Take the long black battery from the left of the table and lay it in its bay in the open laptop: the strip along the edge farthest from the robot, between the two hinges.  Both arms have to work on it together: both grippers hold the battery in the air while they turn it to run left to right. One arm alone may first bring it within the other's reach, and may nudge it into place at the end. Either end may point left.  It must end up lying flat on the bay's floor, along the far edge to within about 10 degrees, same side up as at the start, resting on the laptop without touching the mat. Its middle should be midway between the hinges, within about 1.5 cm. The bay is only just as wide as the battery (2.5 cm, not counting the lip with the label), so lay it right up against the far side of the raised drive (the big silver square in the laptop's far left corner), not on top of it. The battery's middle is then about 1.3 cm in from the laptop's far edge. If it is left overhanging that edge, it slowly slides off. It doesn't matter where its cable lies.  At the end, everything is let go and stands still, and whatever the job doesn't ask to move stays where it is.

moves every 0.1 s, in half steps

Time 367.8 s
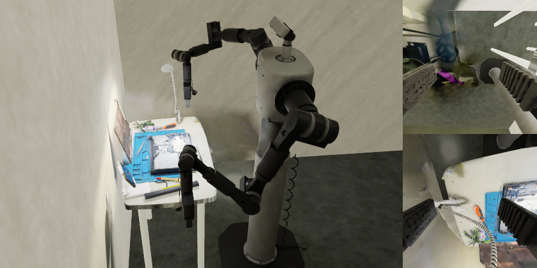C534 R481788755500600502503502400080e523718828 L487802534502600498488502599080e552783541

R520520502e509504507
R563558509e530514521
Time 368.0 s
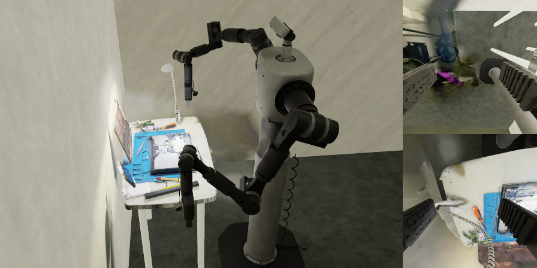C534 R484791754499600501503501400080e525719829 L487802535502600498488502599080e552783541

R575562510e534514522
R545534511e519508512
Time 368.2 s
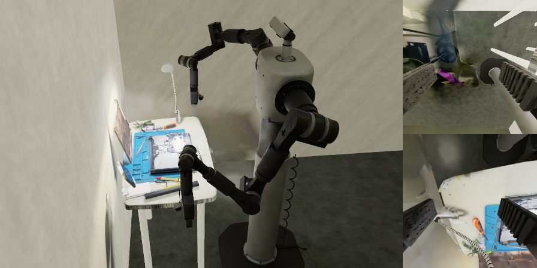C534 R490796755500600501503501400080e528720831 L487802535502600498488502599080e552783541

R513510509
R503504508
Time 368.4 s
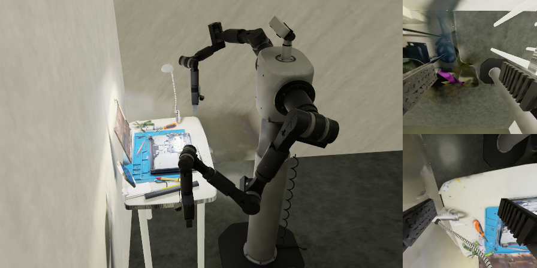C534 R491797755500600501503501400080e528720831 L487802535502600498488502599080e552783541

R501502508
R501502506
R502502504
hold
R505506486500496500500e491506491
R516520443500486498500e465522466
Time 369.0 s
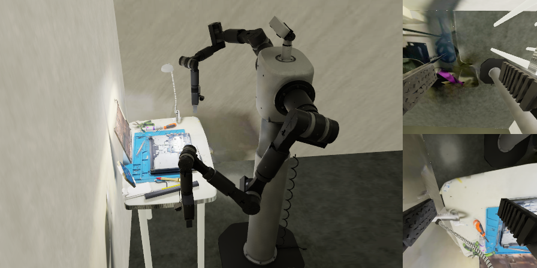C534 R491798755500600502503502400080e528720831 L487802535502600498488502599080e552783541

R535536393498472496500e435540431
R553544351496458498500e414550399
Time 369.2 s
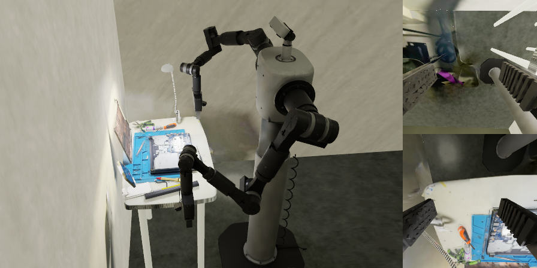C534 R495802745502600502513502401080e522725825 L487802535502600498488502599080e552783541

R570544330498450500500e405550370
R584536328498444502500e407546350
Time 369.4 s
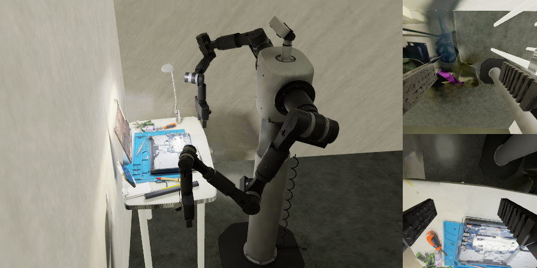C534 R504808724501600502535501406080e510731808 L487802535502600498488502599080e552783541

R589526340497444506500e419534345
R584518366499450508500e436524355
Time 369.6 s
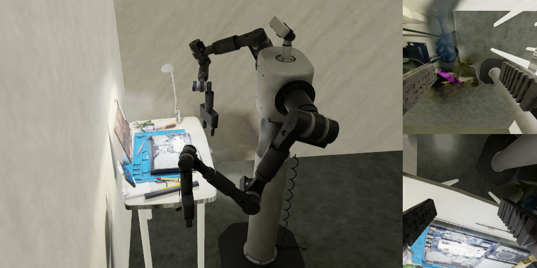C534 R513811708498600501552502415080e502734792 L487802535502600498488502599080e552783541

R568510400499460508500e458514381
R544504440498474504500e477506427
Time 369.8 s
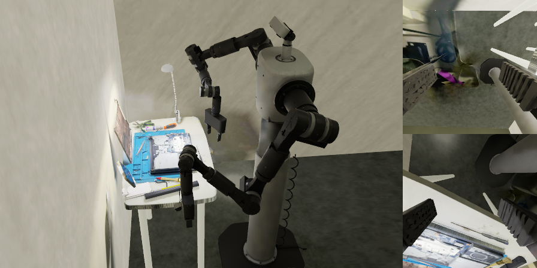C534 R519811700496600500561503421080e498736782 L487802535502600498488502599080e552783541

R519500476498490502500e491500471
R504500496
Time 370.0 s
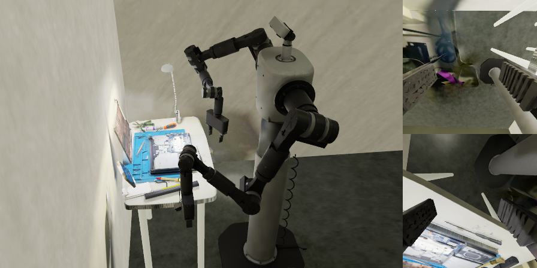C534 R521811697495600499564503424080e497736779 L487802535502600498488502599080e552783541

hold
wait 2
R491500491e499500494
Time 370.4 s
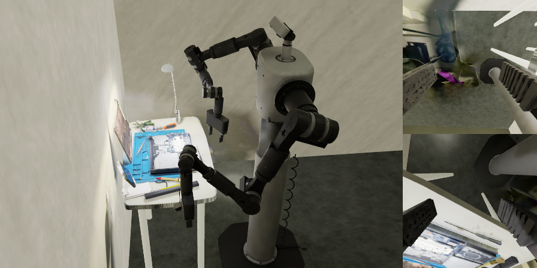C534 R521811697495600499565503424080e497736779 L487802535502600498488502599080e552783541

R467496470497504506500e496502481
R433492443493508511500e493506467
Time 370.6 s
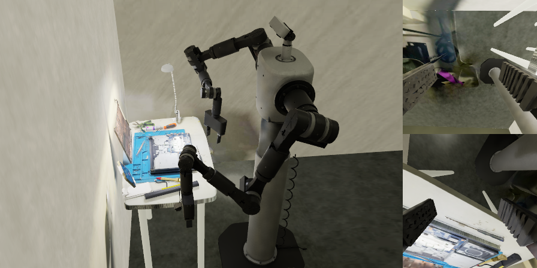C534 R516811694492600498563504422080e497736777 L487802535502600498488502599080e552783541

R406484414490512515500e491508451
R384472394488516517500e491508435
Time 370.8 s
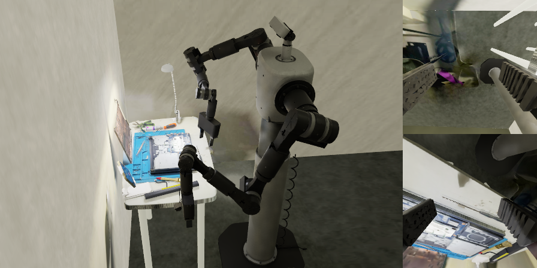C534 R504809684485599495558505419080e496737771 L487802535502600498488502599080e552783541

R368462380484520518500e492508423
R358452375484524518500e493508413
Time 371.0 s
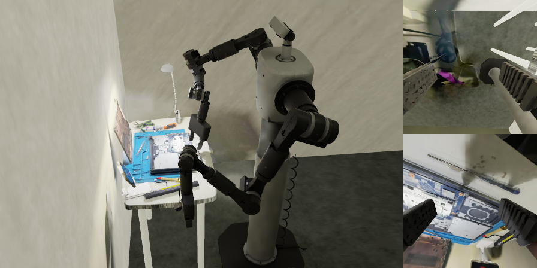C534 R488805671477597491550504414080e495737763 L487802535502600498488502599080e552783541

R356442377486524517500e496506401
R361438383487526513500e501502396
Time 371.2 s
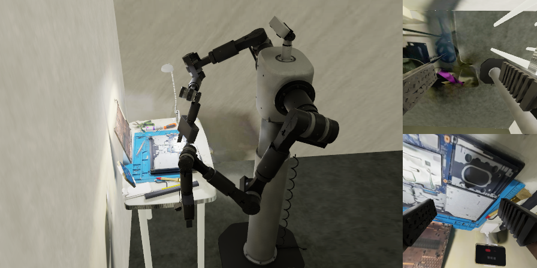C534 R472798659470595489542503409080e495738752 L487802535502600498488502599080e552783541

R374440393487528509500e505498392
R389446406488528503500e511496391
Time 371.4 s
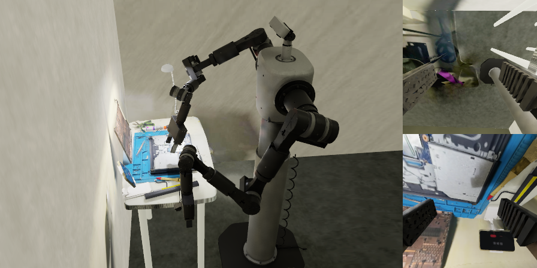C534 R458792649466593489531500405080e495738741 L487802535502600498488502599080e552783541

R410458418490528499500e517492391
R433474431495526493500e521488392
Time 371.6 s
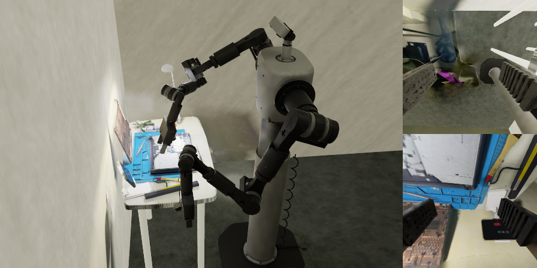C534 R449789643464593489523498403080e496737732 L487802535502600498488502599080e552783541

R458488441499520488500e525484396
R481502450499518486500e528482404
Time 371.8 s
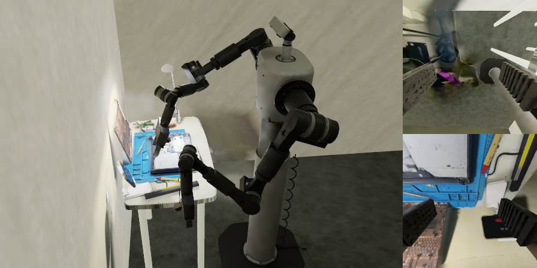C534 R444788637467594492515497401080e499735721 L487802535502600498488502599080e552783541

R503514454502514484500e529482414
R518520462504510482500e530482425
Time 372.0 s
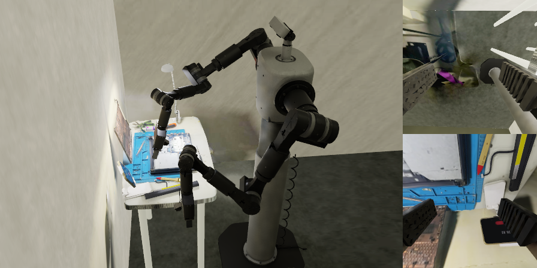C534 R443790633473596496508498400080e503733711 L487802535502600498488502599080e552783541

R527522469504508482500e527484436
R533522471504504484500e523486450
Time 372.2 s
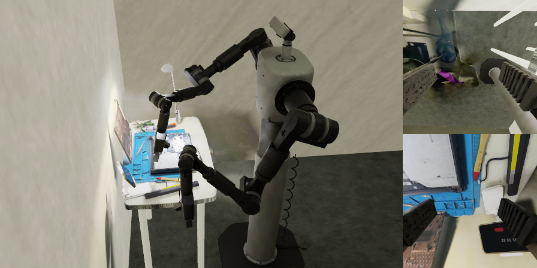C534 R446792630479598498505499400080e505731704 L487802535502600498488502599080e552783541

R528518479503502488500e518490466
R519510488501502494500e510496481
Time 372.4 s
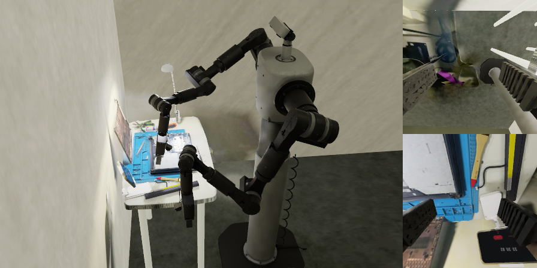C534 R448794628483598499504500400080e507730701 L487802535502600498488502599080e552783541

R509502495e502500496
hold
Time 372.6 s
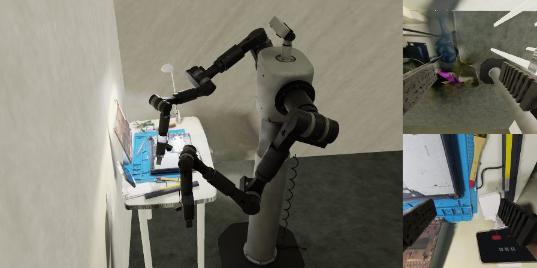C534 R449794627483599499504499400080e507730701 L487802535502600498488502599080e552783541

hold
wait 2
L497500506e498500502
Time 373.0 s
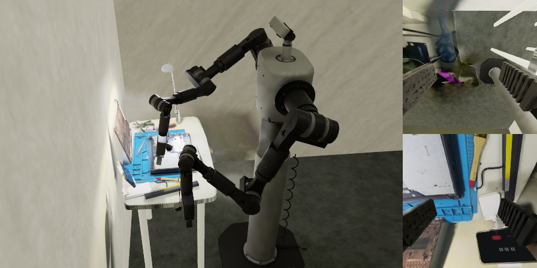C534 R449794627483599499504499400080e507730701 L487802535502600498488502599080e552783541

L490504523500498500500e495498506
L479506548500496502500e491498509
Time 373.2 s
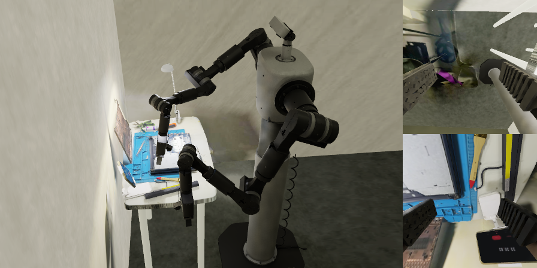C534 R449794627483599499504499400080e507730701 L485802538501600498486502599080e552783541

L471508571500494502500e486496515
L469512589500494502500e484494520
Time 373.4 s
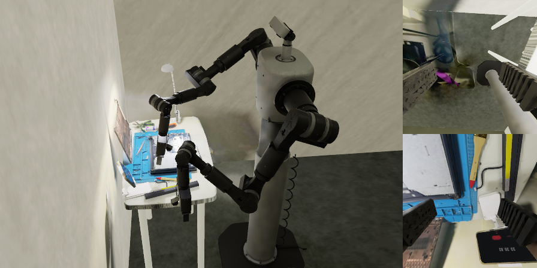C534 R449794627483599499504499400080e507730701 L482803546501600498483502599080e550782543

L469514605500494504500e483494524
L474514620500492504500e481492526
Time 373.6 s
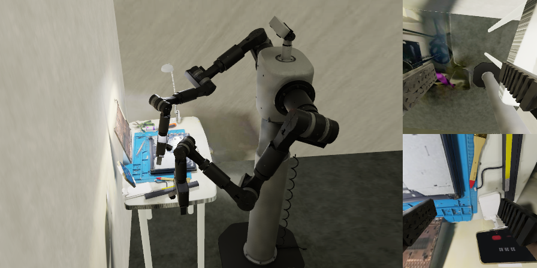C534 R449794627483599499504499400080e507730701 L479805558499600498479502598080e548782546

L481514629502492502500e479490528
L487516629502492502500e479490530
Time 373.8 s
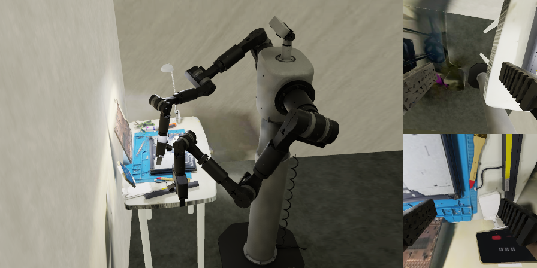C534 R449794627483599499504499400080e507730701 L477807572498600499475501597080e546781549

L495516626500490502500e481490530
L504516621500490502500e481490530
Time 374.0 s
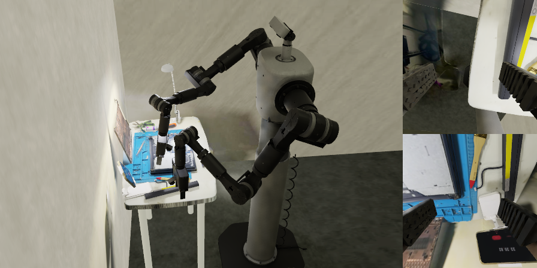C534 R449794627483599499504499400080e507730701 L477808586497600499471500596080e544779552

L511516612500492504500e485490529
L514514596500492502500e487492525
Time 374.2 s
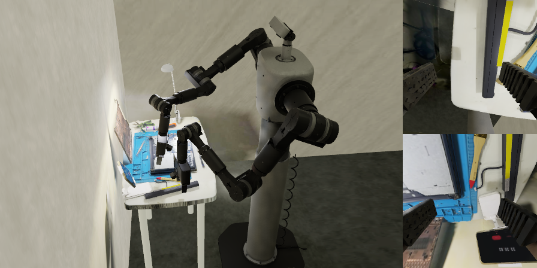C534 R449794627483599499504499400080e507730701 L478810597496600499467500594080e542778554

L514512578500494502500e488492521
L512508558e492494515
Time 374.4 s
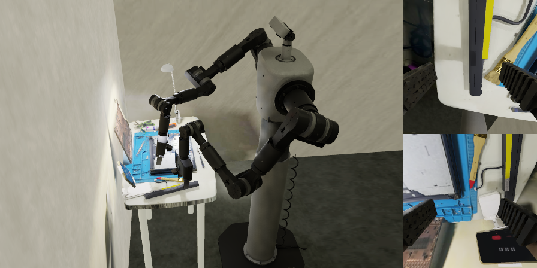C534 R449794627483599499504499400080e507730701 L479811605495600499465500594080e541778556

L509506531500498500500e495496510
L503502510e498498504
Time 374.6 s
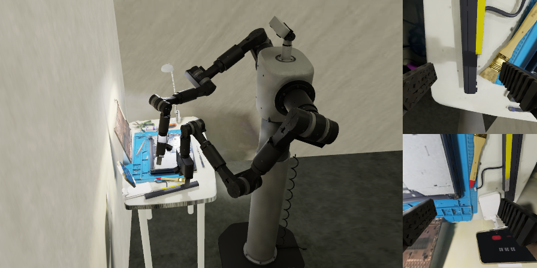C534 R449794627483599499504499400080e507730701 L480812607495600499464500593080e541777557

hold
hold
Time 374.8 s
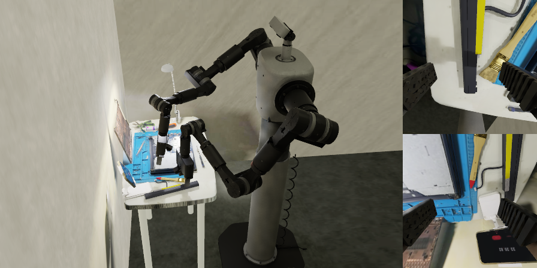C534 R449794627483599499504499400080e507730701 L480812607495600499464500593080e541777557

hold
hold
L504510502500500500462
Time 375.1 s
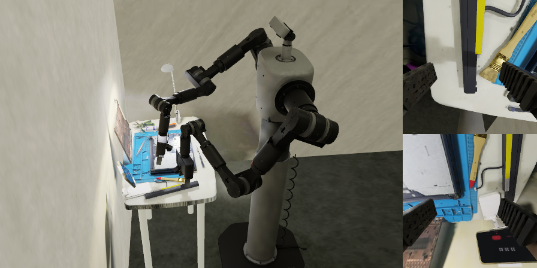C534 R449794627483599499504499400080e507730701 L480812607495600499464499593072e541778557

L508522503500500500462
L510528503500500500479
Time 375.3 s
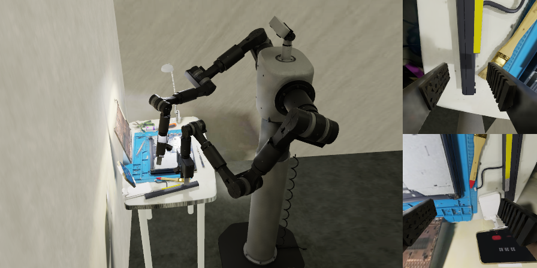C534 R449794627483599499504499400080e507730701 L480814608495600499464499593046e542778557

L510528503500500500495
L510526501e503504486
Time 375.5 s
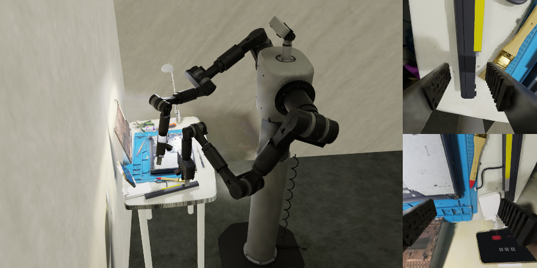C534 R449794627483599499504499400080e507730701 L481816609495600499464499593044e543779557

L506528499498500500493e502502484
L500528496498500500493
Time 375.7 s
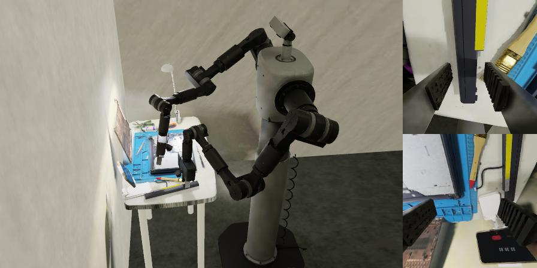C534 R449794627483599499504499400080e507730701 L482819609495600499464499593040e543779555

L502520498
L502516498
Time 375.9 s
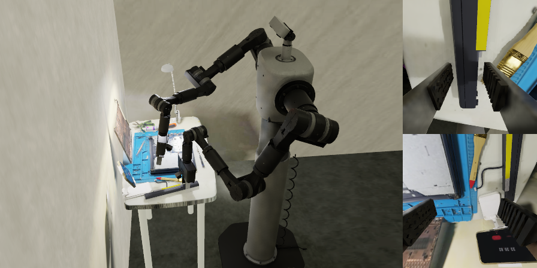C534 R449794627483599499504499400080e507730701 L482821609495600499464499593038e544780555

L500516498
L500508498500502500462
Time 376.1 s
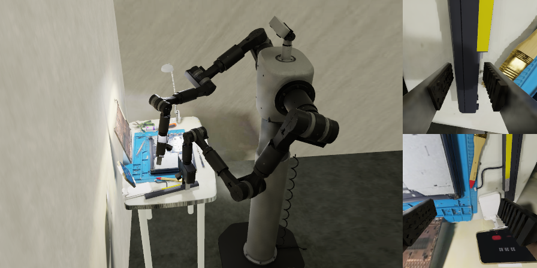C534 R449794627483599499504499400080e507730701 L482823609495600499464499593031e544780554

L500502498500502500462
L500500500500500500476
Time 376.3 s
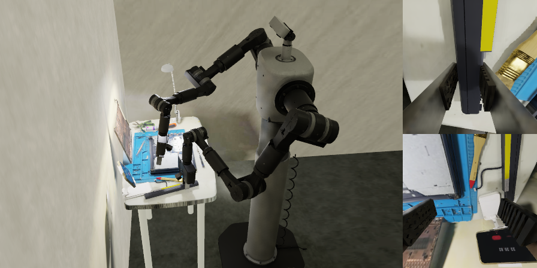C534 R449794627483599499504499400080e507730701 L482823609495600499464499593025e544780554

L500500500500500500476
L500502498500500500476
L500488500
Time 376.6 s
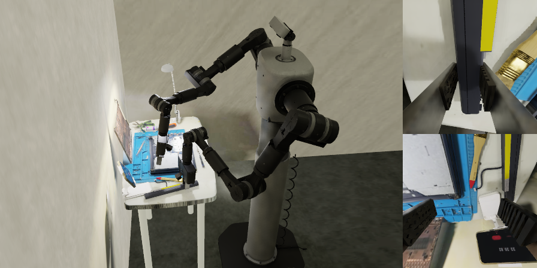C534 R449794627483599499504499400080e507730701 L482823609495600499464499593025e545780554

L500476500
L500472500
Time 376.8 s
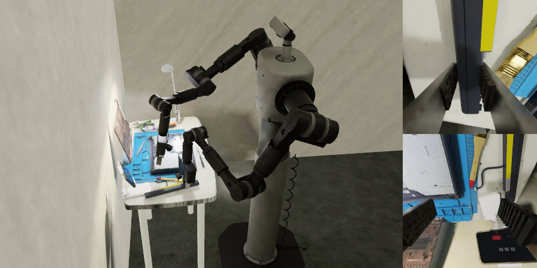C534 R449794627483599499504499400080e507730701 L482821608496600499465500594025e544780554

L498472502
L498482502
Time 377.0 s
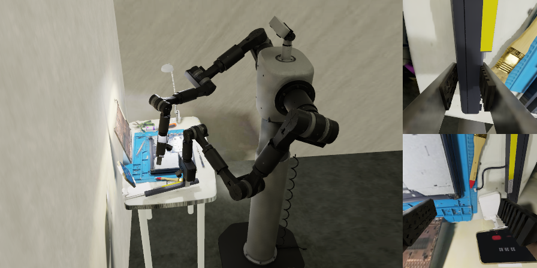C534 R449794627483599499504499400080e507730701 L482819608495600499465500594025e543779555

L498482502
L500476500
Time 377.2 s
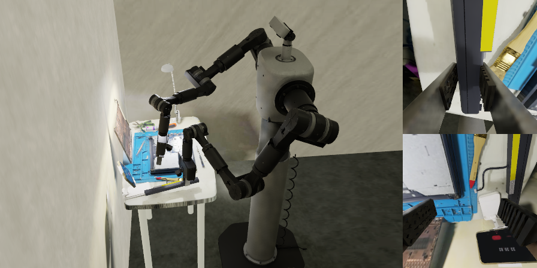C534 R449794627483599499504499400080e507730701 L482817608496600499465500594025e542779555

L498472502
L498470502
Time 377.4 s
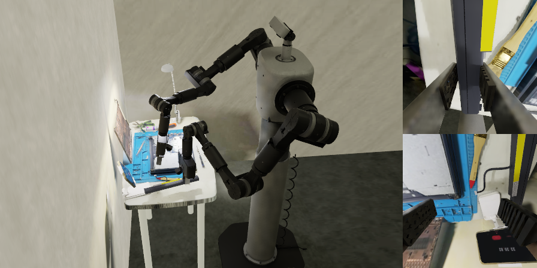C534 R449794627483599499504499400080e507730701 L482814608496600499465500594025e542778556

L498470502
L498472502
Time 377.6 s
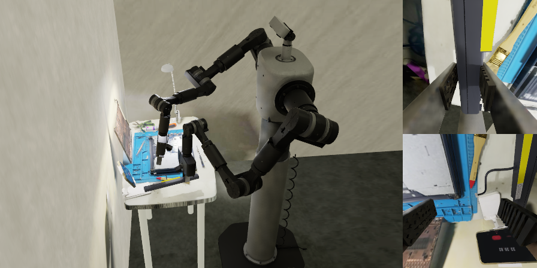C534 R449794627483599499504499400080e507730701 L482811608495600499465500594025e540777556

L498470502e482486496
L500482502e486488495
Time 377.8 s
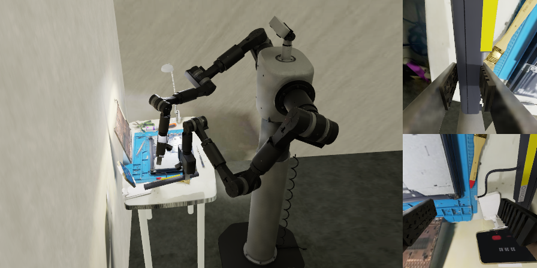C534 R449794627483599499504499400080e507730701 L482808609495600499464499593025e539776556

L498494498
hold
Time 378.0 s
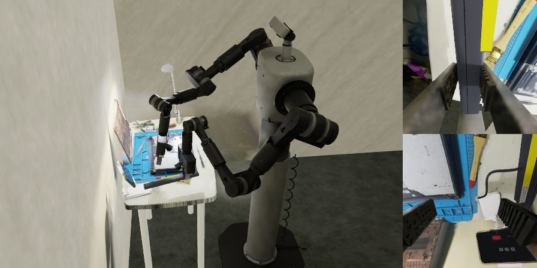C534 R449794627483599499504499400080e507730701 L482808609495600499464499593025e539776556

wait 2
L507500515500506500490e504504517
L525500547500520500490e522516557
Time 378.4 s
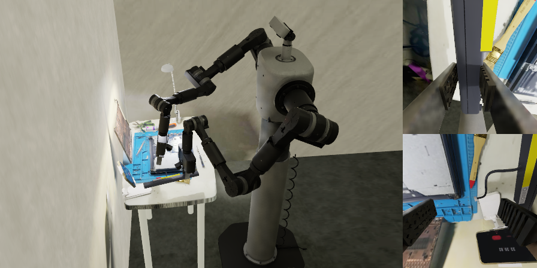C534 R449794627483599499504499400080e507730701 L483807610495600498468500595025e540776559

L546494583502536498490e542524597
L558488602504540498490e552522618
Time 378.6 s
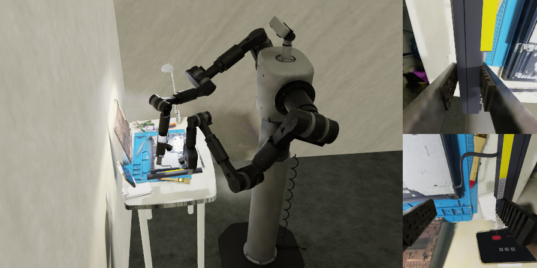C534 R449794627483599499504499400080e507730701 L488806619494600499483500599025e544779569

L555482594504534498490e551514610
L540486564504522496490e537504574
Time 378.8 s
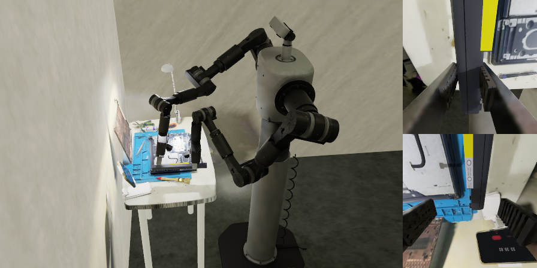C534 R449794627483599499504499400080e507730701 L493805627495600501495499600025e549780579

L519494530504508498490e515502532
L505498509
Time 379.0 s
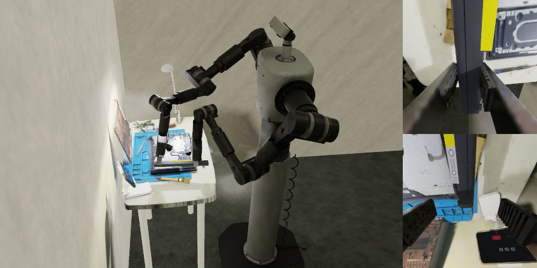C534 R449794627483599499504499400080e507730701 L494804630495600502497498600025e551780581

hold
hold
hold
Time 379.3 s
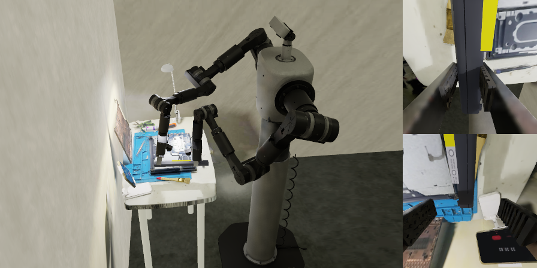C534 R449794627483599499504499400080e507730701 L494804630495600502497498600025e551780581

R500512500500500500476
R502524502500500500476
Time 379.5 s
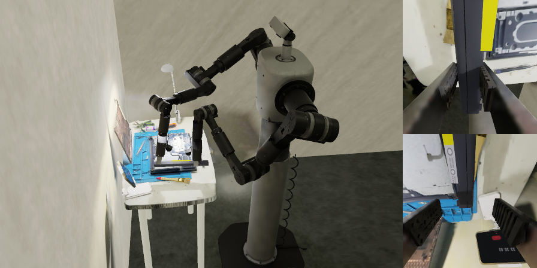C534 R449795627483598498504499400062e507731701 L494804630495600502497498600025e550780581

R504530502500500498491 Le479494474
R502530502 Le471492465
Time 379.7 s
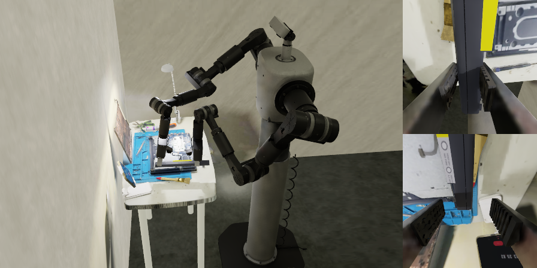C534 R449797627483599498504499400058e508732701 L495804630497600502496498600025e549780580

R502528502 L495498491
R502524502
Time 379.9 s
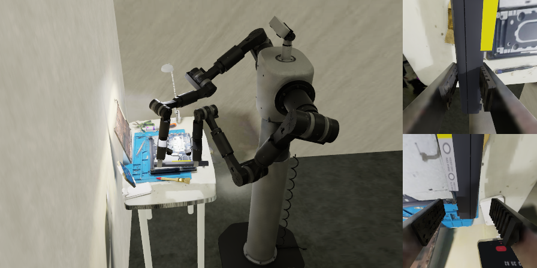C534 R449801628483599498504499400058e508733701 L494804629495600501497499600025e548780578

R502520502500500500484
R502518500500500500484 Le473490469
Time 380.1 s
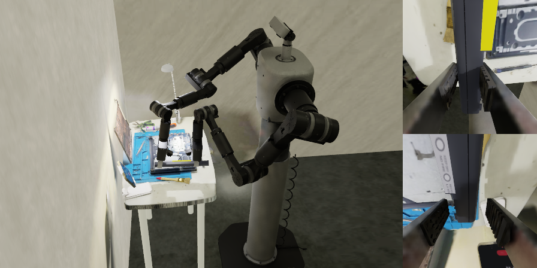C534 R449803628483599498504499400046e508733701 L495804630496600502497498600025e547779577

R500510500502500500460e496492502 Le475490471
R500504500502500500460e494490501 L495500493
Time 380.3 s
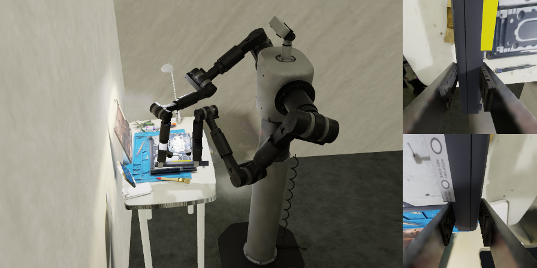C534 R450805628484599499504500400026e508733701 L494804629496600501497498600025e546779575

R498498502500500500474
R500498500500498500476
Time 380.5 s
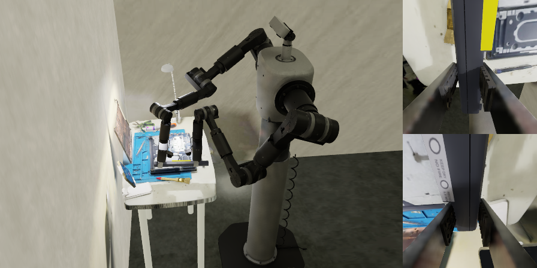C534 R449805628484599499504500400025e508733701 L494804629495600502497498600025e546779575

R498500502500500500476
R500500500500500500476
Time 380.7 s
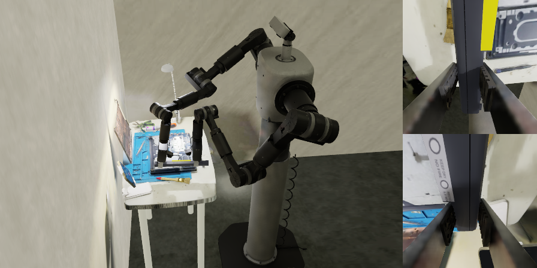C534 R449805628484599499504500400025e508733701 L494804630496600502497498600025e545778574

R495500512500504500490 L494500503500504502490
R488500521500510500490 L489500505500510504490
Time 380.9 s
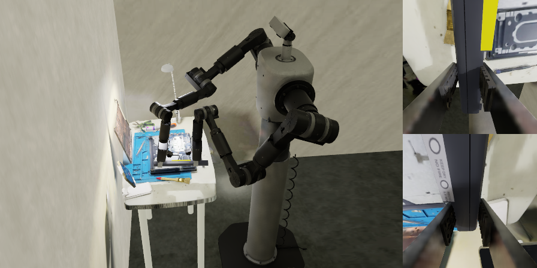C534 R449804628483599499504500400025e508733701 L494804630495600502497498600025e545778574

R485502525500514500490 L487500505500514504490
R487502527500512500490 L485502505500512504490e478488480
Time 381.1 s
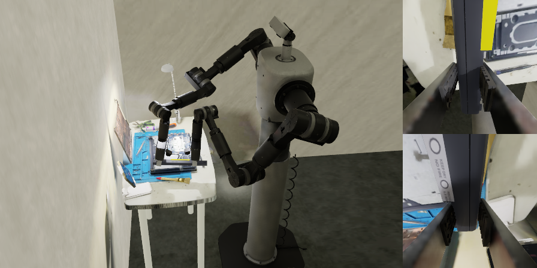C534 R448804631483599500498500400025e507733703 L493804630493600502502498600025e544778573

R487500527500512500490 L485500507500512504490e478488478
R488502523500512500490 L486500503500512504490
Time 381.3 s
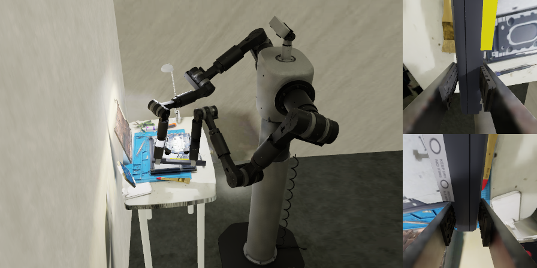C534 R446804634483599501493500400025e506734705 L491804631492600503508498600025e541776571

R488502523500512500490 L485500505500512504490
R487502525500512500490 L485500505500512504490
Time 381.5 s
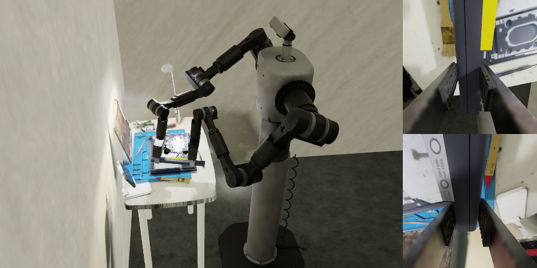C534 R445804637483599502489500401025e506734706 L489804631491600503512498599025e540775570

R487502527500512500490 L485500505502512504490
R489502527500514500490 L485502505502514504490
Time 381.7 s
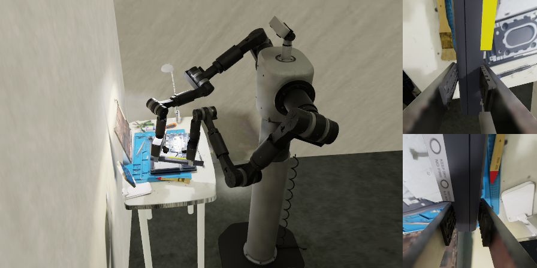C534 R444804639483599503485500401025e505735707 L488804632490599504516498599025e539775569

R489502527500512500490e487500525 L485500505500514504490
R490502521500510500490e488496521 L487500505500510504490
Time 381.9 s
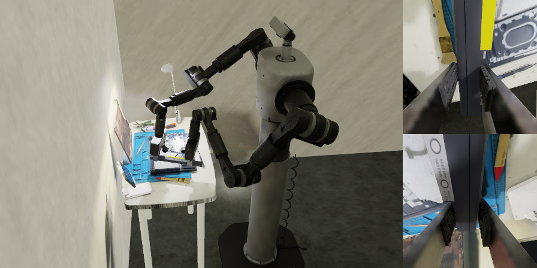C534 R443805642484599503479500402025e504735710 L487805632489599504521498598025e538774568

R487500525500510502490 L485500505502510504490
R489502527500512500490 L485500505502512504490
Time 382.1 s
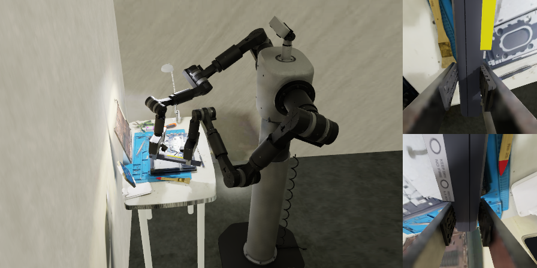C534 R441804645483599504475500403025e503735712 L485805633487599506525498597025e537774567

R489504529500514500490 L483500506502512504490
R489502527500514500490 L483500506502514504490
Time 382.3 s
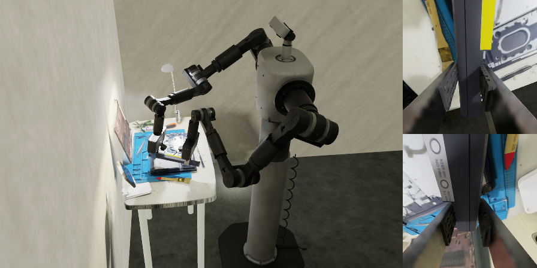C534 R440805647484599505471500404025e502736713 L483805634486599507529498596025e537773566

R489502527500512500490 L483500506500514504490
R492502519500508500490 L488500503500508504490e502502504
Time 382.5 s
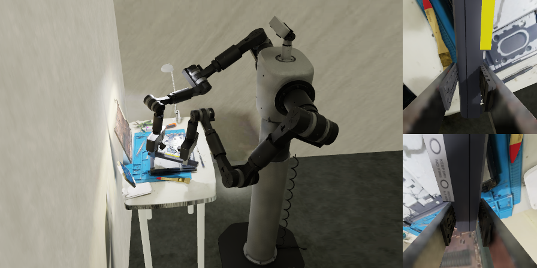C534 R439805649484599505467499406025e502736715 L481805634484599507534498594025e536772566

R492502521500510500490 L486500503502510504490e506504505
R491502525500512500490 L485502509504512502490
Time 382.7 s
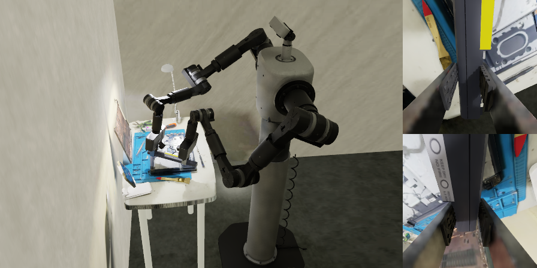C534 R438805652484599506462500407025e501737716 L480805635483598509538498592025e536773566

R491502527500514500490 L483502508502514504490
R491504527500514500490 L483502506502514504490
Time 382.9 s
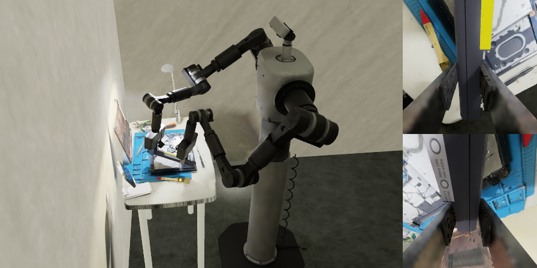C534 R437805655484599507457500410025e501738718 L478805636482598511543498590025e536772565

R489502527500512500490 L481500506502512504490
R494502517500508500490e493494513 L488500503500508502490
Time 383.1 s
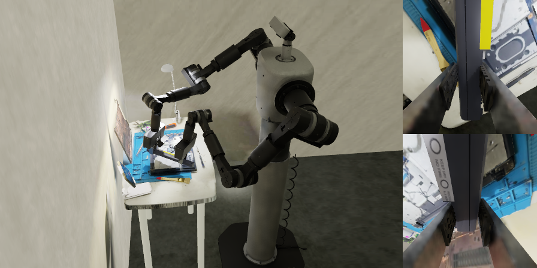C534 R437805657485599507454499411025e501738720 L476805636481598512547498588025e535772564

R494502517500510500490e492494515 L488500503502508502490
R491502527500512500490 L481502506504512504490e502502500
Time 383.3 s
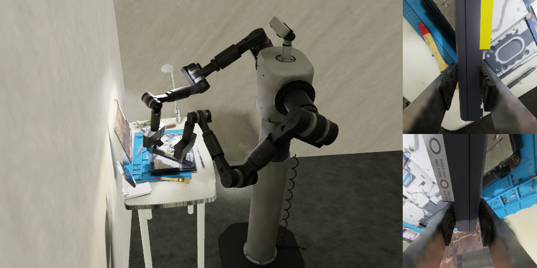C534 R436806659485599508450499413025e500738721 L475806637481597513551498586025e535771564

R491502527500514500490 L479502506502514504490e502502502
R491502527500514500490 L483502510504514504490
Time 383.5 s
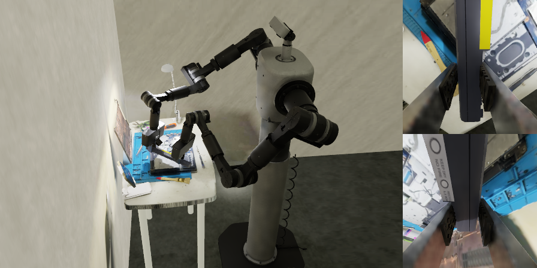C534 R435806661485599509447499415025e499738722 L473806638480597515554498584025e535772564

R493502525500514500490 L483500508504514504490
R493504527500514500490 L481502506502514504490
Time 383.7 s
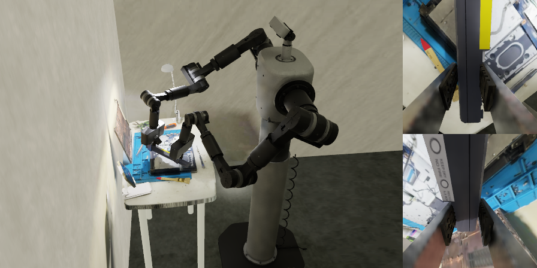C534 R434806665486599510441500419025e499738724 L470806639479596518559498580025e534771563

R493504527500514500490 L477502508502514504490
R493504527500514500490 L477500508504516504490
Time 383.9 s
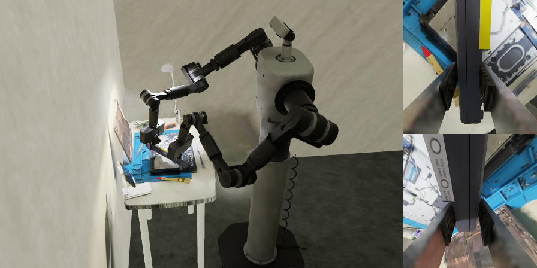C534 R434806667486599510438500422025e499739726 L469806640478596519563499578025e533770563

R493502527500516500490 L477500508504516504490
R496502524500512500490 L481502506502512502490e498498504
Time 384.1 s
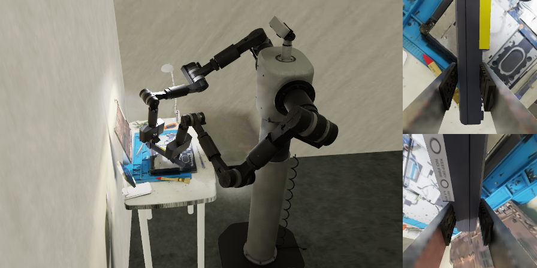C534 R433806671487599511432499426025e498739728 L466806640478595522568499573025e532769562

R496504524500512500490 L481502506504512502490e498498504
R493504527500514498490 L479502512506514503490
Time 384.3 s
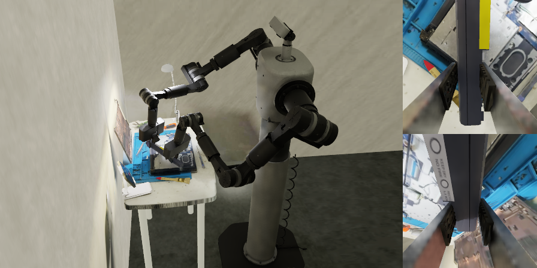C534 R433807673487598512430500429025e498740729 L464807641478595524571498571025e532769562

R493504527500516500490 L475502509504516504490
R495504528500516500490 L475502509504516504490
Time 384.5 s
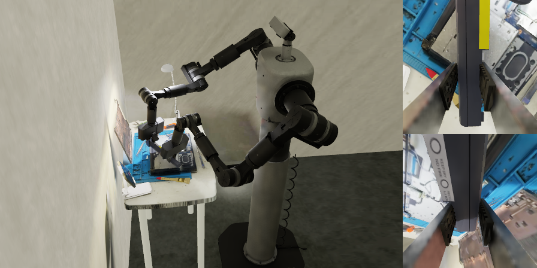C534 R432807676489599513425500434025e498740730 L461807643479594528576498565025e531768562

R498504520500512500490 L483502506502510502490
R496502520500512500490 L481500506502512502490
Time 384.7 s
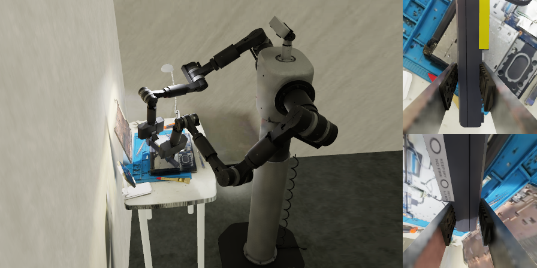C534 R432807678489599513422500438025e498741732 L459807643479593529579498562025e530767562

R496504524500514500490 L477502510504516502490
R495504526498516500490 L475502509506516503490
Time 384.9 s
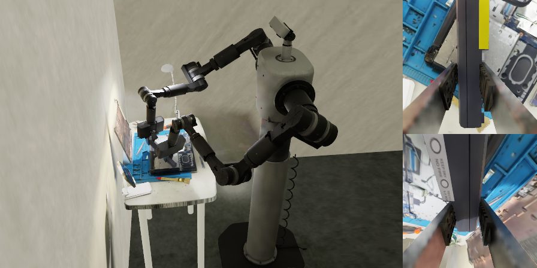C534 R431808681490599514418500443025e498741733 L457808645480592532582498557025e528765561

R495504526500516500490 L475500511506516505490
R496504518500510500490 L481500508502510502490
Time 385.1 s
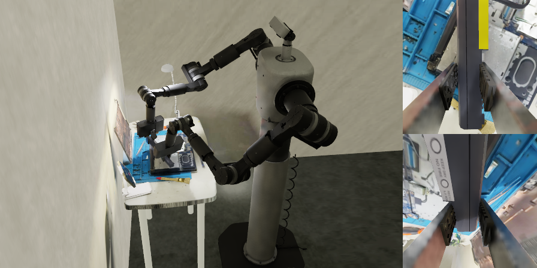C534 R431808683491599514415500447025e498742734 L454808646481592535585498552025e527764561

R498504518500510500490 L481502508502510502490
R498506524500514500490 L477502512506514503490
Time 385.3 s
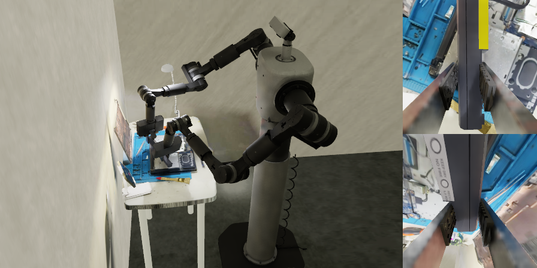C534 R430808686491599515413499451025e498742735 L452809647481591537588498548025e526762562

R498506522500516500490 L475502511506514503490
R498504524500516500490 L475502511504514502490
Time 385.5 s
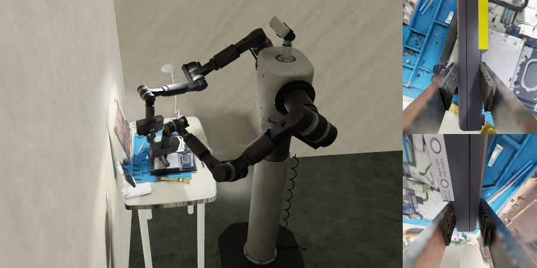C534 R430809687492599515411499455025e498742736 L450809648482590539590498544025e525761562

R498504520500512500490 L481502508504512500490
R496506518500512500490 L481500510504512500490
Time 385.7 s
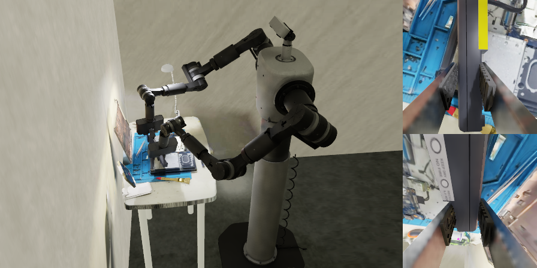C534 R430809690493599515408499460025e498743737 L448809649485589542592498539025e523759563

R498506520500514500490 L477502512504514502490e478468502
R498506520500514500490 L476502514504514502490e478466502
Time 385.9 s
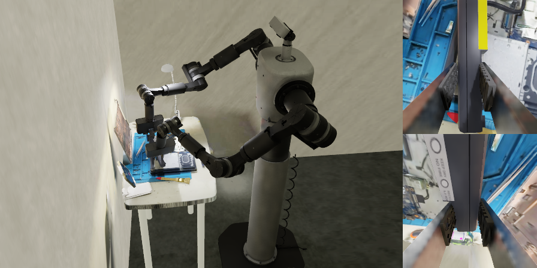C534 R430810692494599516406499465025e498743738 L445810650486589544594497534025e521756564

R498506518498512500490 L475502509504512502490
R498504516498510500490 L479500510504510502490
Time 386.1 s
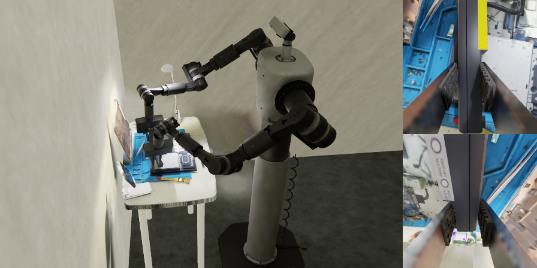C534 R429810694494599516405499470025e498744739 L443811651488588546596498529025e520753565

R499504514500508500490 L485500509502508500490
R497506512500506500490 L487502509502506500490
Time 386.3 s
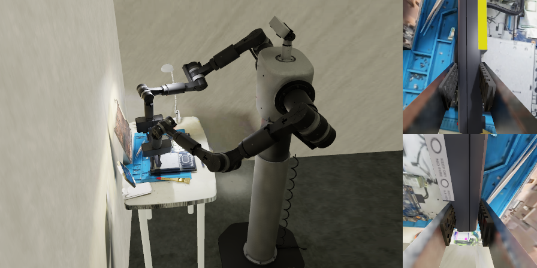C534 R429811695495599516404499472025e498744740 L442811652489588547596498527025e519751566

R497506510500506500490 L487502511504506500490
R497506510500506500490 L489502509502506500490e485472505
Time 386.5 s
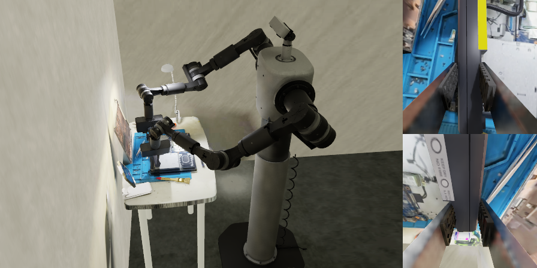C534 R429811696495599516403499475025e498744740 L440812653490587549597498525025e518749568

R497506510500504500490 L489502509502504500490e483470504
R497504508500506500490 L487502505502504502490
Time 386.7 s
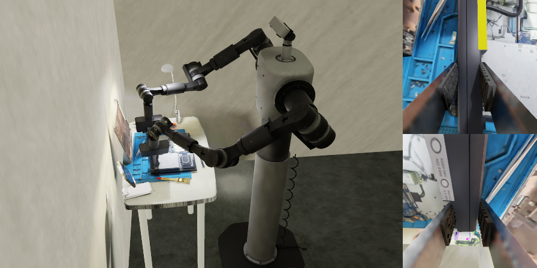C534 R429812697495599516403499476025e498744741 L439812654490586549597497523025e516747568

R499504508 L489500505502504500490
R499504506500504498490 L491500505500504500490
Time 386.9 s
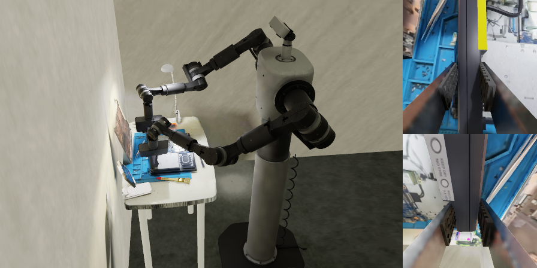C534 R429812697495599516402499478025e498744741 L438812654491586550598498521025e516745569

R497504506 L491498507500504500490
R498502504500502500490 L493500507
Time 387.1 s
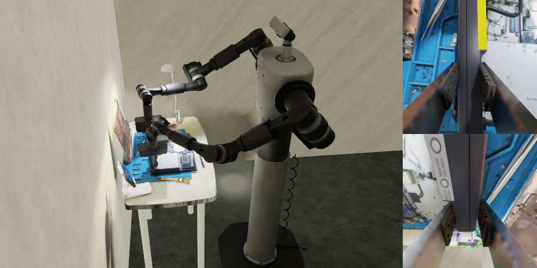C534 R428813698497599516402500480025e498744741 L437813655492586550598498520025e515743571

R499502506500502500490 L493498507502502500490
R499502506500502500490 L495500506
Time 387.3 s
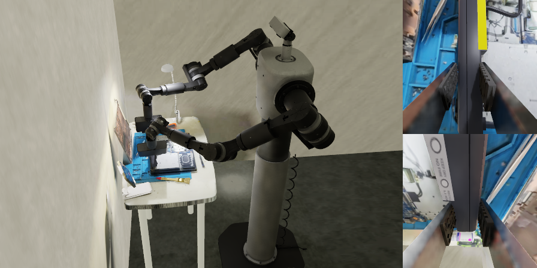C534 R428813699496599516402500480025e498744741 L437813655492586550598498519025e515742572

R500502504 L496500504502502500490e492482499
R500502504500502500490 L496500504e490480501
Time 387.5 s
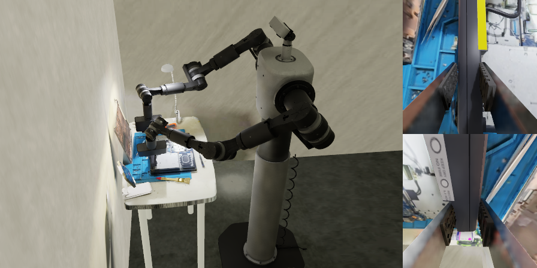C534 R428813700496599516402500481025e498744741 L437813656493585552598497519025e514740573

R498502504 L492498499
R500502502 L494498501500502502490
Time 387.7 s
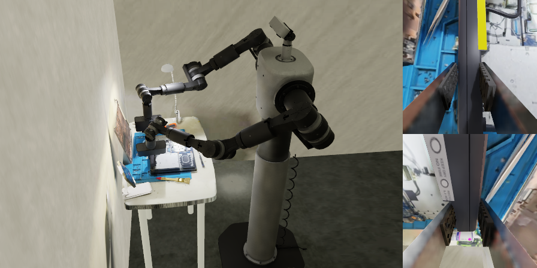C534 R428813700496599516402499481025e498744741 L436813656493586551598498518025e514739573

R500502502500502500490 L496500504
R498502504 L498502504502504500490
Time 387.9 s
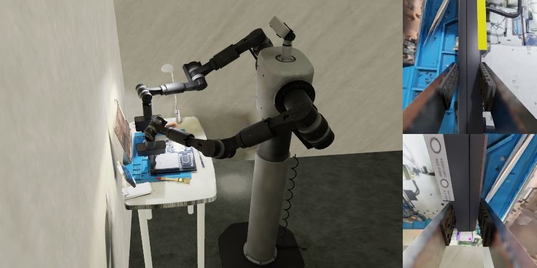C534 R428813700496599516402499482025e498744741 L436813656493585552599498517025e513738574

R500502504500502500490 L496500504
L495496506
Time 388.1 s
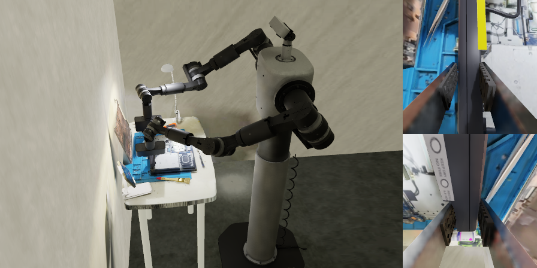C534 R428814700497599516401499483025e498744741 L435813657493585552599498516025e513737576

R500502504500502500490 L496498504
R500502504 L496500504500502500490
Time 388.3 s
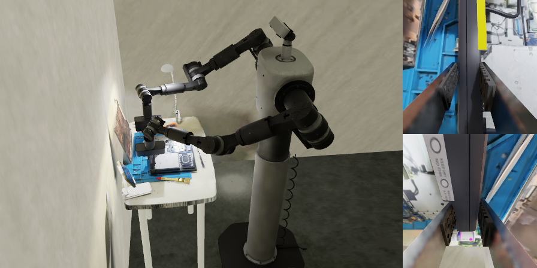C534 R428814701497599517401499484025e498744742 L435813657493585552599498515025e513735577

R500502504 L496500504
R500502502500502500490 L497498506
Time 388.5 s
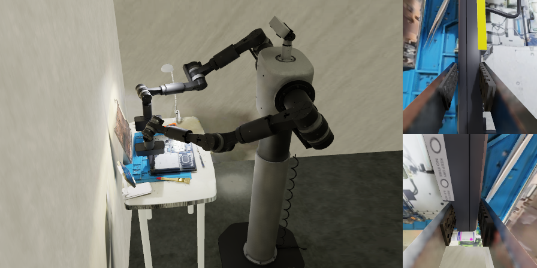C534 R427814701497599517401499484025e498745742 L434814657494585552599498515025e513734579

L498496504
Le494490497
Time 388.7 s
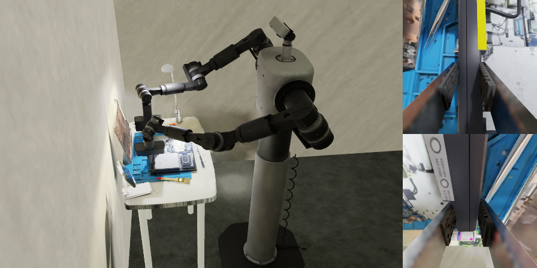C534 R427814701497599517401499484025e498745742 L434813657494585552599498515025e513733579

hold
hold
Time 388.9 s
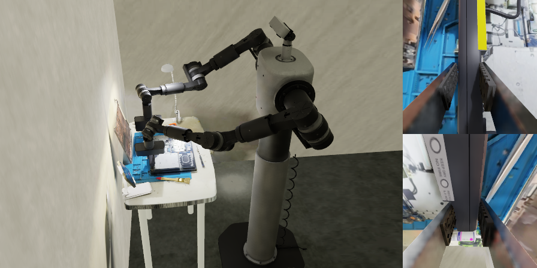C534 R427814701497599516401499485025e498745742 L434814657494585552599498515025e512732579

hold
hold
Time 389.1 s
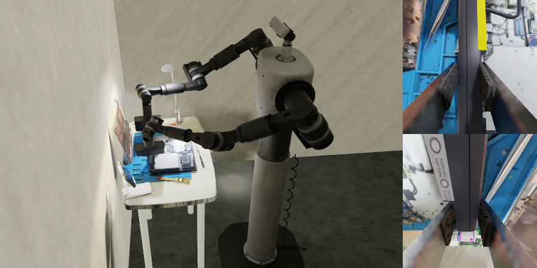C534 R427814701497599516401499485025e498745742 L434813657494585552599498515025e512732579

hold
hold
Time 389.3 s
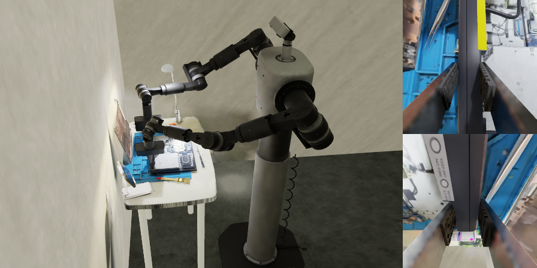C534 R427814701497599516401499485025e498745742 L434813657494585552599498515025e512732579

hold
R498504502 L498504502
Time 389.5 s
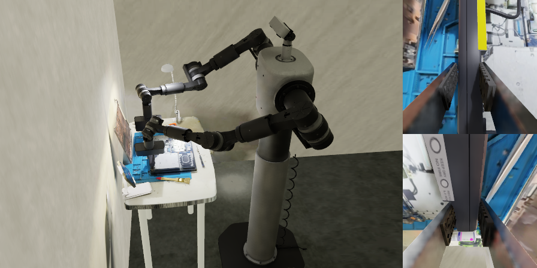C534 R427814701497599516401499485025e498745742 L434814657494585552599498515025e512731579

R496508504 L496510504502502500490
R498510502 L499508506
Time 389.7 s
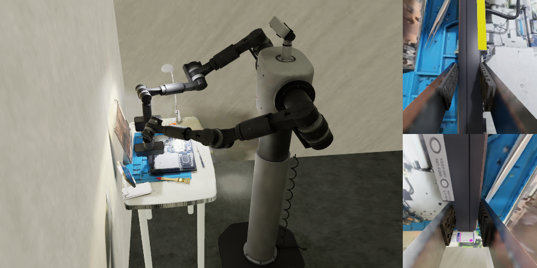C534 R427815702497599516401499485025e498745742 L434814658494585553599498515025e512730581

R498510500 L500508500
R500506500 L500508500
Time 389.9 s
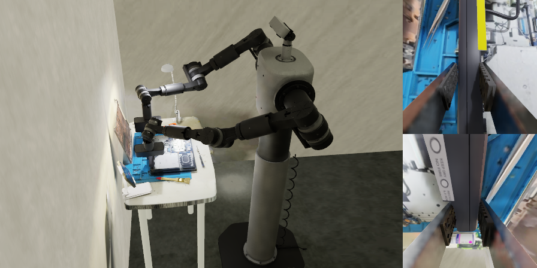C534 R427816702497599516401499484025e498745741 L434815658493584553599498515025e512729582

R500504500 L500504500
R500502500 L498502500498502500518
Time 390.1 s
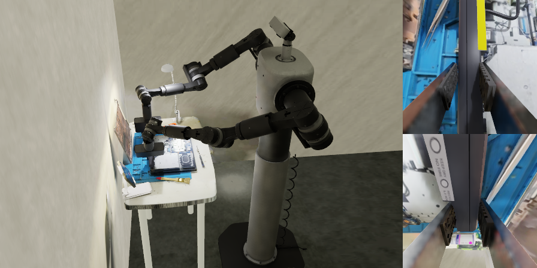C534 R427816702497599516401499485025e498745741 L434816658493584553599498515028e512728582

L498500500498502500518
L500500500498502500511
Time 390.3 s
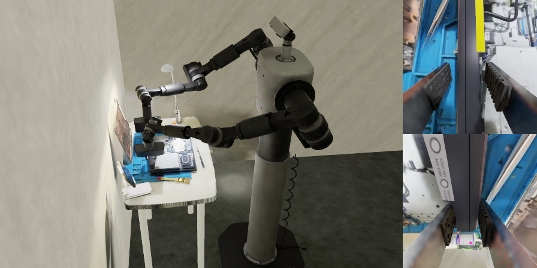C534 R427817702497599516401499485025e498745741 L434815658493585553599499515042e512728582

hold
hold
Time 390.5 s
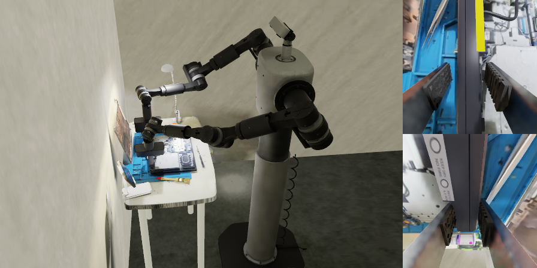C534 R427817702497599516401499485025e498745741 L434815658493585553599499514042e512728582

hold
R500506500 L498492498
R500512500 L498482496
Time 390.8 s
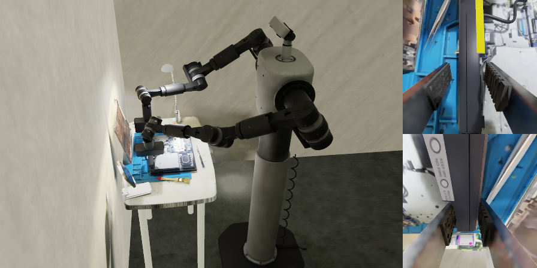C534 R427817702497599516401499485025e498745741 L433814658493585553599499514042e511727581

R502512500 L500478496
R502510500 L501484494e501526472
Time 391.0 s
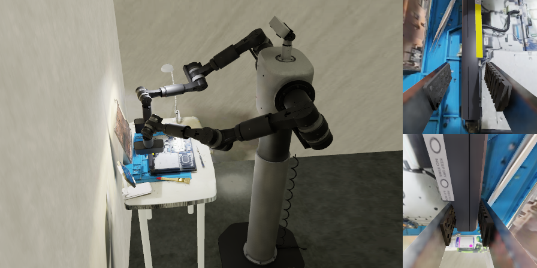C534 R427818702497599516401499485025e498745741 L433811658493585553599499515042e511728579

R502510500 L499488490e504522482
R500508498 L502488500
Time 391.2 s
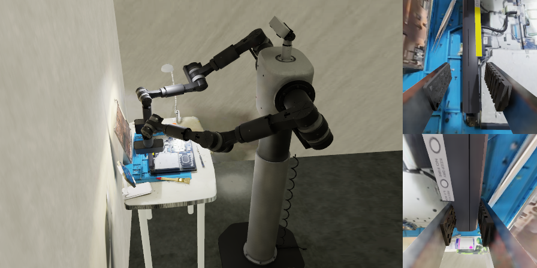C534 R427819702497599516401499485024e498746741 L433810657493585552599499514042e511731577

R502504500 L500492498
R504502500 L500492496
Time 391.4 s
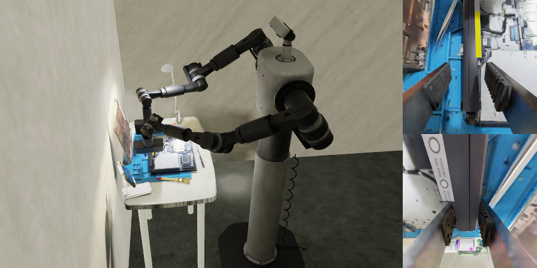C534 R427820702496599516401499485025e498746741 L433809657493585553599499514042e511731576

R504502500 L501490494
L503492494
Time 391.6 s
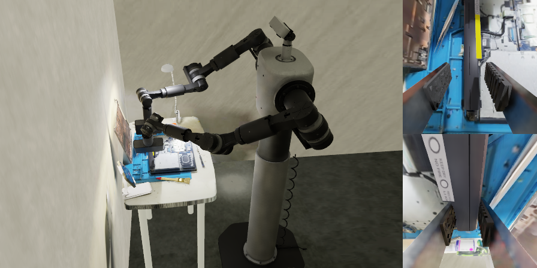C534 R427820701496599516401499484025e499746741 L433808657493585553599499514042e511732574

R502500500 L502492496
L500494496
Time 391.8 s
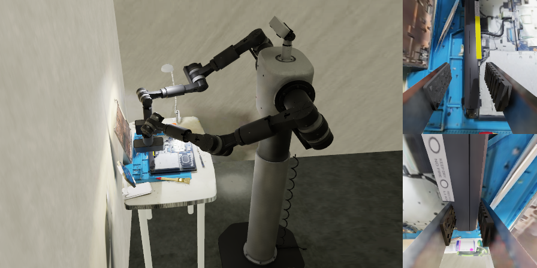C534 R427820701496599516401499484025e499746741 L433807656493585553599499514042e511732573

R502500500 L500494496
L500494496
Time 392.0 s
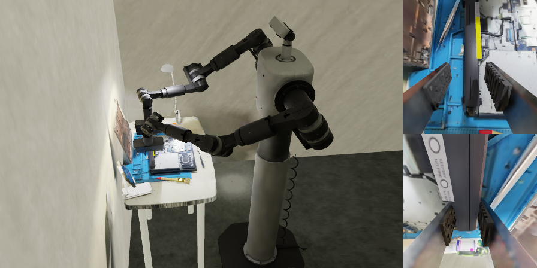C534 R428820701496599516401499484025e499747741 L433806656493585553599499514042e511732572

R502500500 L500496496
L502496498e504510498
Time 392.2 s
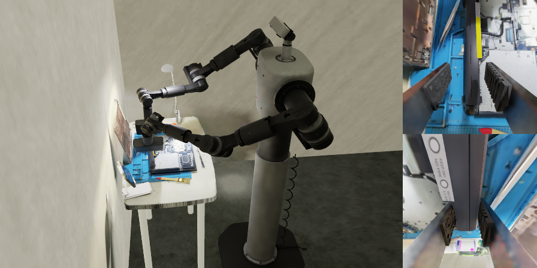C534 R428820701496599516401499484025e499747741 L433806655493585552599499514042e511732572

R502500500 L502498498e504510500
L502498502
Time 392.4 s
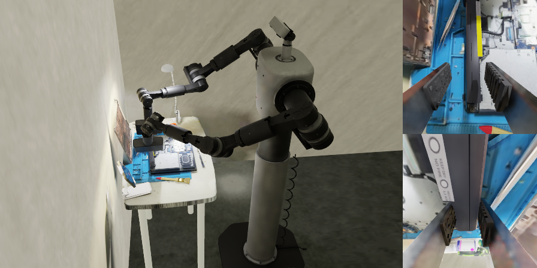C534 R428820701496599516401499484025e499747741 L433805655493585552599499514042e511733571

L500496498
R502500500 L502496498
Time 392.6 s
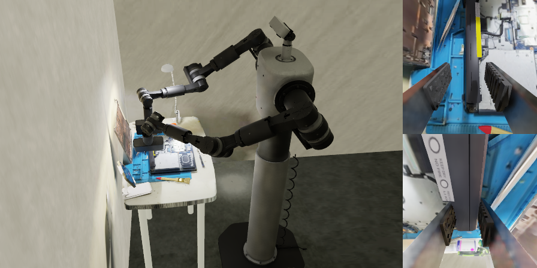C534 R428820701496599516401499484025e499747742 L434805655493585553599499514042e511733571

L502496500
L500496498
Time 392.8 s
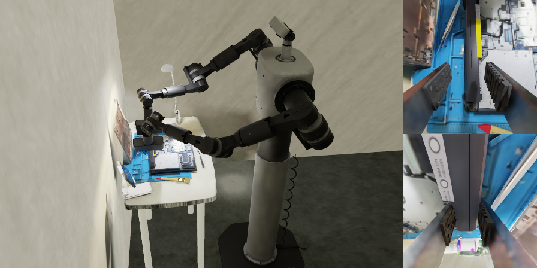C534 R428820701496599516401499484025e499747742 L434804655493585553599499514042e511734571

R502500500 L500496498
L502496498
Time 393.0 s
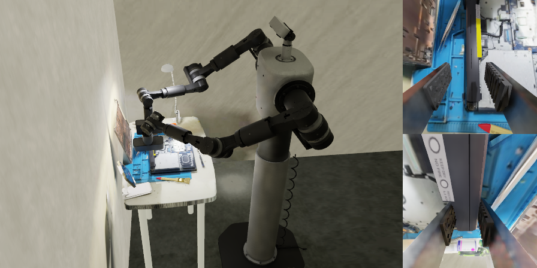C534 R428820701496599516401499485025e499747742 L434804655493585553599499514042e511734570

R502502500 L502498498
L500498498
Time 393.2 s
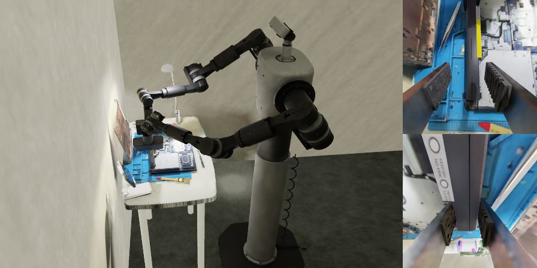C534 R428820701496599516401499485025e499747742 L434803654493585553599499514042e511734570

hold
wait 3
R502500500500500500514
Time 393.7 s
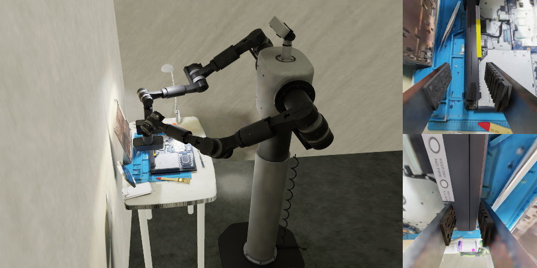C534 R428820701496599516401499485027e499747742 L434803654493585553599499514042e511734570

R502500500500500500514
R500500500500500500508
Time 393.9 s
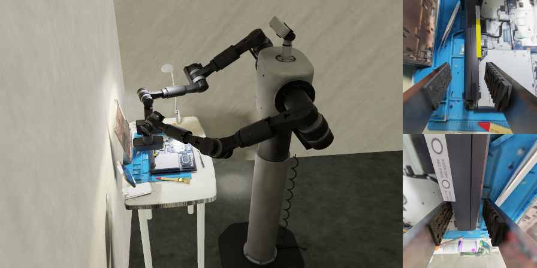C534 R429820701496599516401499484039e499748742 L434803654493585553599499514042e511734570

hold
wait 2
R500488500
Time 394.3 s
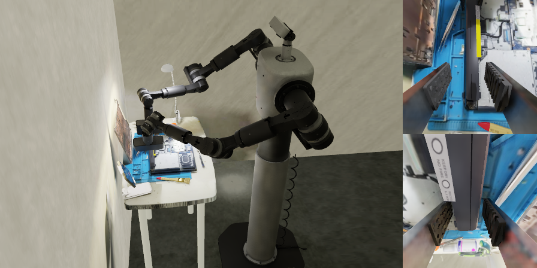C534 R429820701496599516401499484039e499748742 L434803654493585553599499514042e511734570

R500476500
R498472502
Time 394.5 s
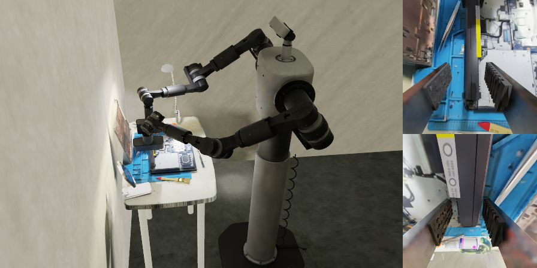C534 R429818701497599516401499484039e499747743 L434803654493585553599499514042e511734570

R498478502
R498480498
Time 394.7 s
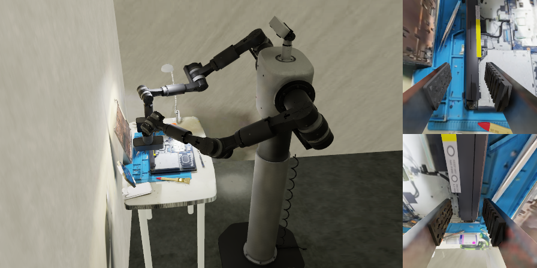C534 R429815701497599516401499484039e499747743 L434803654493585553599499514042e511734570

R499474494
R499472492
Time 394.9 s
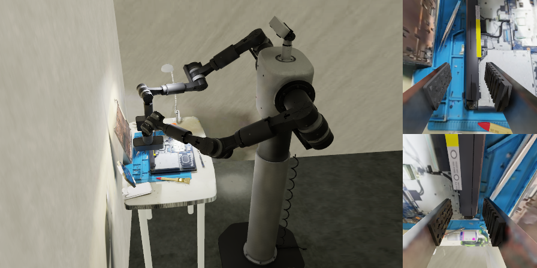C534 R429813701497599516401499484039e498746743 L434803654493585553599499514042e511734570

R499472492
R501472492
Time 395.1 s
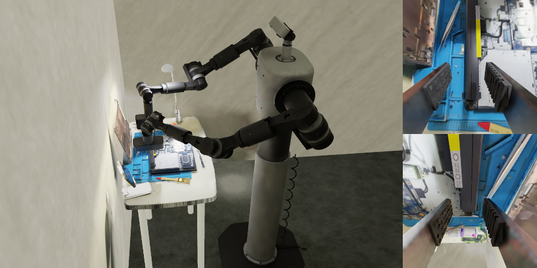C534 R429810700497599516401499485039e498745743 L434803654493585553599499514042e511734570

R498482496
R498494498
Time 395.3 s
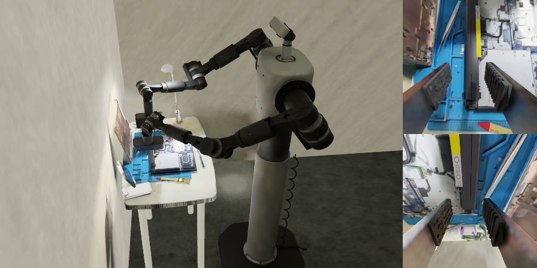C534 R429808700497599516401499485039e497744743 L434803654493585553599499514042e511734570

hold
hold
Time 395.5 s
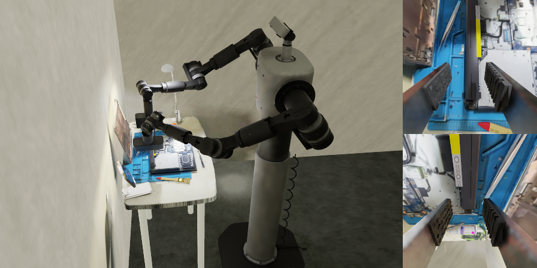C534 R429808700497599516401499485039e497744743 L434803654493585553599499514042e511734570

hold
hold
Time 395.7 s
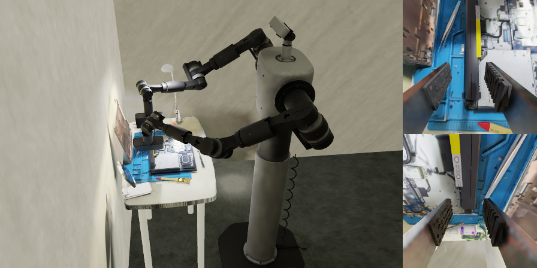C534 R429808700497599516401499485039e497744743 L434803654493585553599499514042e511734570

hold
hold
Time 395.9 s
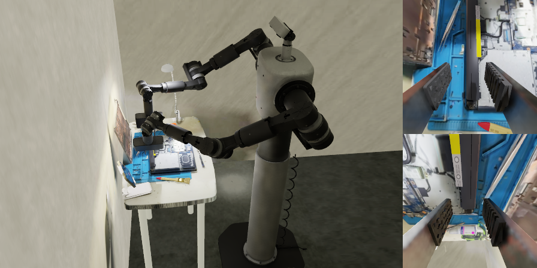C534 R429808700497599516401499485039e497744743 L434803654493585553599499514042e511734570

hold
hold
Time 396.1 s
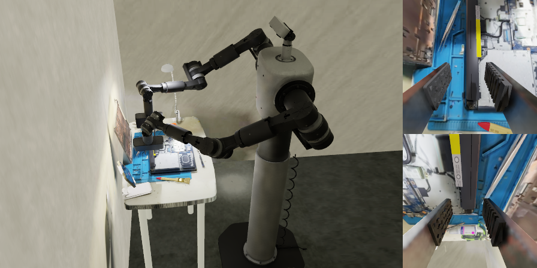C534 R429808700497599516401499485039e497744743 L434803654493585553599499514042e511734570

hold
hold
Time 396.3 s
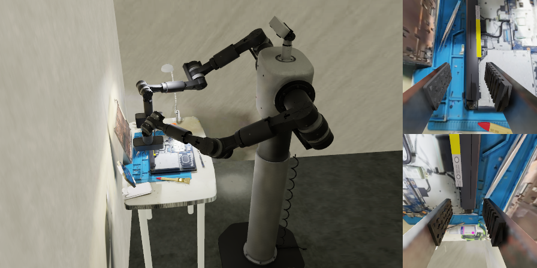C534 R429808700497599516401499485039e497744743 L434803654493585553599499514042e511734570

hold
hold
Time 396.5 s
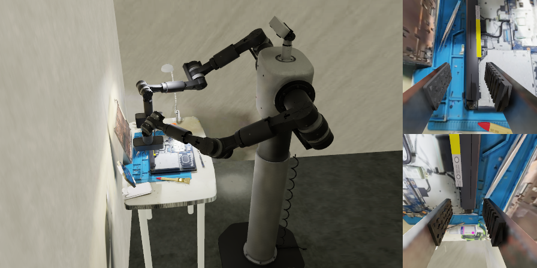C534 R429808700497599516401499485039e497744743 L434803654493585553599499514042e511734570

done
